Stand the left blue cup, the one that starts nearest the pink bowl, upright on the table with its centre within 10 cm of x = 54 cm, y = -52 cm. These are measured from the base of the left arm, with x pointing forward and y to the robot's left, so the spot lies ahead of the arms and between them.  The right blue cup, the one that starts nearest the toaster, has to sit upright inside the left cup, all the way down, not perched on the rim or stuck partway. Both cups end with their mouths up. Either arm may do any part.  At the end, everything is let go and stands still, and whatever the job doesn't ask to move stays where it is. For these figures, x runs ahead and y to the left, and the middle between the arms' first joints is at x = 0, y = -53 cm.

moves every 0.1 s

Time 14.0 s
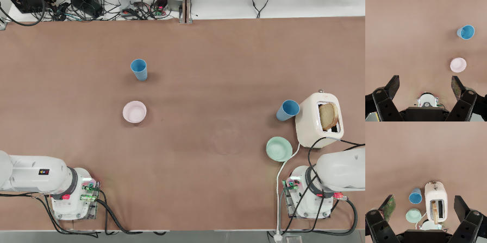C569 R649636407502600500599498483085e637592292 L379637399497600499600503495085e372591284

R498507497500498500500 L505508502500500500495
R496513493500497500500 L510516503500500499495
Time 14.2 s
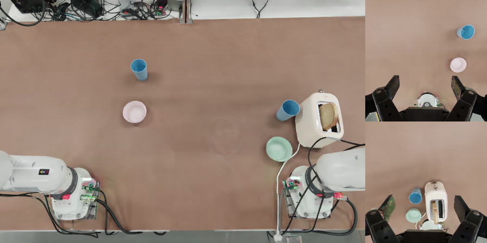C569 R649636407502600499599498483085e637592292 L379637399497600499600503495085e372591284

R493522488500493501492 L518528506500499499490
R491527484500489501492 L524537508500499498494
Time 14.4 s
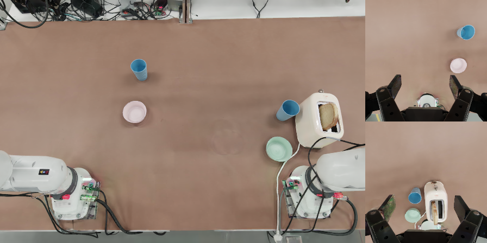C569 R648639407502600498599498485085e637592291 L380640400497600499600503495080e373591284

R491524482501489501492 L525535507500499498495
R489525479501487502495 L527536506500498497494
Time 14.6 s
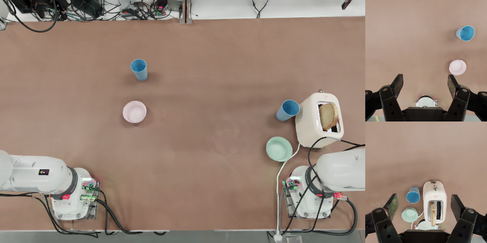C569 R647645405501600497600498491077e637591289 L384648402497600498600503495075e373591285

R488526477501485502495 L528536506501498496495
R486529475501483502495 L529538506501497495495
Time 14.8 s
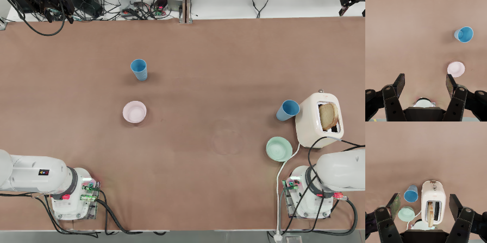C569 R647648403501600497600499496073e636591287 L386652403498600498600502495070e373591285

R488521480502487502500 L523528504501498496500
R487522479502486503495 L523529504501498496495
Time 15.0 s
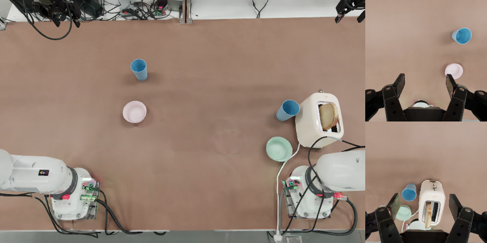C569 R645653400501600496600499505072e636590284 L390658404500600499600500495069e374591286

R486524478502485503500 L525531505501497496495
R485529477501482504500 L528536506501497495495
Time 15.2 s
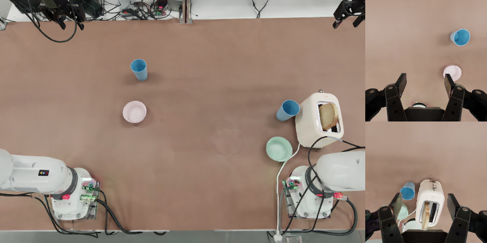C569 R644657398501600496599500512067e636590281 L393662405501600499600499496065e374591287

R486522481501487503500 L523528504500497496500
R486523481501486504500 L524530505500498496494
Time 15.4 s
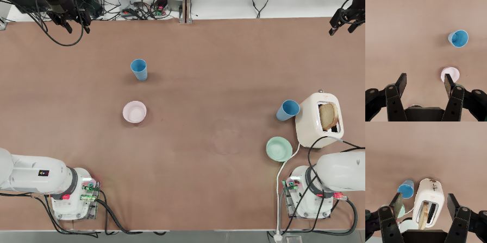C569 R643661395501600495598500519067e636590279 L396668405502600499600498497064e374592288

R485524481502485504500 L525531506501497496494
R484528479502483504500 L528536507501497495495
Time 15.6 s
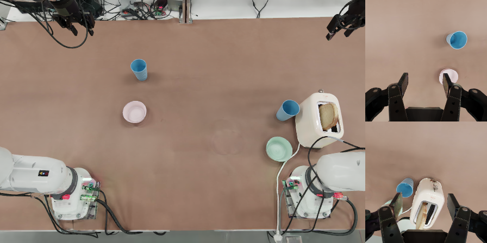C569 R642665393500600494596501526067e636589278 L398672407504600499600496497059e375592289

R487521482502487504500 L523528504500498496500
R486522481502486504492 L523530504500498496495
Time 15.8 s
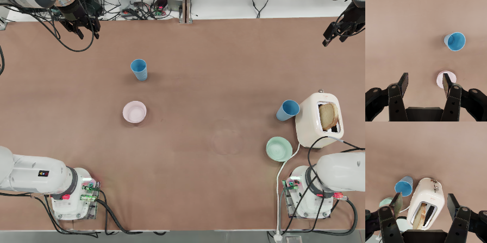C569 R641670391500600494594502533067e636589276 L401677407505600499600495497059e375592291

R486523480502485504492 L524531506501497496495
R485528479501483505492 L528536507501497495495
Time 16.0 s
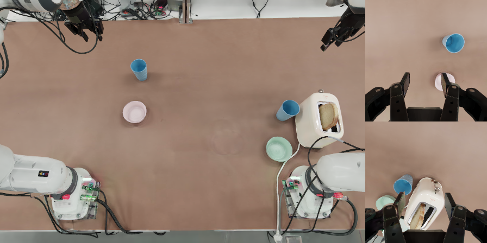C569 R640674389500600493592503540060e636589275 L404682408507600499600493498054e376593293

R487521482501487504500 L523528504500497496500
R487522482502486504495 L523530504500497496495
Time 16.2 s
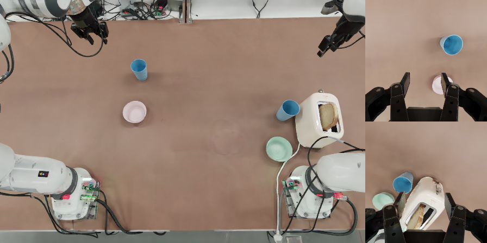C569 R638678386499600492589504546059e636589274 L407687409508600499600492499053e376594295

R486523482502485505495 L524531506500497496495
R485527480502483505495 L527536507501497496495
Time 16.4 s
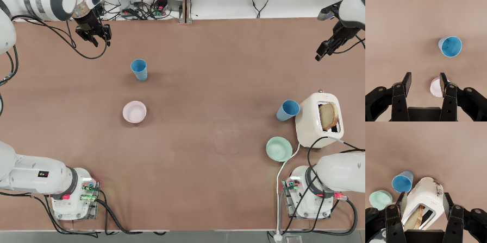C569 R638681385499600492586505551055e636589273 L409690410509600499600491499049e376594296

R487520483502487504500 L522528505500498496500
R487522483502487504500 L522531504500498497500
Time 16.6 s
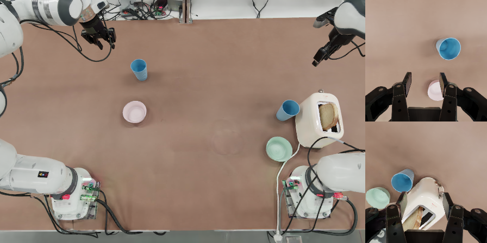C569 R636687382499600491581506558054e636589272 L413697411510599499599490499049e377595300

R487523483502485505500 L523532505500498497500
R486528481501483505500 L525537506501497496500
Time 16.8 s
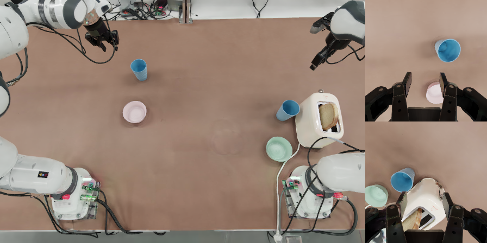C569 R635691380498600490576507564054e636589272 L415702412511599499599489500049e378597302

R488520484501487504500 L521528504501497497500
R488522484501487504491 L521531504500498497500
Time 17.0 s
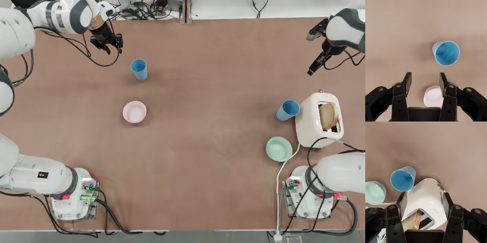C569 R634695378498599489573509568054e636589271 L417706412512599500599488500049e379597304

R487523484502485505491 L521533504500498497500
R487528483502483505492 L523537505500498497500
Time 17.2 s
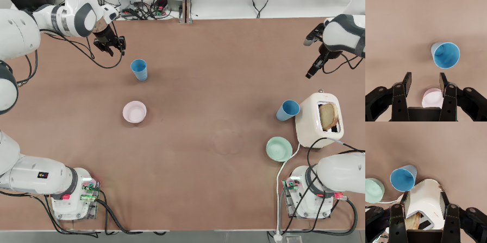C569 R633699376498599489566510574045e636589271 L420712413513599500599487500049e379599307

R486534480501481505500 L523540505500498497500
R485538479501479505500 L522541504500498498500
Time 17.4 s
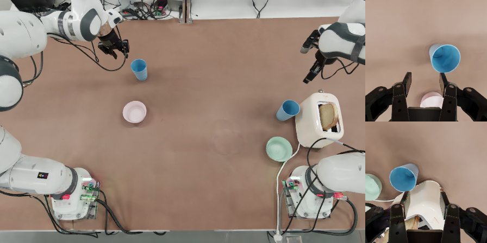C569 R632705373498599488559511580046e636589271 L422718413513599500599487500049e380601311

R485534481501481505500 L519535504
R486536483500481505500 L515528503
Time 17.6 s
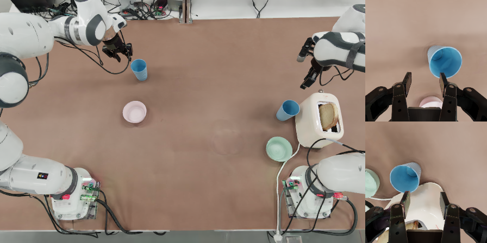C569 R630710370498599487550512586046e636589272 L425724414514599499599486500049e381603314

R487535486500482505500 L512520503
R488534489500484505500 L509514503
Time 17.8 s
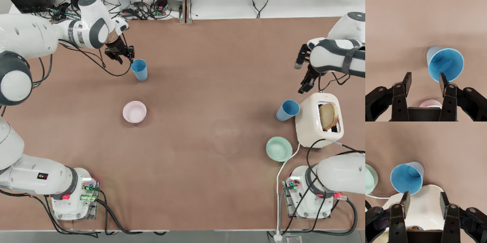C569 R629715368498599487542513590046e636589272 L426728414514599499599486500049e382605316

R490524494500489504500 L507507503
R492521496500491504500 L506502502
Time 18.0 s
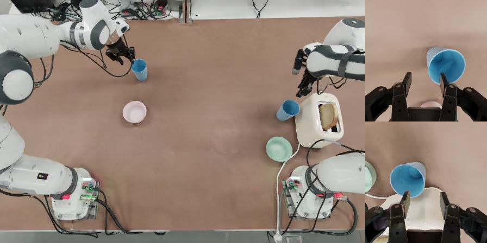C569 R629720366498599486536514592046e636589274 L426730414514599499599486501049e382605316

R492518498500492504500 L506499502
R492517498501492504500 L506498502
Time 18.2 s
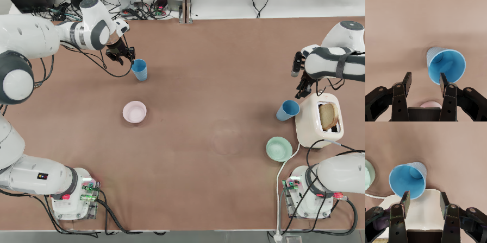C569 R628722366498599486533514593046e636589276 L426730414514599499599486501049e382605317

R492516498501493503500 L506498502
R493514498501494503500 L506498502
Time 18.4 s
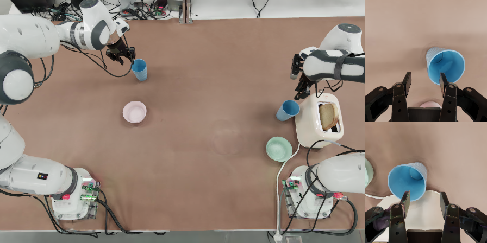C569 R628724365498599486529514595046e636589277 L426730414514599499599486501049e382605316

R493512498500495503500 L505498502
R494511499500496503500 L503498501
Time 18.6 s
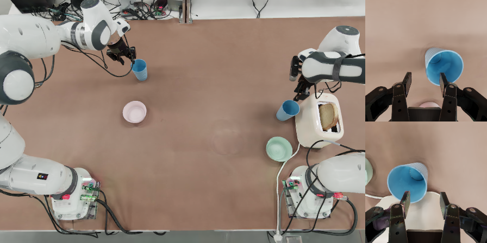C569 R628726365498599485528515595046e636589278 L427730414514599500599486501049e382605316

R494511500501496503500 L501499501
R494511500501497503500
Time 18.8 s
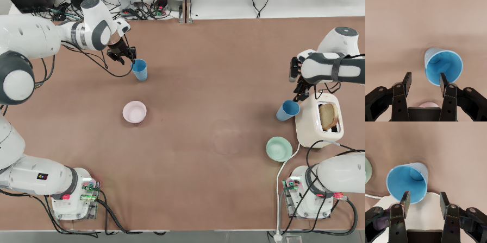C569 R628727364498599485526515595046e636590278 L427730414514599500599486502049e383605316

R494509500501498503500
R494506500501498503500
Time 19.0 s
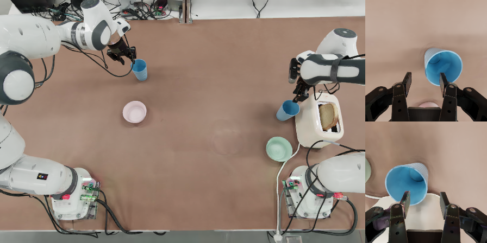C569 R628728364498599485525515596046e636590279 L427729414514599500599486502049e383605316

R494503501
R494502501
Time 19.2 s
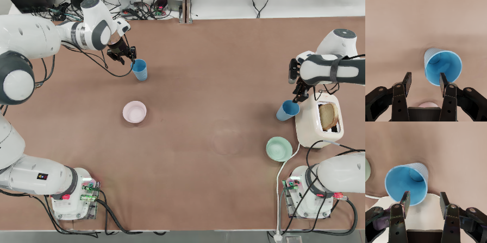C569 R628729364498599485524515596046e635590280 L427729414514599500599486502049e383605316

R494501501
R494501501
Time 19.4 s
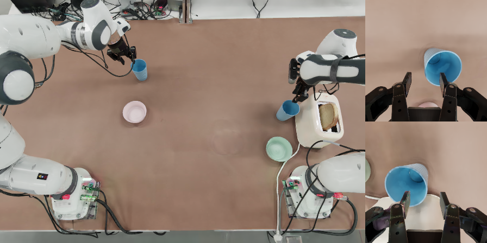C569 R627729364498599485524515596046e636590280 L427729414515599500599485502049e383605316

R495501501
R497501500
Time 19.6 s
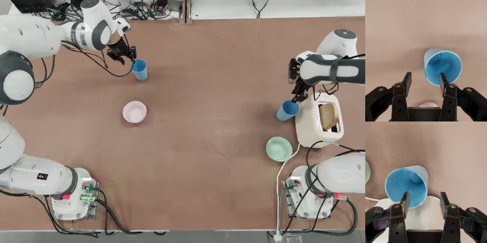C569 R626729364496599486523515596046e636590280 L427729414515599500599485502049e383605316

hold
hold
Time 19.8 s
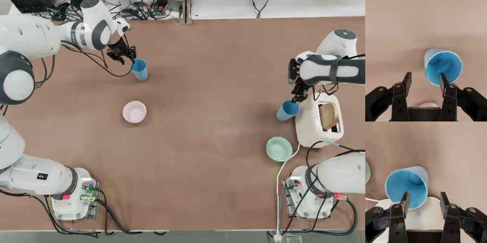C569 R626729364496599486523515596046e636590280 L427729414514599500599486502049e383605316

hold
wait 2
R500506500 L501507500
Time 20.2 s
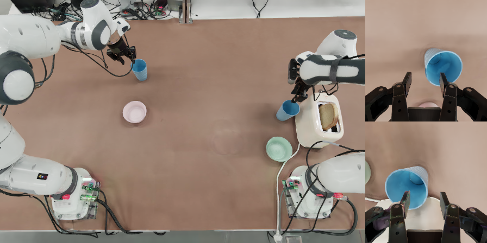C569 R626729364496599486523514596046e636590280 L427729414514599500599486502049e383605316

R500512499 L502514500
R500512498 L502514500
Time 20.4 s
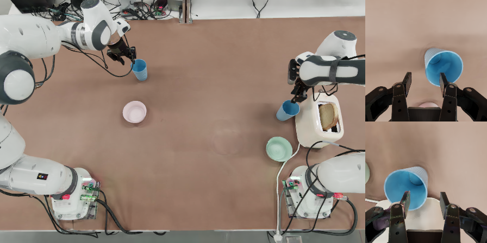C569 R626730364496599487523514596046e636590280 L427730414514599500599486502049e383606317

R500514498 L503518500
R499513498 L504518501
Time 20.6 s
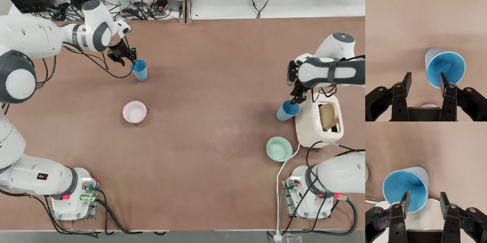C569 R626732364496599486523514596046e635590282 L427733414514599499599486502049e383606318

R499512499 L504517501
R499511499 L505515501
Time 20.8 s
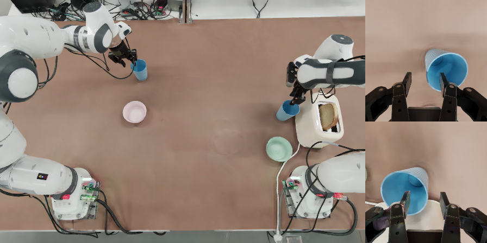C569 R626734363496599486523514596046e635590283 L427735414515599499599486503049e383607319

R499509500 L504512501
R499509500 L504511501
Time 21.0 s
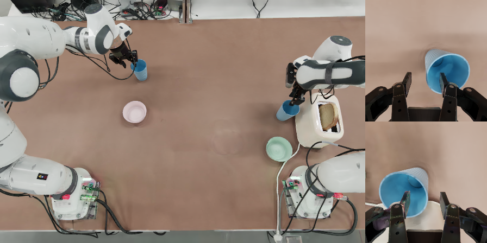C569 R626735363496599486523514596046e635590284 L428736414515599499599485503049e383608320

R499508499 L504511501
R499509499 L504511501
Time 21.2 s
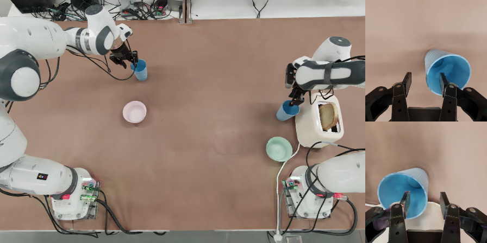C569 R626736363496599486523514596046e635590285 L428737414515599499599485503049e383608320

R499507499 L504510501
R499505499 L503507501
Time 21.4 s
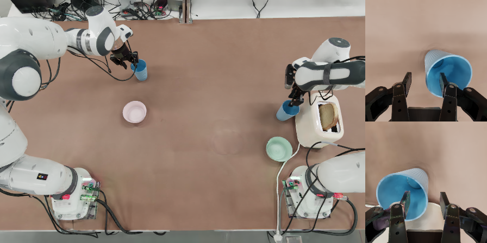C569 R626737363496599486523514596046e635590286 L428739414515599499599485503049e384609321

R499503500 L502505501
L502503502
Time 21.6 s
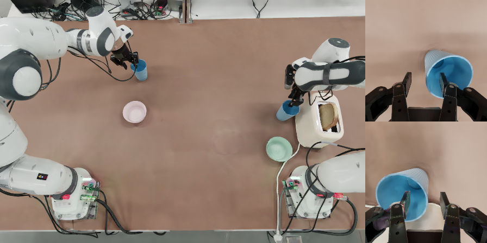C569 R626737363496599486523514596046e635591286 L428739414515599499599485503049e384609321

L502502502
L502502502
L502503501
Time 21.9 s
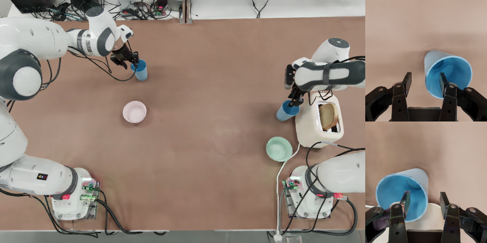C569 R626738363496599486523514596046e634591286 L429739414515599500599485502049e384609321

L501503501
L500502500
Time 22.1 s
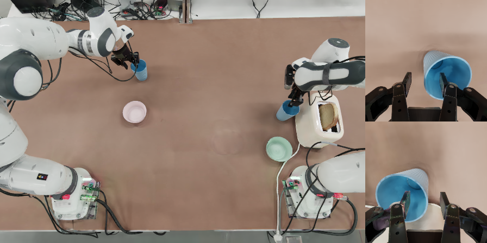C569 R626738363496599486523514596046e634591286 L429740414515599500599485502049e384609321

hold
hold
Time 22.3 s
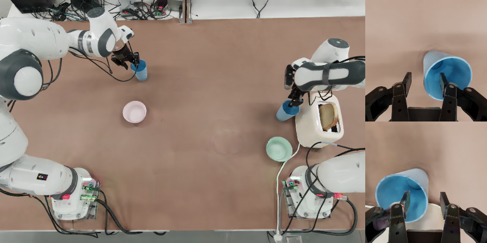C569 R626738363496599486523515596046e634591286 L429740414515599500599485502049e384609321

hold
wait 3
R500500500500500500460 L499499500500500500460
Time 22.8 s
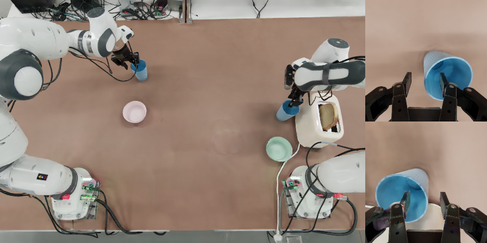C569 R626738363496599486523515596045e634591286 L429740414515599500599485502048e384609321

R500500500500500500460 L499499500500500500460
R500500500500500500460 L499499500500500500460
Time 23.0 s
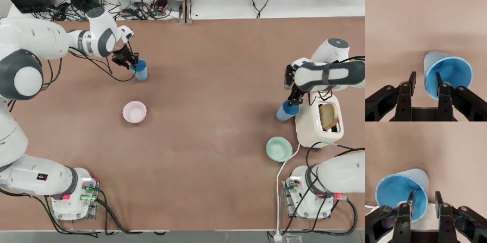C569 R626738363496599486523515596030e634591286 L429740414515599500599485502033e384609321

R500500500500500500470 L499499500500500500467
R500500500500500500485 L500499500500500500483
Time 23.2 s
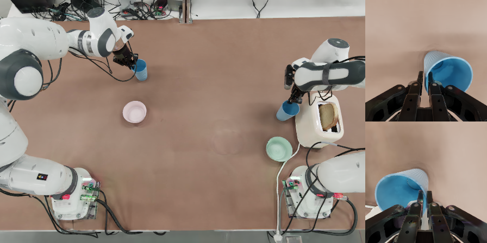C569 R626738363496599486523515596005e634591286 L429740414515599500599485502008e384609321

L500499500500500500492
hold
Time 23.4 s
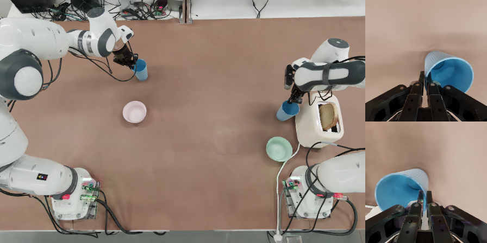C569 R626738363496599486523515596004e634591286 L429740414515599500599485502003e384609321

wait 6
R500490500 L500490499
R500480501 L501481499
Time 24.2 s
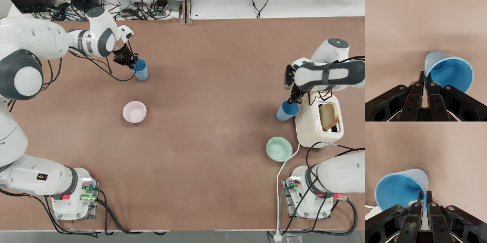C569 R626738363496599486523514596004e634591286 L429739415515599500599485502003e384609321

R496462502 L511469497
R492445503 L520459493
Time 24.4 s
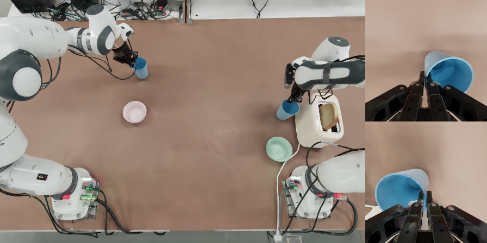C569 R625735364496599486522515596004e635590284 L430736416515599501599485501002e384608320

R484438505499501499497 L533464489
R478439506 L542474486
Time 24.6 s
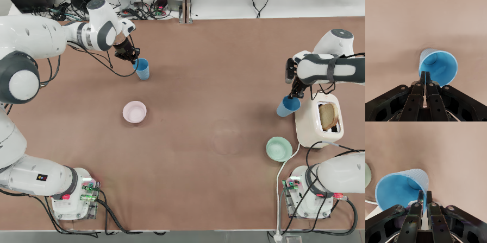C569 R622727365495599486521515597004e635590280 L435729415516599501599484501000e385607318

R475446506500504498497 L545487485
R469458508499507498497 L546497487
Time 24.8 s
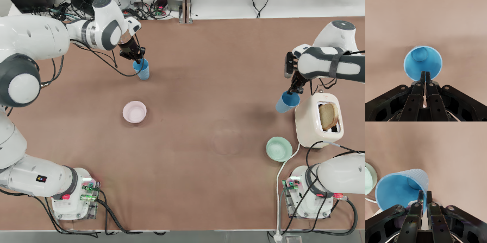C569 R619721367495599487522514597004e635589276 L440727414516599501599484500000e386606317

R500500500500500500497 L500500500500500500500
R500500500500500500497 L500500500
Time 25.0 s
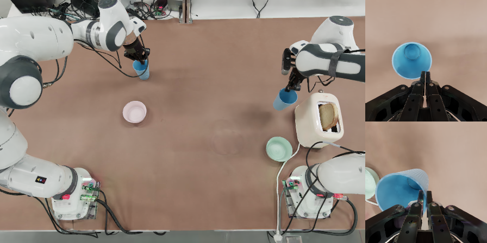C569 R615718368495599487522513597004e635589275 L446726412516599502599484500000e388606316

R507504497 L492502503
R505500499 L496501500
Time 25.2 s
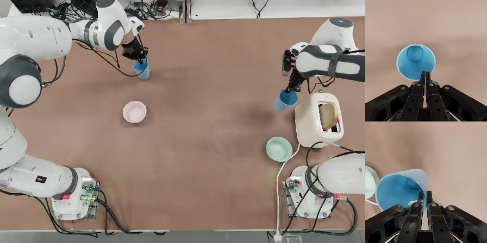C569 R616719367495599487522514596004e635589276 L444726413516599502599484501000e387606316

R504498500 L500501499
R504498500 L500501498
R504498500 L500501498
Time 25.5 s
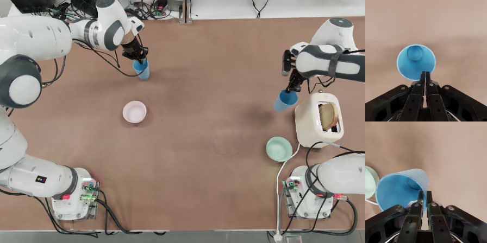C569 R616719367495599487522514596004e635589276 L444726413516599502599484501000e387606316

R504498500 L493502500500500500540
R503498500 L486503501499500500540
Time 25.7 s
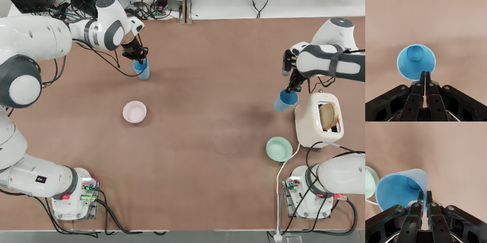C569 R617719368495599487523514596004e635589276 L444726413516599502599484501006e387606316

R502498500 L474504504499500501540
R501498500 L464505505499500501532
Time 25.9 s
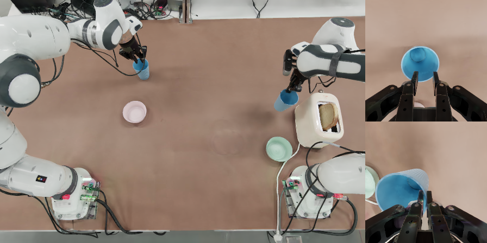C569 R617719368495599487523514596004e635589276 L441726414516599502599484501032e386606317

L463515504498499501519
L466522502498499501507
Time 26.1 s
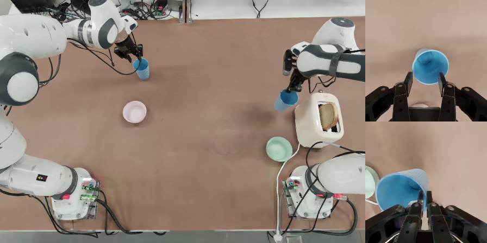C569 R617719368495599487523514596004e635589276 L436727416515599502599485501044e385606317

L476523499
L489526498
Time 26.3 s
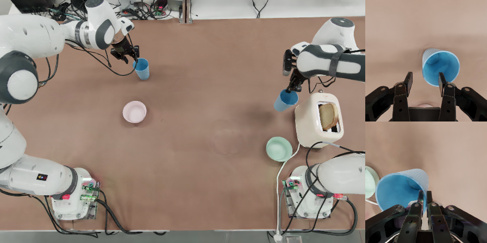C569 R617719368495599487523514596004e635589276 L431730416514599501599486502045e384607318

R501498500 L497525498
R501498500 L501524499
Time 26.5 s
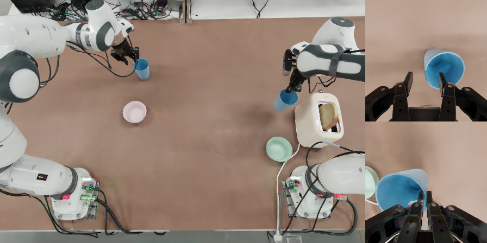C569 R616719368495599487523514596004e635589275 L431733416514599500599486502045e384608319

L502522499
L502518499
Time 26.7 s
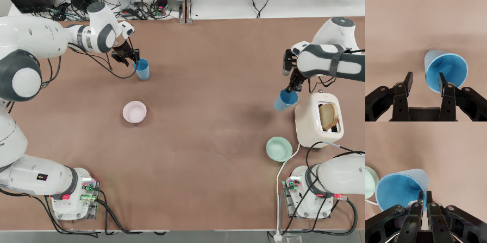C569 R616718368495599487523513596004e635589275 L431736416515599500599485502045e384609320

R502500499 L503516499
R502501499 L503515499
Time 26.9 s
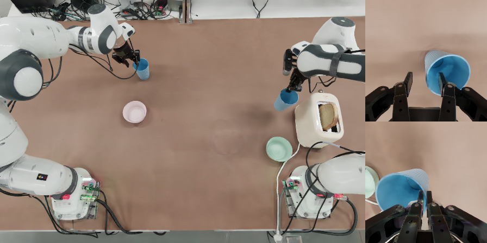C569 R617718368495599488523513596004e635589275 L431737416515599500599485502045e384609321

R501501498 L503514499
L503515499
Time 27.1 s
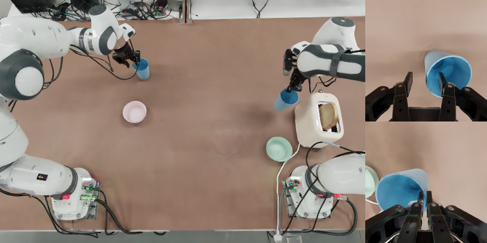C569 R617718368495599488523513597004e635589275 L431739416515599500599485502045e385610322

L503512499
L503510499
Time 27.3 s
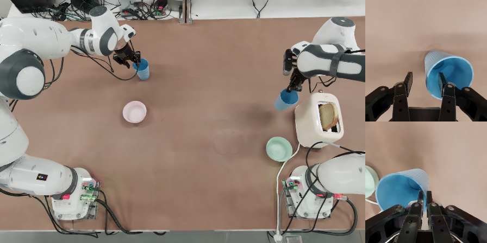C569 R617718368495599488523513597004e635589275 L431740416515599500599485502045e385610322

L502507499
L502505499
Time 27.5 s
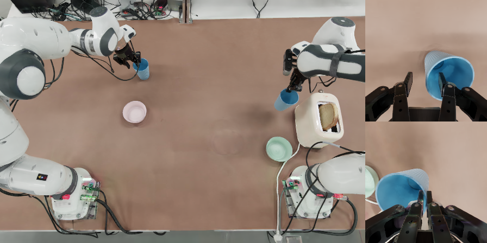C569 R617718368495599488523513597004e635589275 L431740416515599500599485502045e385611322

L502505499
L502505499
L501505499
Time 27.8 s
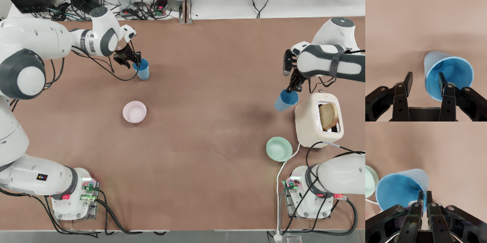C569 R617719368495599487522513597004e635589275 L432740416515599500599485502045e385611323

L500504499
L500503499
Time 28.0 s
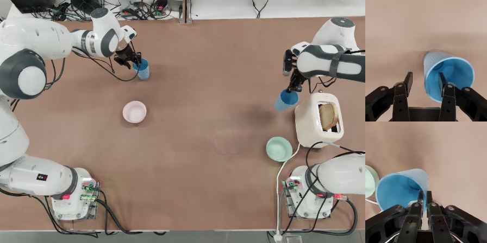C569 R617719367495599487522514596004e635589275 L432741416515599500599485502045e385611323

hold
hold
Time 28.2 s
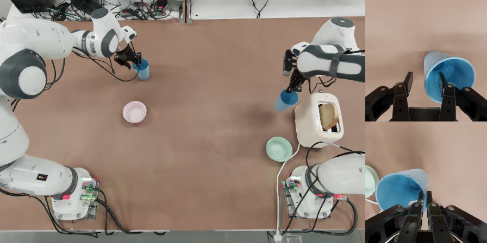C569 R617719367495599487522514596004e635589275 L432742416515599500599485502045e385611323

hold
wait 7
L499499500499500500460
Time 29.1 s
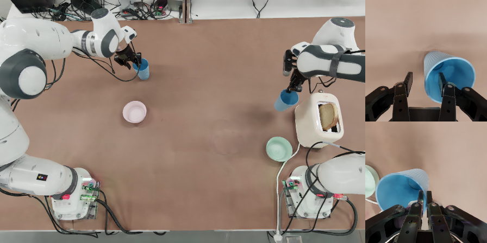C569 R617719367495599487522514596004e635589275 L432742416515599500599485502045e385611323

L499499500499500500460
L499499499499500500460
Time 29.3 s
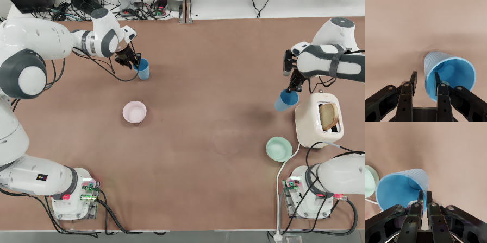C569 R617719367495599487522514596004e635589275 L432742416515599501599485502021e385611323

L500499499499500500471
L500499499499500500486
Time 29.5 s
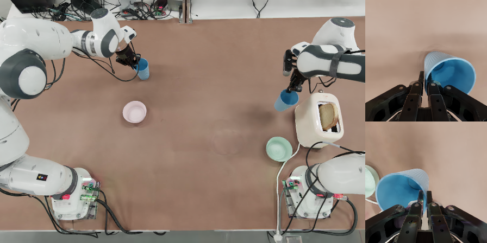C569 R617719367495599487522514596004e635589275 L431742416515599501599485502005e385611323

L500499499499500500495
hold
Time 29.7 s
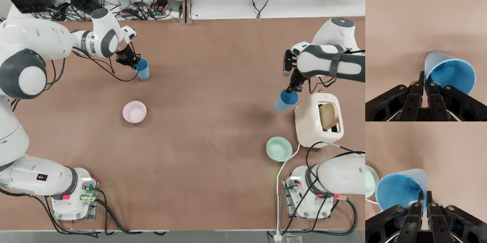C569 R617719367495599487523514596004e635589275 L431742416515599500599485502003e385611323

hold
hold
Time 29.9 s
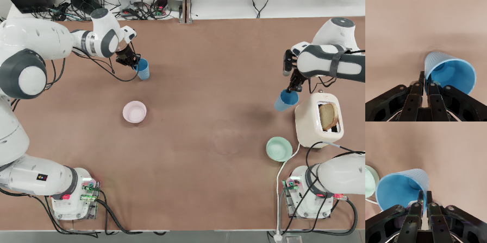C569 R617719367495599487523514596004e635589275 L431742416515599500599485502003e385611323

hold
hold
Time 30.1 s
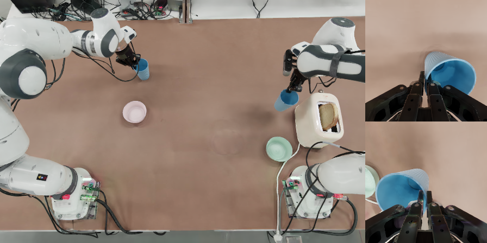C569 R617718367495599487523514596004e635589275 L431742415515599500599485502003e385611323

hold
L501498501
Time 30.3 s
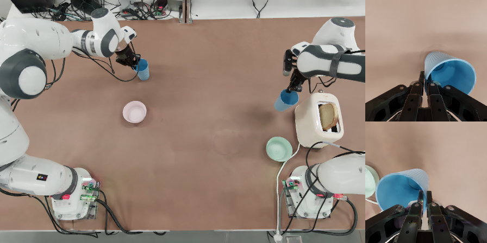C569 R617718367495599487523514596004e635589275 L431742415514599499599486502003e385611323

R494498503500502500497 L502488501
R488497506500504500497 L503478501
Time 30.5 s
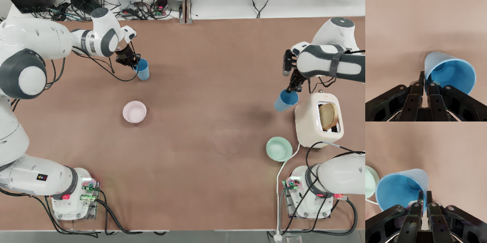C569 R617718367495599487523514596004e635589275 L431741415514599499599486502003e385611323

R477494510500509500497 L513468499
R469491514500512500497 L524463496
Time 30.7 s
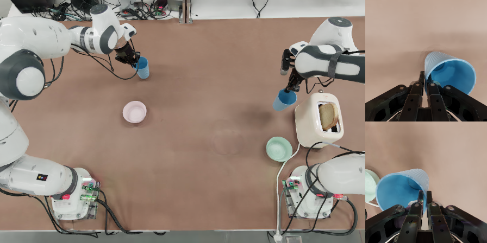C569 R614718368496599488528513595004e635589275 L433736416514599499599486501003e385610321

R468491516499512501497 L528466494
R465492517499513502497 L537477492
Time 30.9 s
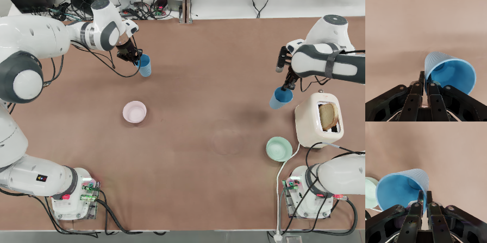C569 R610716369497599489534511593004e634589275 L437731415514599499599486500003e386608319

R463494519498514503497 L542489491
R460495521498516503497 L547497491
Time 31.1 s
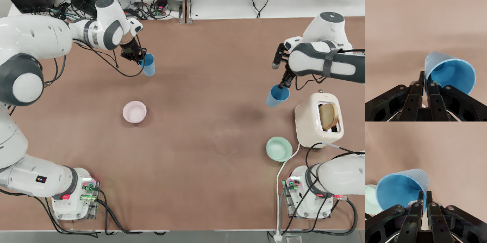C569 R605714371496599490540510591004e634589275 L443728413515599500599485500003e388607318

R468499518497512503497 L536501494
R466500519497512504497 L537503496
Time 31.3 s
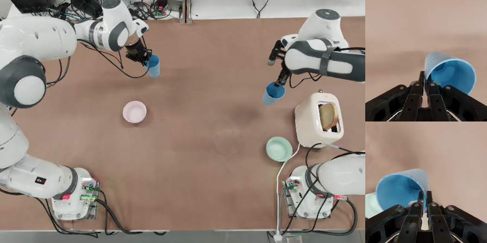C569 R602712372496599491545510589004e633589276 L448728411515599499599485500003e389607317

R464500519497513504497 L539505499
R460499521497515504497 L545507499
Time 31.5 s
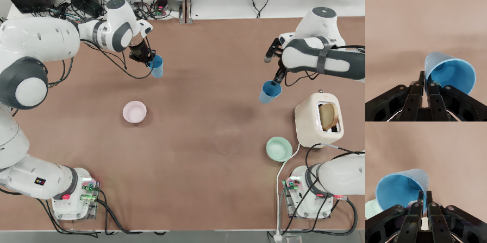C569 R598711374495599491551510585004e632590278 L454727409516599499599484500003e391608317

R466500518497512504497 L537508501
R465500519497512504497 L539509501
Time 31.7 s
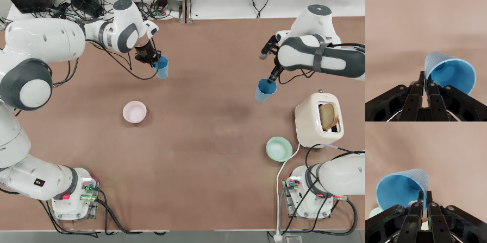C569 R593710375494599492556510582004e631590279 L460727408516599499599484500003e393609317

R463500519496513504497 L541508502
R460499521496515504497 L545507501
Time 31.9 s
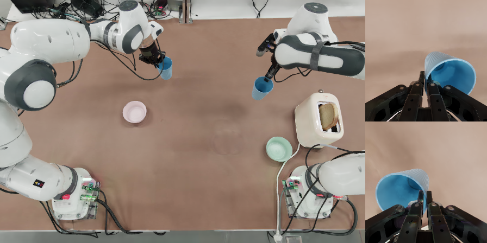C569 R589709377494599492562510578004e630590281 L466727407516599499599484500003e395610318

R465500518497511504497 L537507503
R464500519497512503497 L539509502
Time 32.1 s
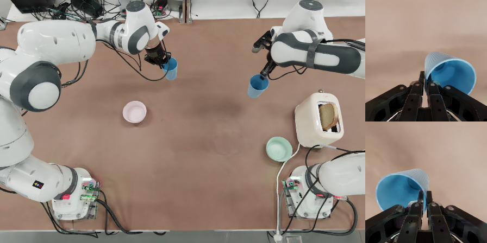C569 R586708378493599492565510575004e630590282 L470727406516599499599484500003e397611318

R462500520497513504497 L541510502
R459499521496515504497 L546511501
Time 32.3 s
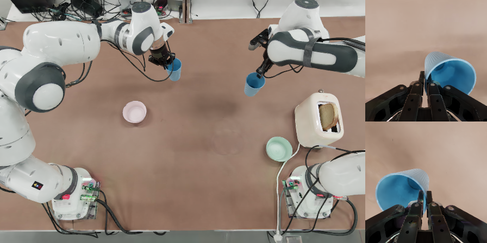C569 R581707380493599493571510570004e629591284 L477728405515599499599485500003e400613319

R466500518496511504497 L538511502
R461500520496512504497 L533522503
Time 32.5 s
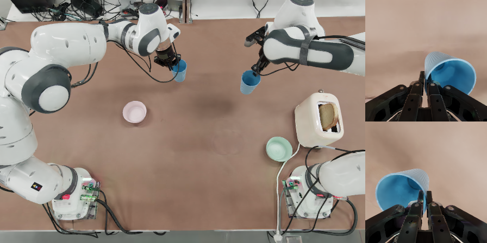C569 R578706381492599494574510567004e628591285 L482728404515599499599485500003e402614320

R458499522497514504497 L528531505
R457499522497514504497 L523534506
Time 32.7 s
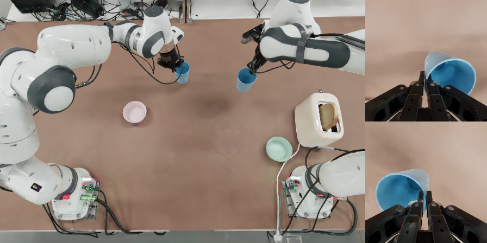C569 R572704384491599494579510561004e626591288 L486731403515599498599485500003e405617321

R458500521497511504497 L518533508501497501497
R463501520496508503497 L513528510502497500497
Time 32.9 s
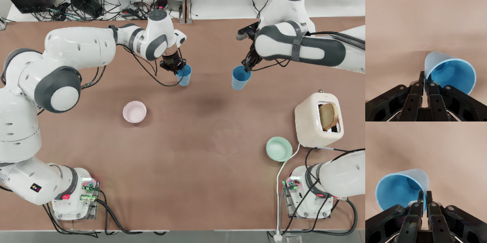C569 R568703385491599495581511557004e625592289 L487735402514599497599486500003e406619322

R468502519496506503497 L509522511503497500497
R472503518496505503497 L507518511503497500497
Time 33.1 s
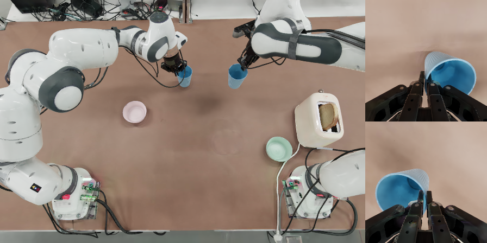C569 R563702387490599495583511554004e624593292 L488738402514599497599486500003e407621323

R476504517497504503497 L506515510503498500497
R479505515497503502497 L505511510503498500497
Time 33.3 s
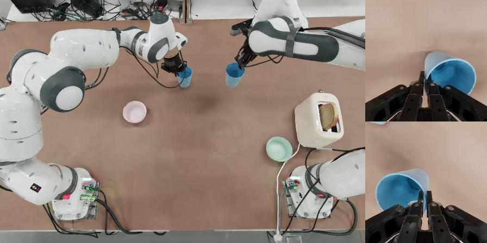C569 R561702388489599495584512552004e623593293 L488740403514599497599486500003e407622324

R482506513497502502497 L505509510503498500497
R483506513497501502497 L506508510503498500497
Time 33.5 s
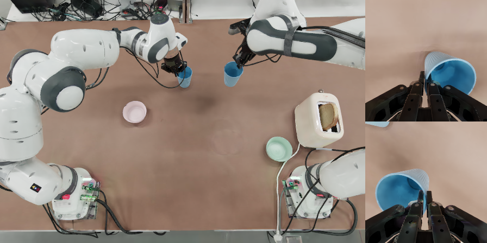C569 R559701388489599494585512552004e623594294 L488740403514599497599486500003e408622324

R484506513498501502497 L505507510503498499497
R484505513 L505507509503498500497
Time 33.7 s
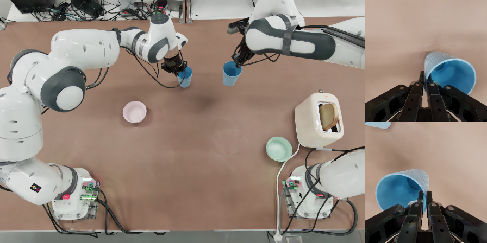C569 R558701389489599494585512551004e622594295 L489740403514599497599486500003e408622324

R486506512 L505508509503498500497
R489507511 L505507507502498500497
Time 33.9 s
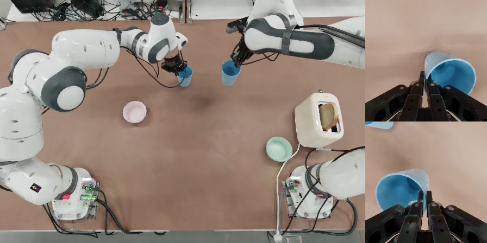C569 R556701389489599495585513551004e622594295 L489741404514599499599486501003e408623324

R491508510 L505506505
R493508510 L504503502
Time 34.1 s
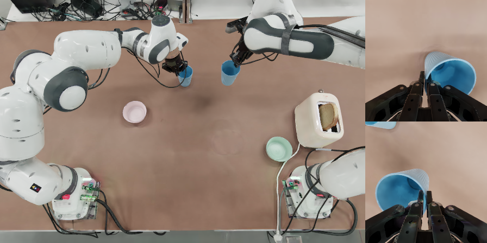C569 R556701389489599495585513551004e622594295 L489742405514599499599486501003e408624325

R494508510 L502500501
R494508509
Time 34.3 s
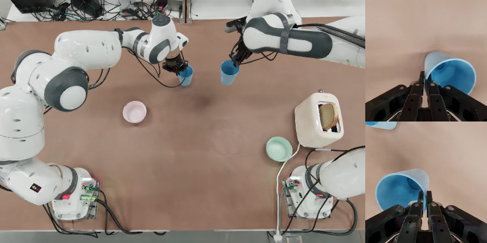C569 R556701390489599494585513551004e621594297 L490742405514599500599486502003e408624325

R495506507
R497503504
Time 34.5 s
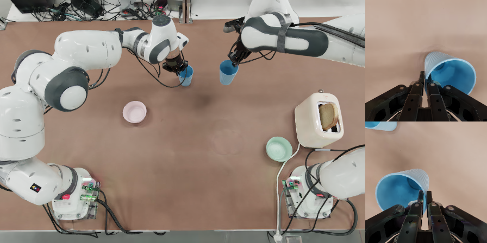C569 R554703392488599493585513551004e620596299 L490742405514599500599486502003e408624325

hold
R501497499
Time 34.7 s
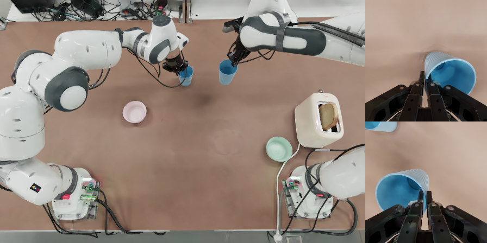C569 R554704392488599493585514551004e620596300 L490742405514599500599486502003e408624325

R502496498
R502497497
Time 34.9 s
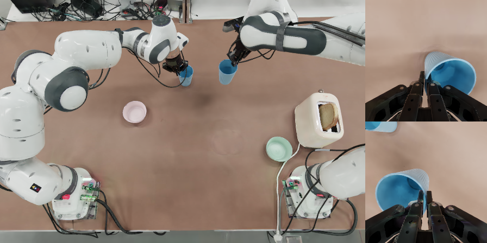C569 R554703393488599493585514551004e620596300 L490742405514599500599486502003e408624325

R502497497
R502497496
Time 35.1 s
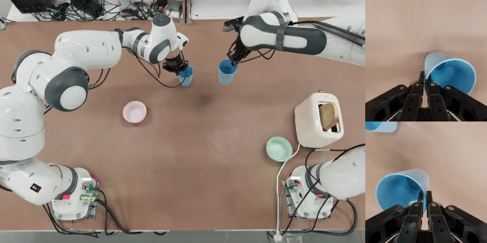C569 R554703392488599493585514550004e620596300 L490742405514599500599486502003e408624325

R502498497
R503498497
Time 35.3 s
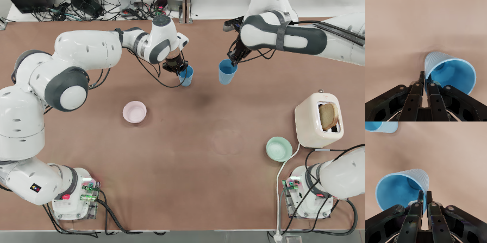C569 R554703392488599493585515550004e620596300 L490742405514599500599486502003e408624325

R503499497
R503501497
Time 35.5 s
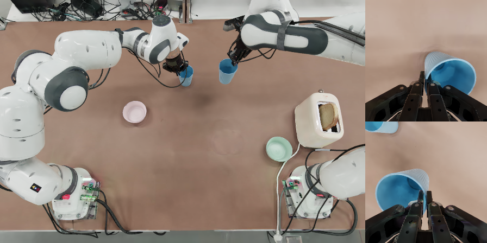C569 R554702392487599493585514550004e620596300 L490742405514599500599486502003e408624325

R502502497
R501502497
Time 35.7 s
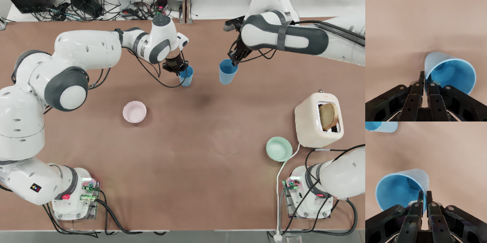C569 R554702392488599492585514550004e620596299 L490742405514599500599486502003e408624325

R501502498
hold
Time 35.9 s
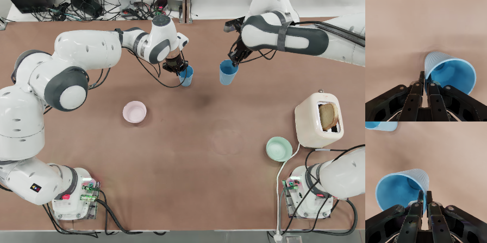C569 R555703391488599492585514550004e620596299 L490742405514599500599486502003e408624325

hold
R499500502
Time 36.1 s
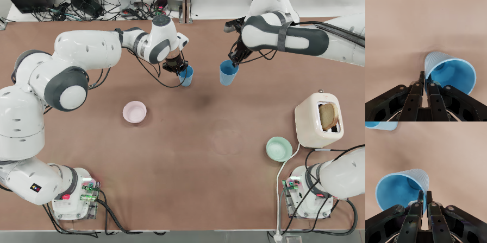C569 R555703391488599492585514551004e621595299 L490742405514599500599486502003e408624325

R499500502
R499500502
R499500502
R499500502
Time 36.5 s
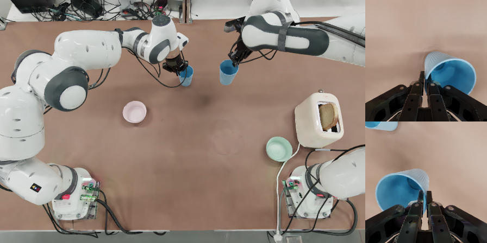C569 R555702391488599492585514551004e621595299 L490742405514599500599486502003e408624325

R499501502
R499501501
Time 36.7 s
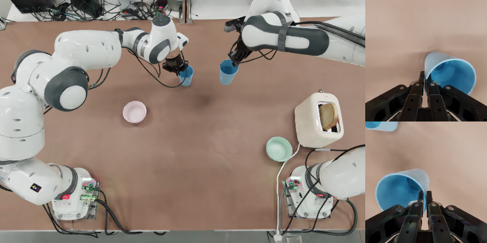C569 R555702392487599493585514551004e621595299 L490742405514599500599486502003e408624325

hold
hold
hold
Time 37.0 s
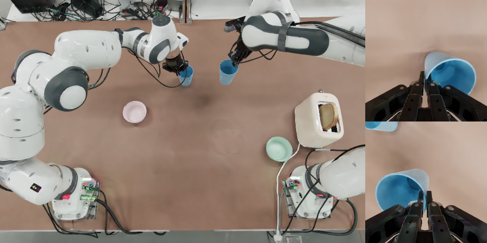C569 R555702392487599493585514551004e621595299 L490742405514599500599486502003e408624325

R497501501 L499500499500500500529
R495500502 L499500499500500500529
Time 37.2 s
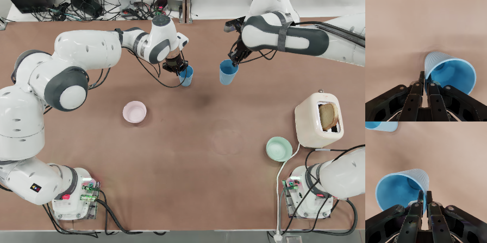C569 R555702392487599493585514551004e621595299 L490742405514599499599486502009e408624325

R490500504 L499500499500500500529
R487501506 L500499499500500500517
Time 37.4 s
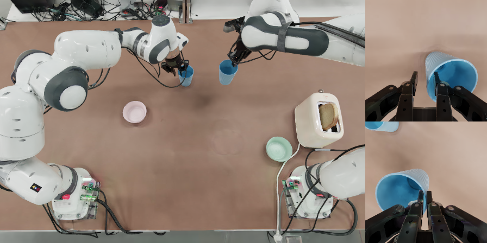C569 R554702391487599493585514551004e621595299 L490742405514599499599486502027e408624325

R481501509 L498486499500500500505
R476501513499500501497 L497474499
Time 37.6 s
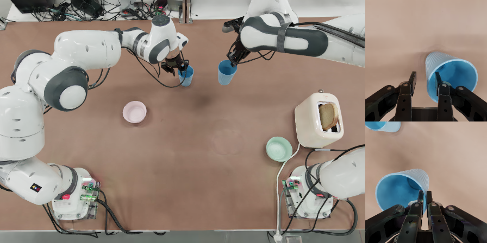C569 R552702391487599493584515552004e620596299 L490741405514599500599486502032e408624325

R472501516 L493460498
R469502518 L489450497
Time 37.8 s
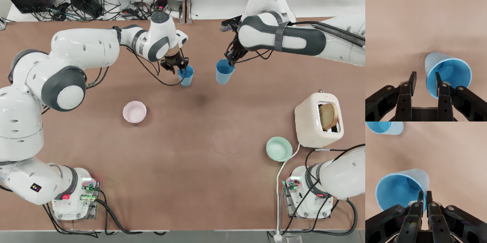C569 R550702392486599494584515553004e619596300 L489737406514599500599486502032e407622324

R470503517 L487450495
R468503517499503500497 L477455492
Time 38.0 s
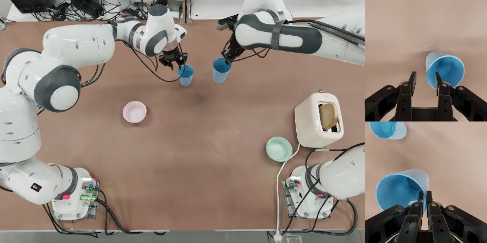C569 R546702394485599494583516553004e618597303 L487729407514599501599486502032e405619322

R466503517499503499497 L469463489
R466503516499503499497 L464470487
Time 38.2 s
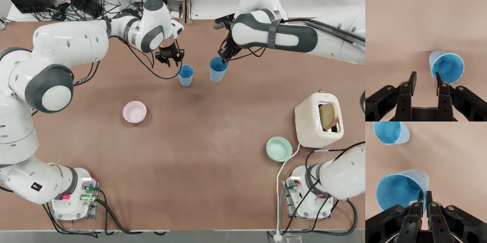C569 R542702395484599494583517553004e617599305 L483724407513599502599487503032e402615320

R464502518 L459478485
R463503519499502498497 L456483483
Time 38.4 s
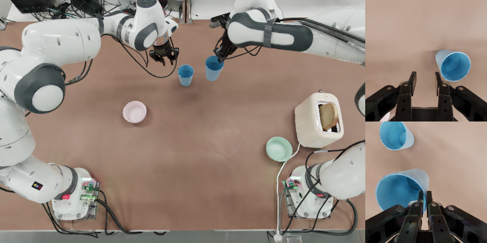C569 R539702396483598494583518553004e616600306 L478722407512599502599488503032e400612318

R464503520499502498497 L457487482498501498500
R463504520498502497497 L456488482498501497500
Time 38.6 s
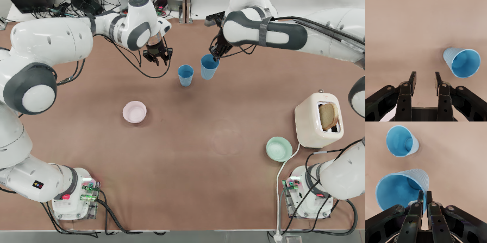C569 R533702399481598494583519553004e613602309 L469720405511599501599489502032e396608315

R463505521498502496497 L457488483499501496500
R464505521499502496497 L459488485499501496500
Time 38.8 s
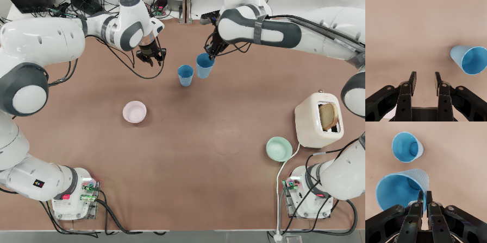C569 R527701400480598493583520552004e611605312 L462719404511599500599489502032e393605313

R463507522499502495497 L458487485499500496500
R466508522500502495497 L460487486500500496500
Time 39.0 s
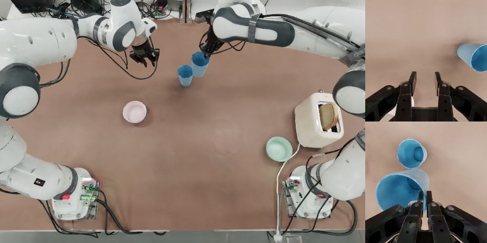C569 R522702402480598493583521552004e608607315 L455718403511599500599489502032e390603310

R469509520500502495497 L465488488500500496500
R472510520500502495497 L471489489500500497500
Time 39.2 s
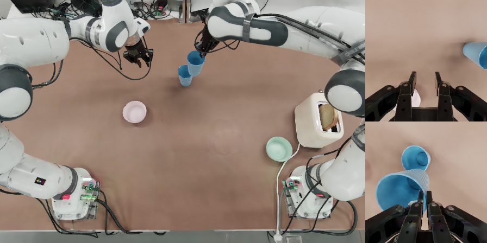C569 R518702404479598493582521552004e606610318 L449717401512599499599489502032e387601307

R475511518500502494497 L477490491500500497500
R479511517500502494497 L483491493500500496500
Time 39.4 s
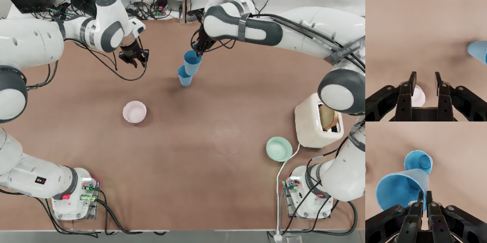C569 R514703405479598493582521552004e604613320 L445716400511599499599489502032e386599305

R483510515500502494497 L489491494500500496500
R486509513500502494497 L495492496501500496500
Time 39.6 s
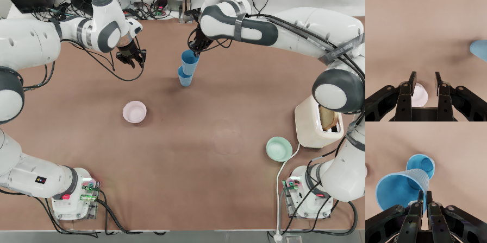C569 R512704406479598492582522553004e602616322 L442716400511599499599489502032e385598304

R489509512500502494497 L500493497501500496500
R490508511501502494497 L503494498501500496500
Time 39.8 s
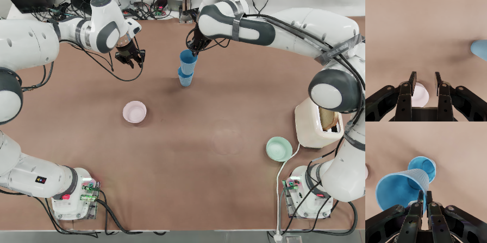C569 R510704407479598492582522553004e601617323 L441716400511599500599489502032e385598304

R490508511501502494497 L504494498500500496500
R491509510501502494497 L504494499500501496500
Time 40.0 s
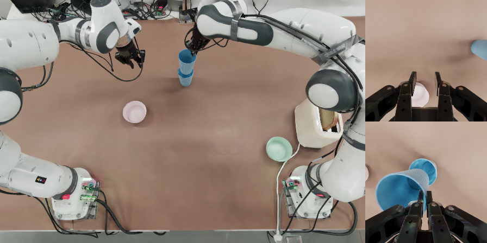C569 R509705408479597492582522553004e600618323 L441716399511599500599489502032e385598304

R492509510501503494497 L504494499500501496500
R495508509501503494497 L503494500501500497500
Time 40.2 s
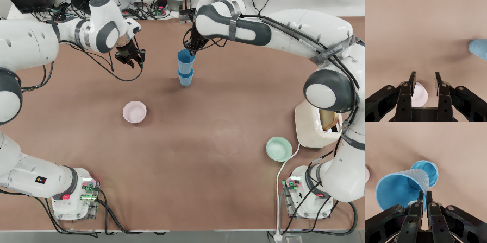C569 R508705408479597492582522553004e600620324 L442715399513599499599487502032e385598303

R497507508501503494497 L502496500
R499506507501502494497 L501498499
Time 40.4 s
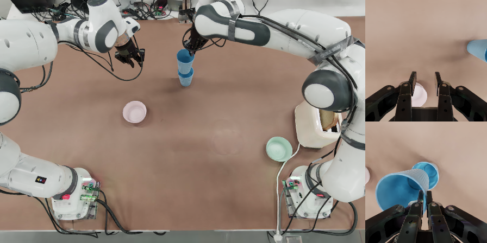C569 R507706409479597492582522552004e599620325 L442715400514599500599486502032e384598303

R500506506501502493497 L501500498
R501506505501502493497 L502501499
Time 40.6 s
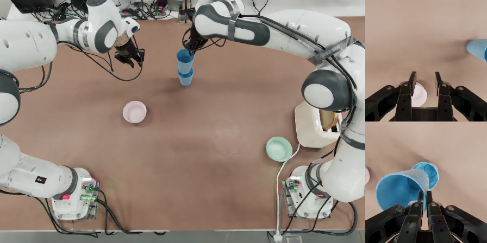C569 R507706409480598492582521552004e599621325 L442714399515599500599485502032e384597302

R500506505501502494497 L502501500
R498504506501502495497
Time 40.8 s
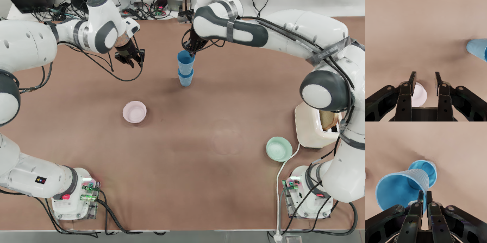C569 R507707408483598492583519552004e598622325 L442714399515599500599485502032e384597302

R498501507501502497497
R498497507
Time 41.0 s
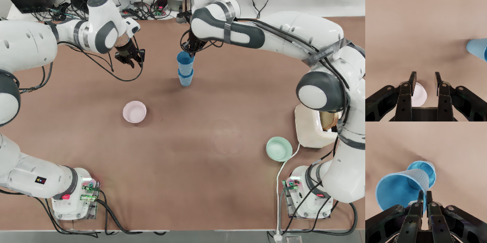C569 R507708409485599492584517551004e597624326 L442714399515599500599485502032e384597302

R499494506
R501494503
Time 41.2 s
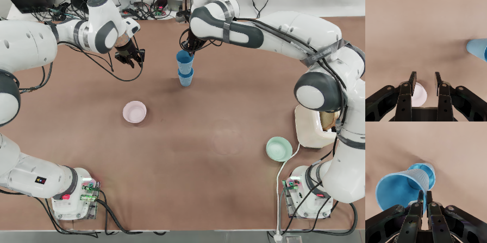C569 R506708410485599493585517551004e596625326 L442714399515599500599485502032e384597302

R501496500
R501499498
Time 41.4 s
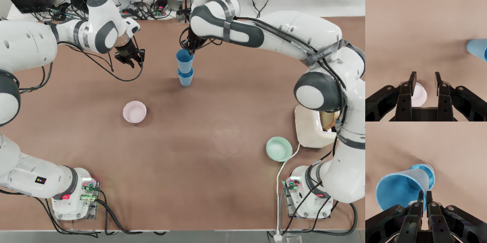C569 R506707411485599493585517551004e596625326 L442714399515599500599485502032e384597302

R501500497
R501501497
R501501497
R501501497
R501501497
R501501497
R501501497
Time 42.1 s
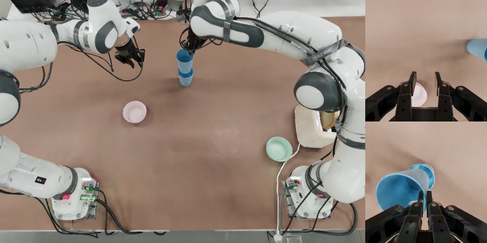C569 R507707411485599493585517551004e596625326 L442714399515599500599485502032e384597302

R501500498
R501499498
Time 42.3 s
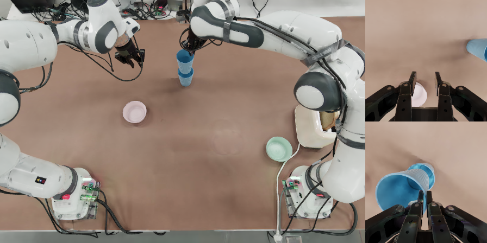C569 R507707410485599493585517551004e596625326 L442714399515599500599485502032e384597302

R501498499
R501498499
R501498499
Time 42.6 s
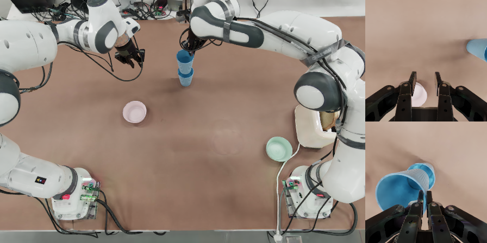C569 R507708410485599493585517551004e596625326 L442714399515599500599485502032e384597302

R501498500
hold
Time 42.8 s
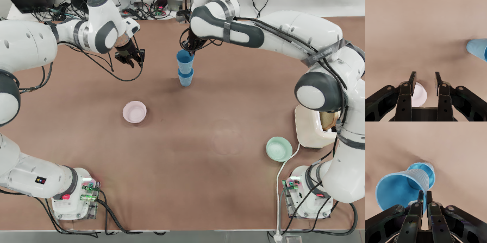C569 R507707410485599493585517551004e596624326 L442714399515599500599485502032e384597302

hold
hold
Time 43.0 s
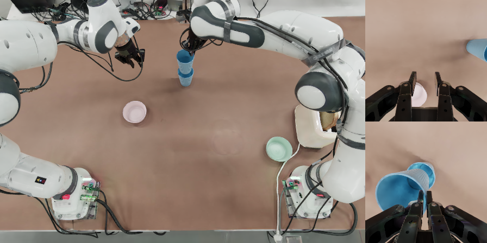C569 R507707410485599493585516551004e596624326 L442714399515599500599485502032e384597302

hold
hold
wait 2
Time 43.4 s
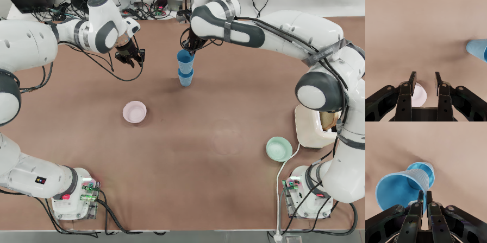C569 R507707410485599493585516551004e596624326 L443714399515599500599485502032e384597302

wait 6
R500507500
R501514499
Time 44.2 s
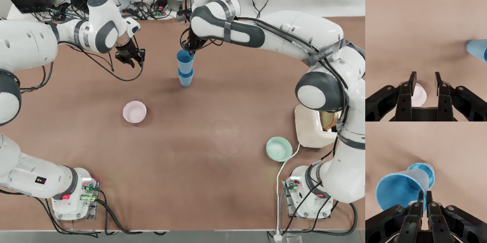C569 R507707410485599493585517551004e596624326 L443715399515599500599485502032e385598302

R501526499
R501535499
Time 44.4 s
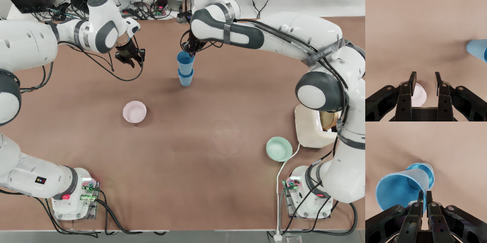C569 R507710410485599493585517550004e597624326 L443715399515599500599485502032e385598302

R500542500
R499543501
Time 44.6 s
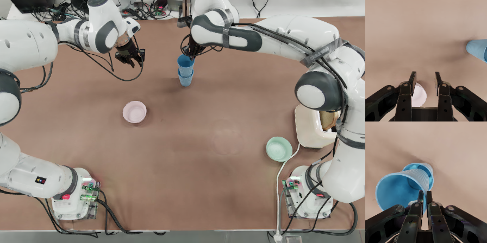C569 R508715409485599493585517550004e596624326 L443715399515599500599485502032e385598302

R499537502
R499531503
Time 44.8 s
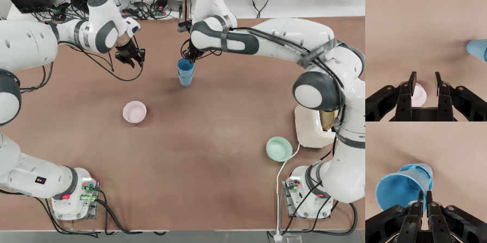C569 R507722409485599493585517549004e596626327 L443715399515599500599485502032e385598302

R499525504
R499520504
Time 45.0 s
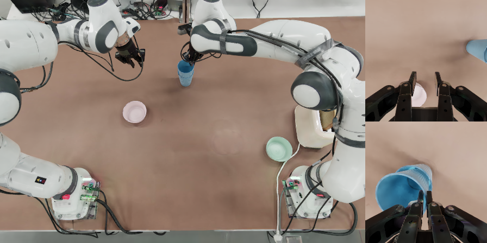C569 R507726409484598493585517549004e595627328 L443715399515599500599485502032e385598302

R499517504
R500515504
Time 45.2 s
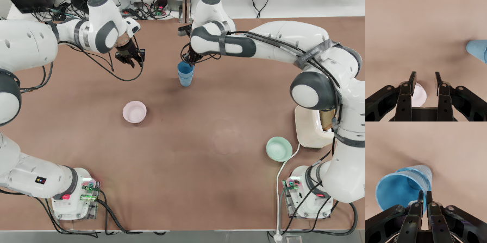C569 R507727409484598493585517549004e595628328 L443715399515599500599485502032e385598302

R500514504
R500513504501497500497
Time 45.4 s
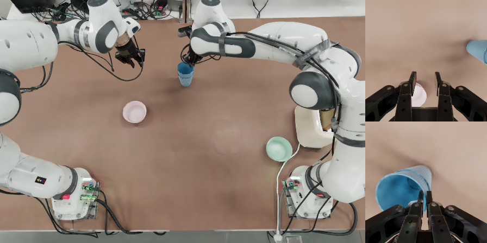C569 R507729409484598493586517549004e595629329 L443715399515599500599485502032e385598302

R500514504501497500497
R500514503501497500497
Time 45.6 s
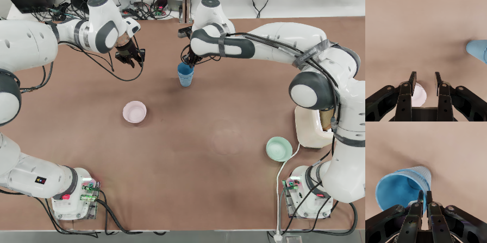C569 R507730409484598493585518549004e595629329 L443715399515599500599485502032e385598302

R500512503
R500509503
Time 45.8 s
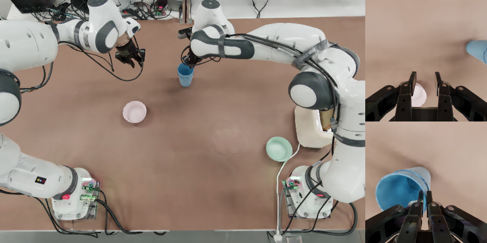C569 R507732409484598493585518549004e595629329 L443715399515599500599485502032e385598302

R500506503
R500504504
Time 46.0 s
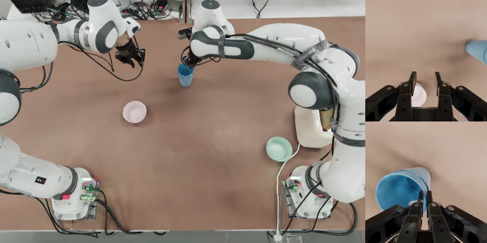C569 R507732409484598493585518549004e595629329 L443715399515599500599485502032e385598302

R500504504
R500504504
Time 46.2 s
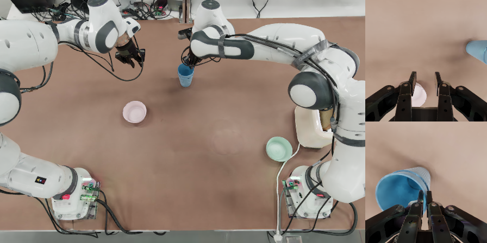C569 R507732409484598493585518550004e595630329 L443715399515599500599485502032e385598302

R500503504
R499502503
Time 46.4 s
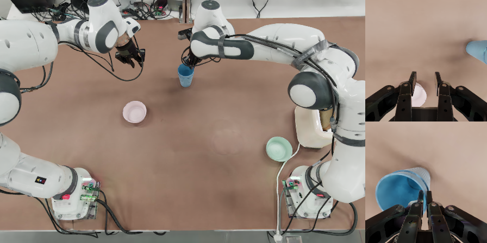C569 R507733409484598493584518551004e595630329 L443715399515599500599485502032e385598302

R499501504
R500501504
R499501503
R500501503
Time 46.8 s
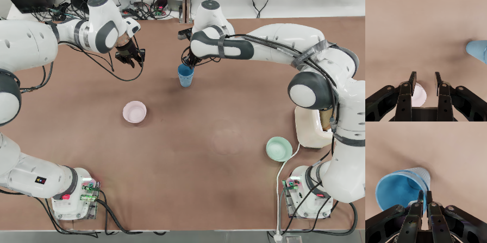C569 R507733409484598493584518551004e595630329 L443715399515599500599485502032e385598302

R500501503
R500501502
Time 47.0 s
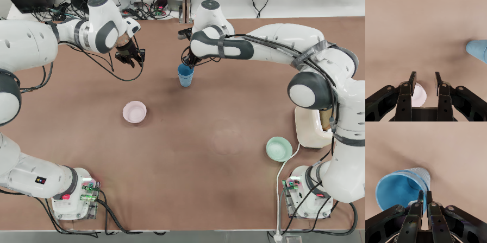C569 R507733410484598493584517551004e595630329 L443715399515599500599485502032e385598302

hold
hold
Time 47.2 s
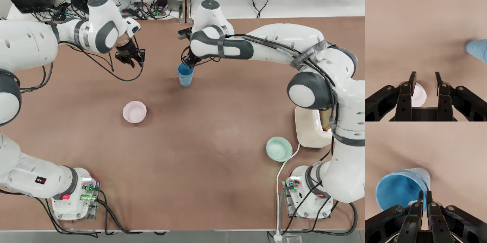C569 R507733410484598493584517551004e595630330 L443715399515599500599485502032e385598302

R501501500500500499529
R501501500500500499529
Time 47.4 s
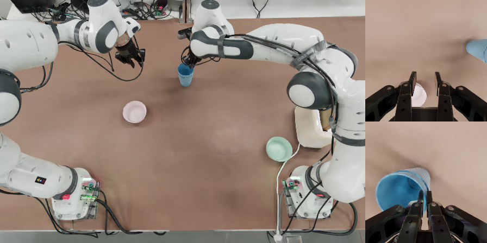C569 R507733410484598493584517551004e595631330 L443715399515599500599485502032e385598302

R501501499500500499529
R499500498500501500517
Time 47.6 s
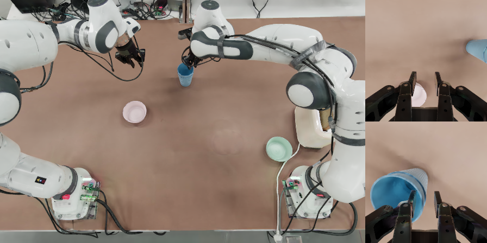C569 R508734411485599493584516551030e594631330 L443715399515599500599485502032e385598302

R498497496500500500505
R497495496
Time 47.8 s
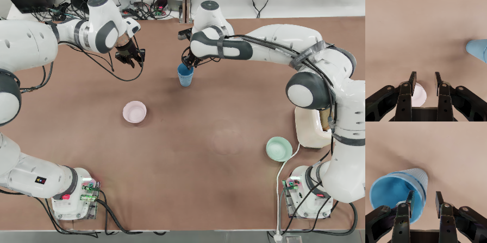C569 R508734411485599493584517552032e594632330 L443715399515599500599485502032e385598302

R498495497
R499496497
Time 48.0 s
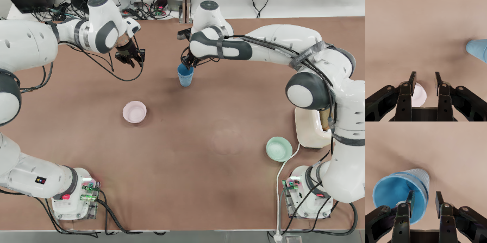C569 R507734411485599494584517552032e594632330 L443715399515599500599485502032e385598302

R501497498
R503497498
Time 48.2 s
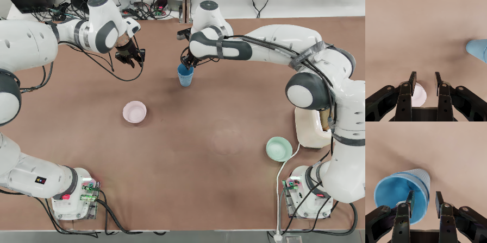C569 R507734410484599494584517552032e594631330 L443715399515599500599485502032e385598302

R503497498
R503498498
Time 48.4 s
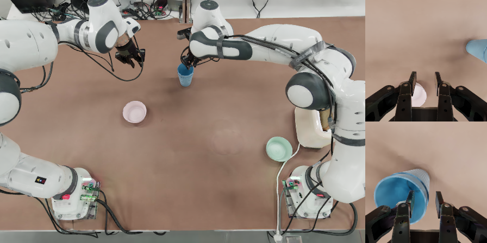C569 R507733411484599494584516552032e594631330 L443715399515599500599485502032e385598302

R504487498
R506476498
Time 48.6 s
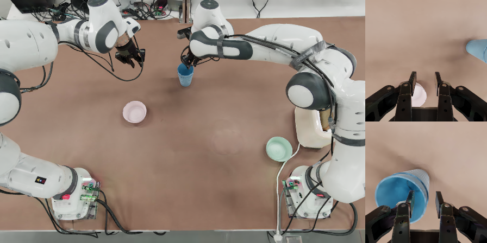C569 R507732411484599494584516552032e594631329 L443715399515599500599485502032e385598302

R512459498
R517445499
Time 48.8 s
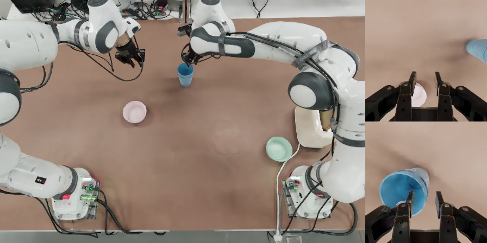C569 R508726411485599495584515552032e595628328 L443715399515599500599485502032e385598302

R528441498
R538442496
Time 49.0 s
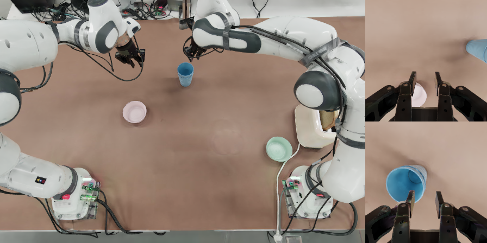C569 R510719412486599495584515552032e597625327 L443715399515599500599485502032e385598302

R540454493
R539466490497500502500
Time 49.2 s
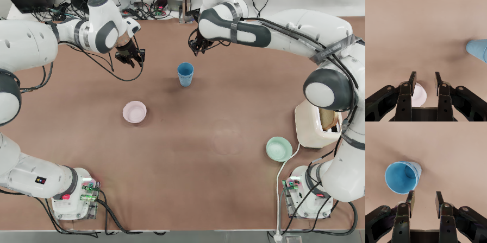C569 R516710413486599496585514551032e600620325 L443715399515599500599485502032e385598302

R525483488497499502500
R513495488497498503500
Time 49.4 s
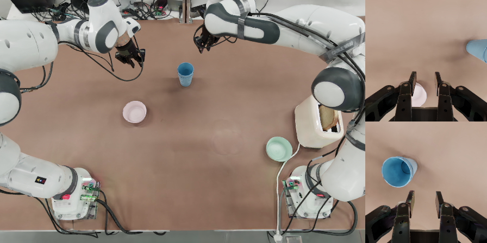C569 R521705413487599496586513550032e603616323 L443715399515599500599485502032e385598302

R503503488497498503500
R498506490497498503500
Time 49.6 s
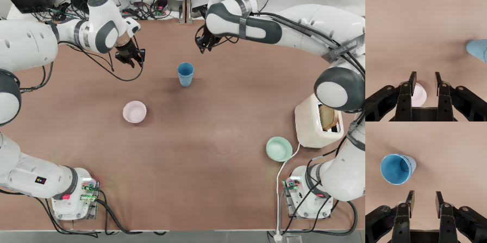C569 R523704412487599496586513550032e604615322 L443714399515599500599485502032e385597302

R497505492497498504500
R497503494497498504500
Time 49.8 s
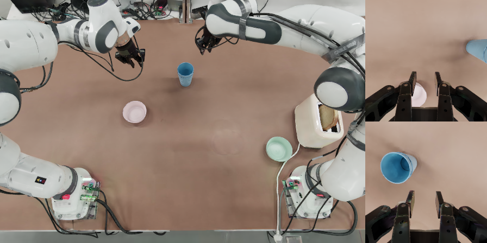C569 R523705411487599495586514550032e604615322 L443714399515599500599485502032e385597302

R498502496498498503500
hold
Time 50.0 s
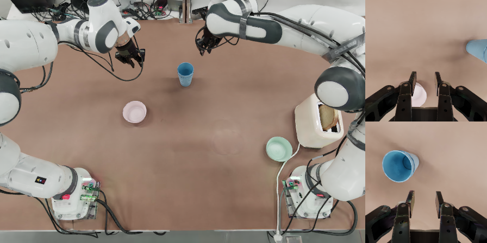C569 R522706410485599493585516551032e605615322 L443714399515599500599485502032e385597302

hold
hold
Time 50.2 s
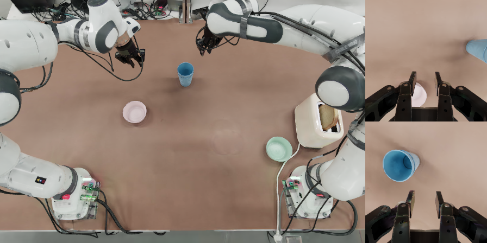C569 R522706410485599493584517551032e605615322 L443714399515599500599485502032e385597302

hold
hold
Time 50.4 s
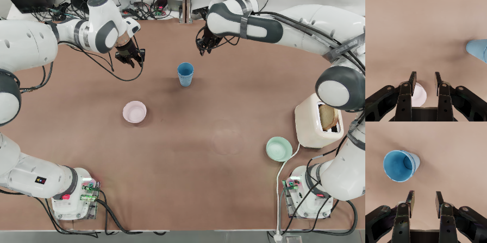C569 R522706410484599493584517551032e605615322 L443714399515599500599485502032e385597302

hold
hold
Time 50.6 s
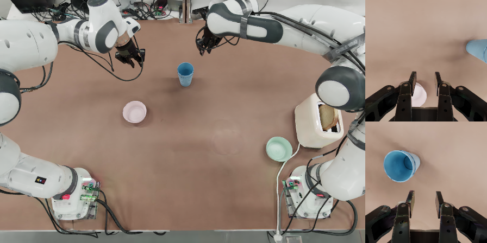C569 R522706410484599493584517551032e605614322 L443714399515599500599485502032e385597302

hold
hold
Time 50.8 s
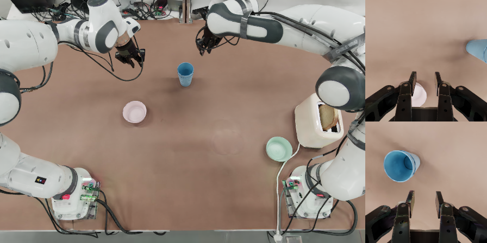C569 R522705410484599493584517551032e605614322 L443714399515599500599485502032e385597302

hold
hold
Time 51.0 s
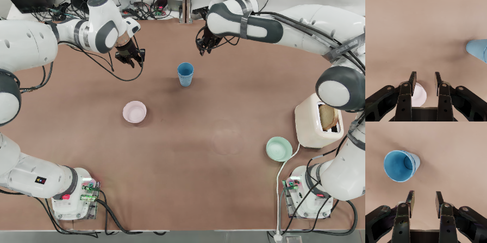C569 R522705410484599493584517551032e605614322 L443714399515599500599485502032e385597302

hold
hold
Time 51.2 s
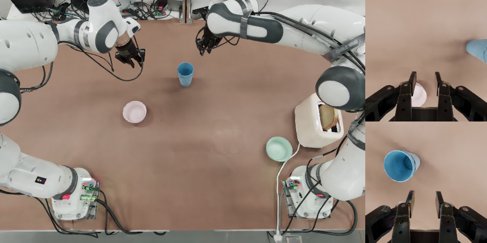C569 R522705410484599493584517551032e605614322 L443714399515599500599485502032e385597302

hold
hold
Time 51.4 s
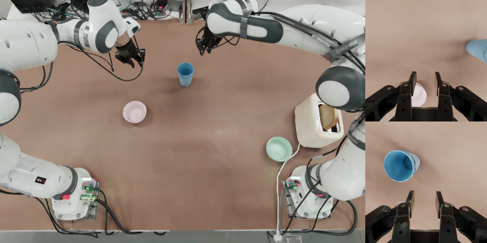C569 R522705410484599493584517551032e605614322 L443714399515599500599485502032e385597302

hold
hold
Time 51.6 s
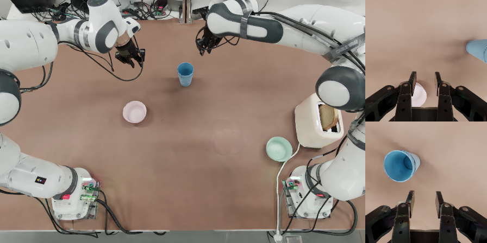C569 R522705410484599493584517551032e605614322 L443714399515599500599485502032e385597302

done
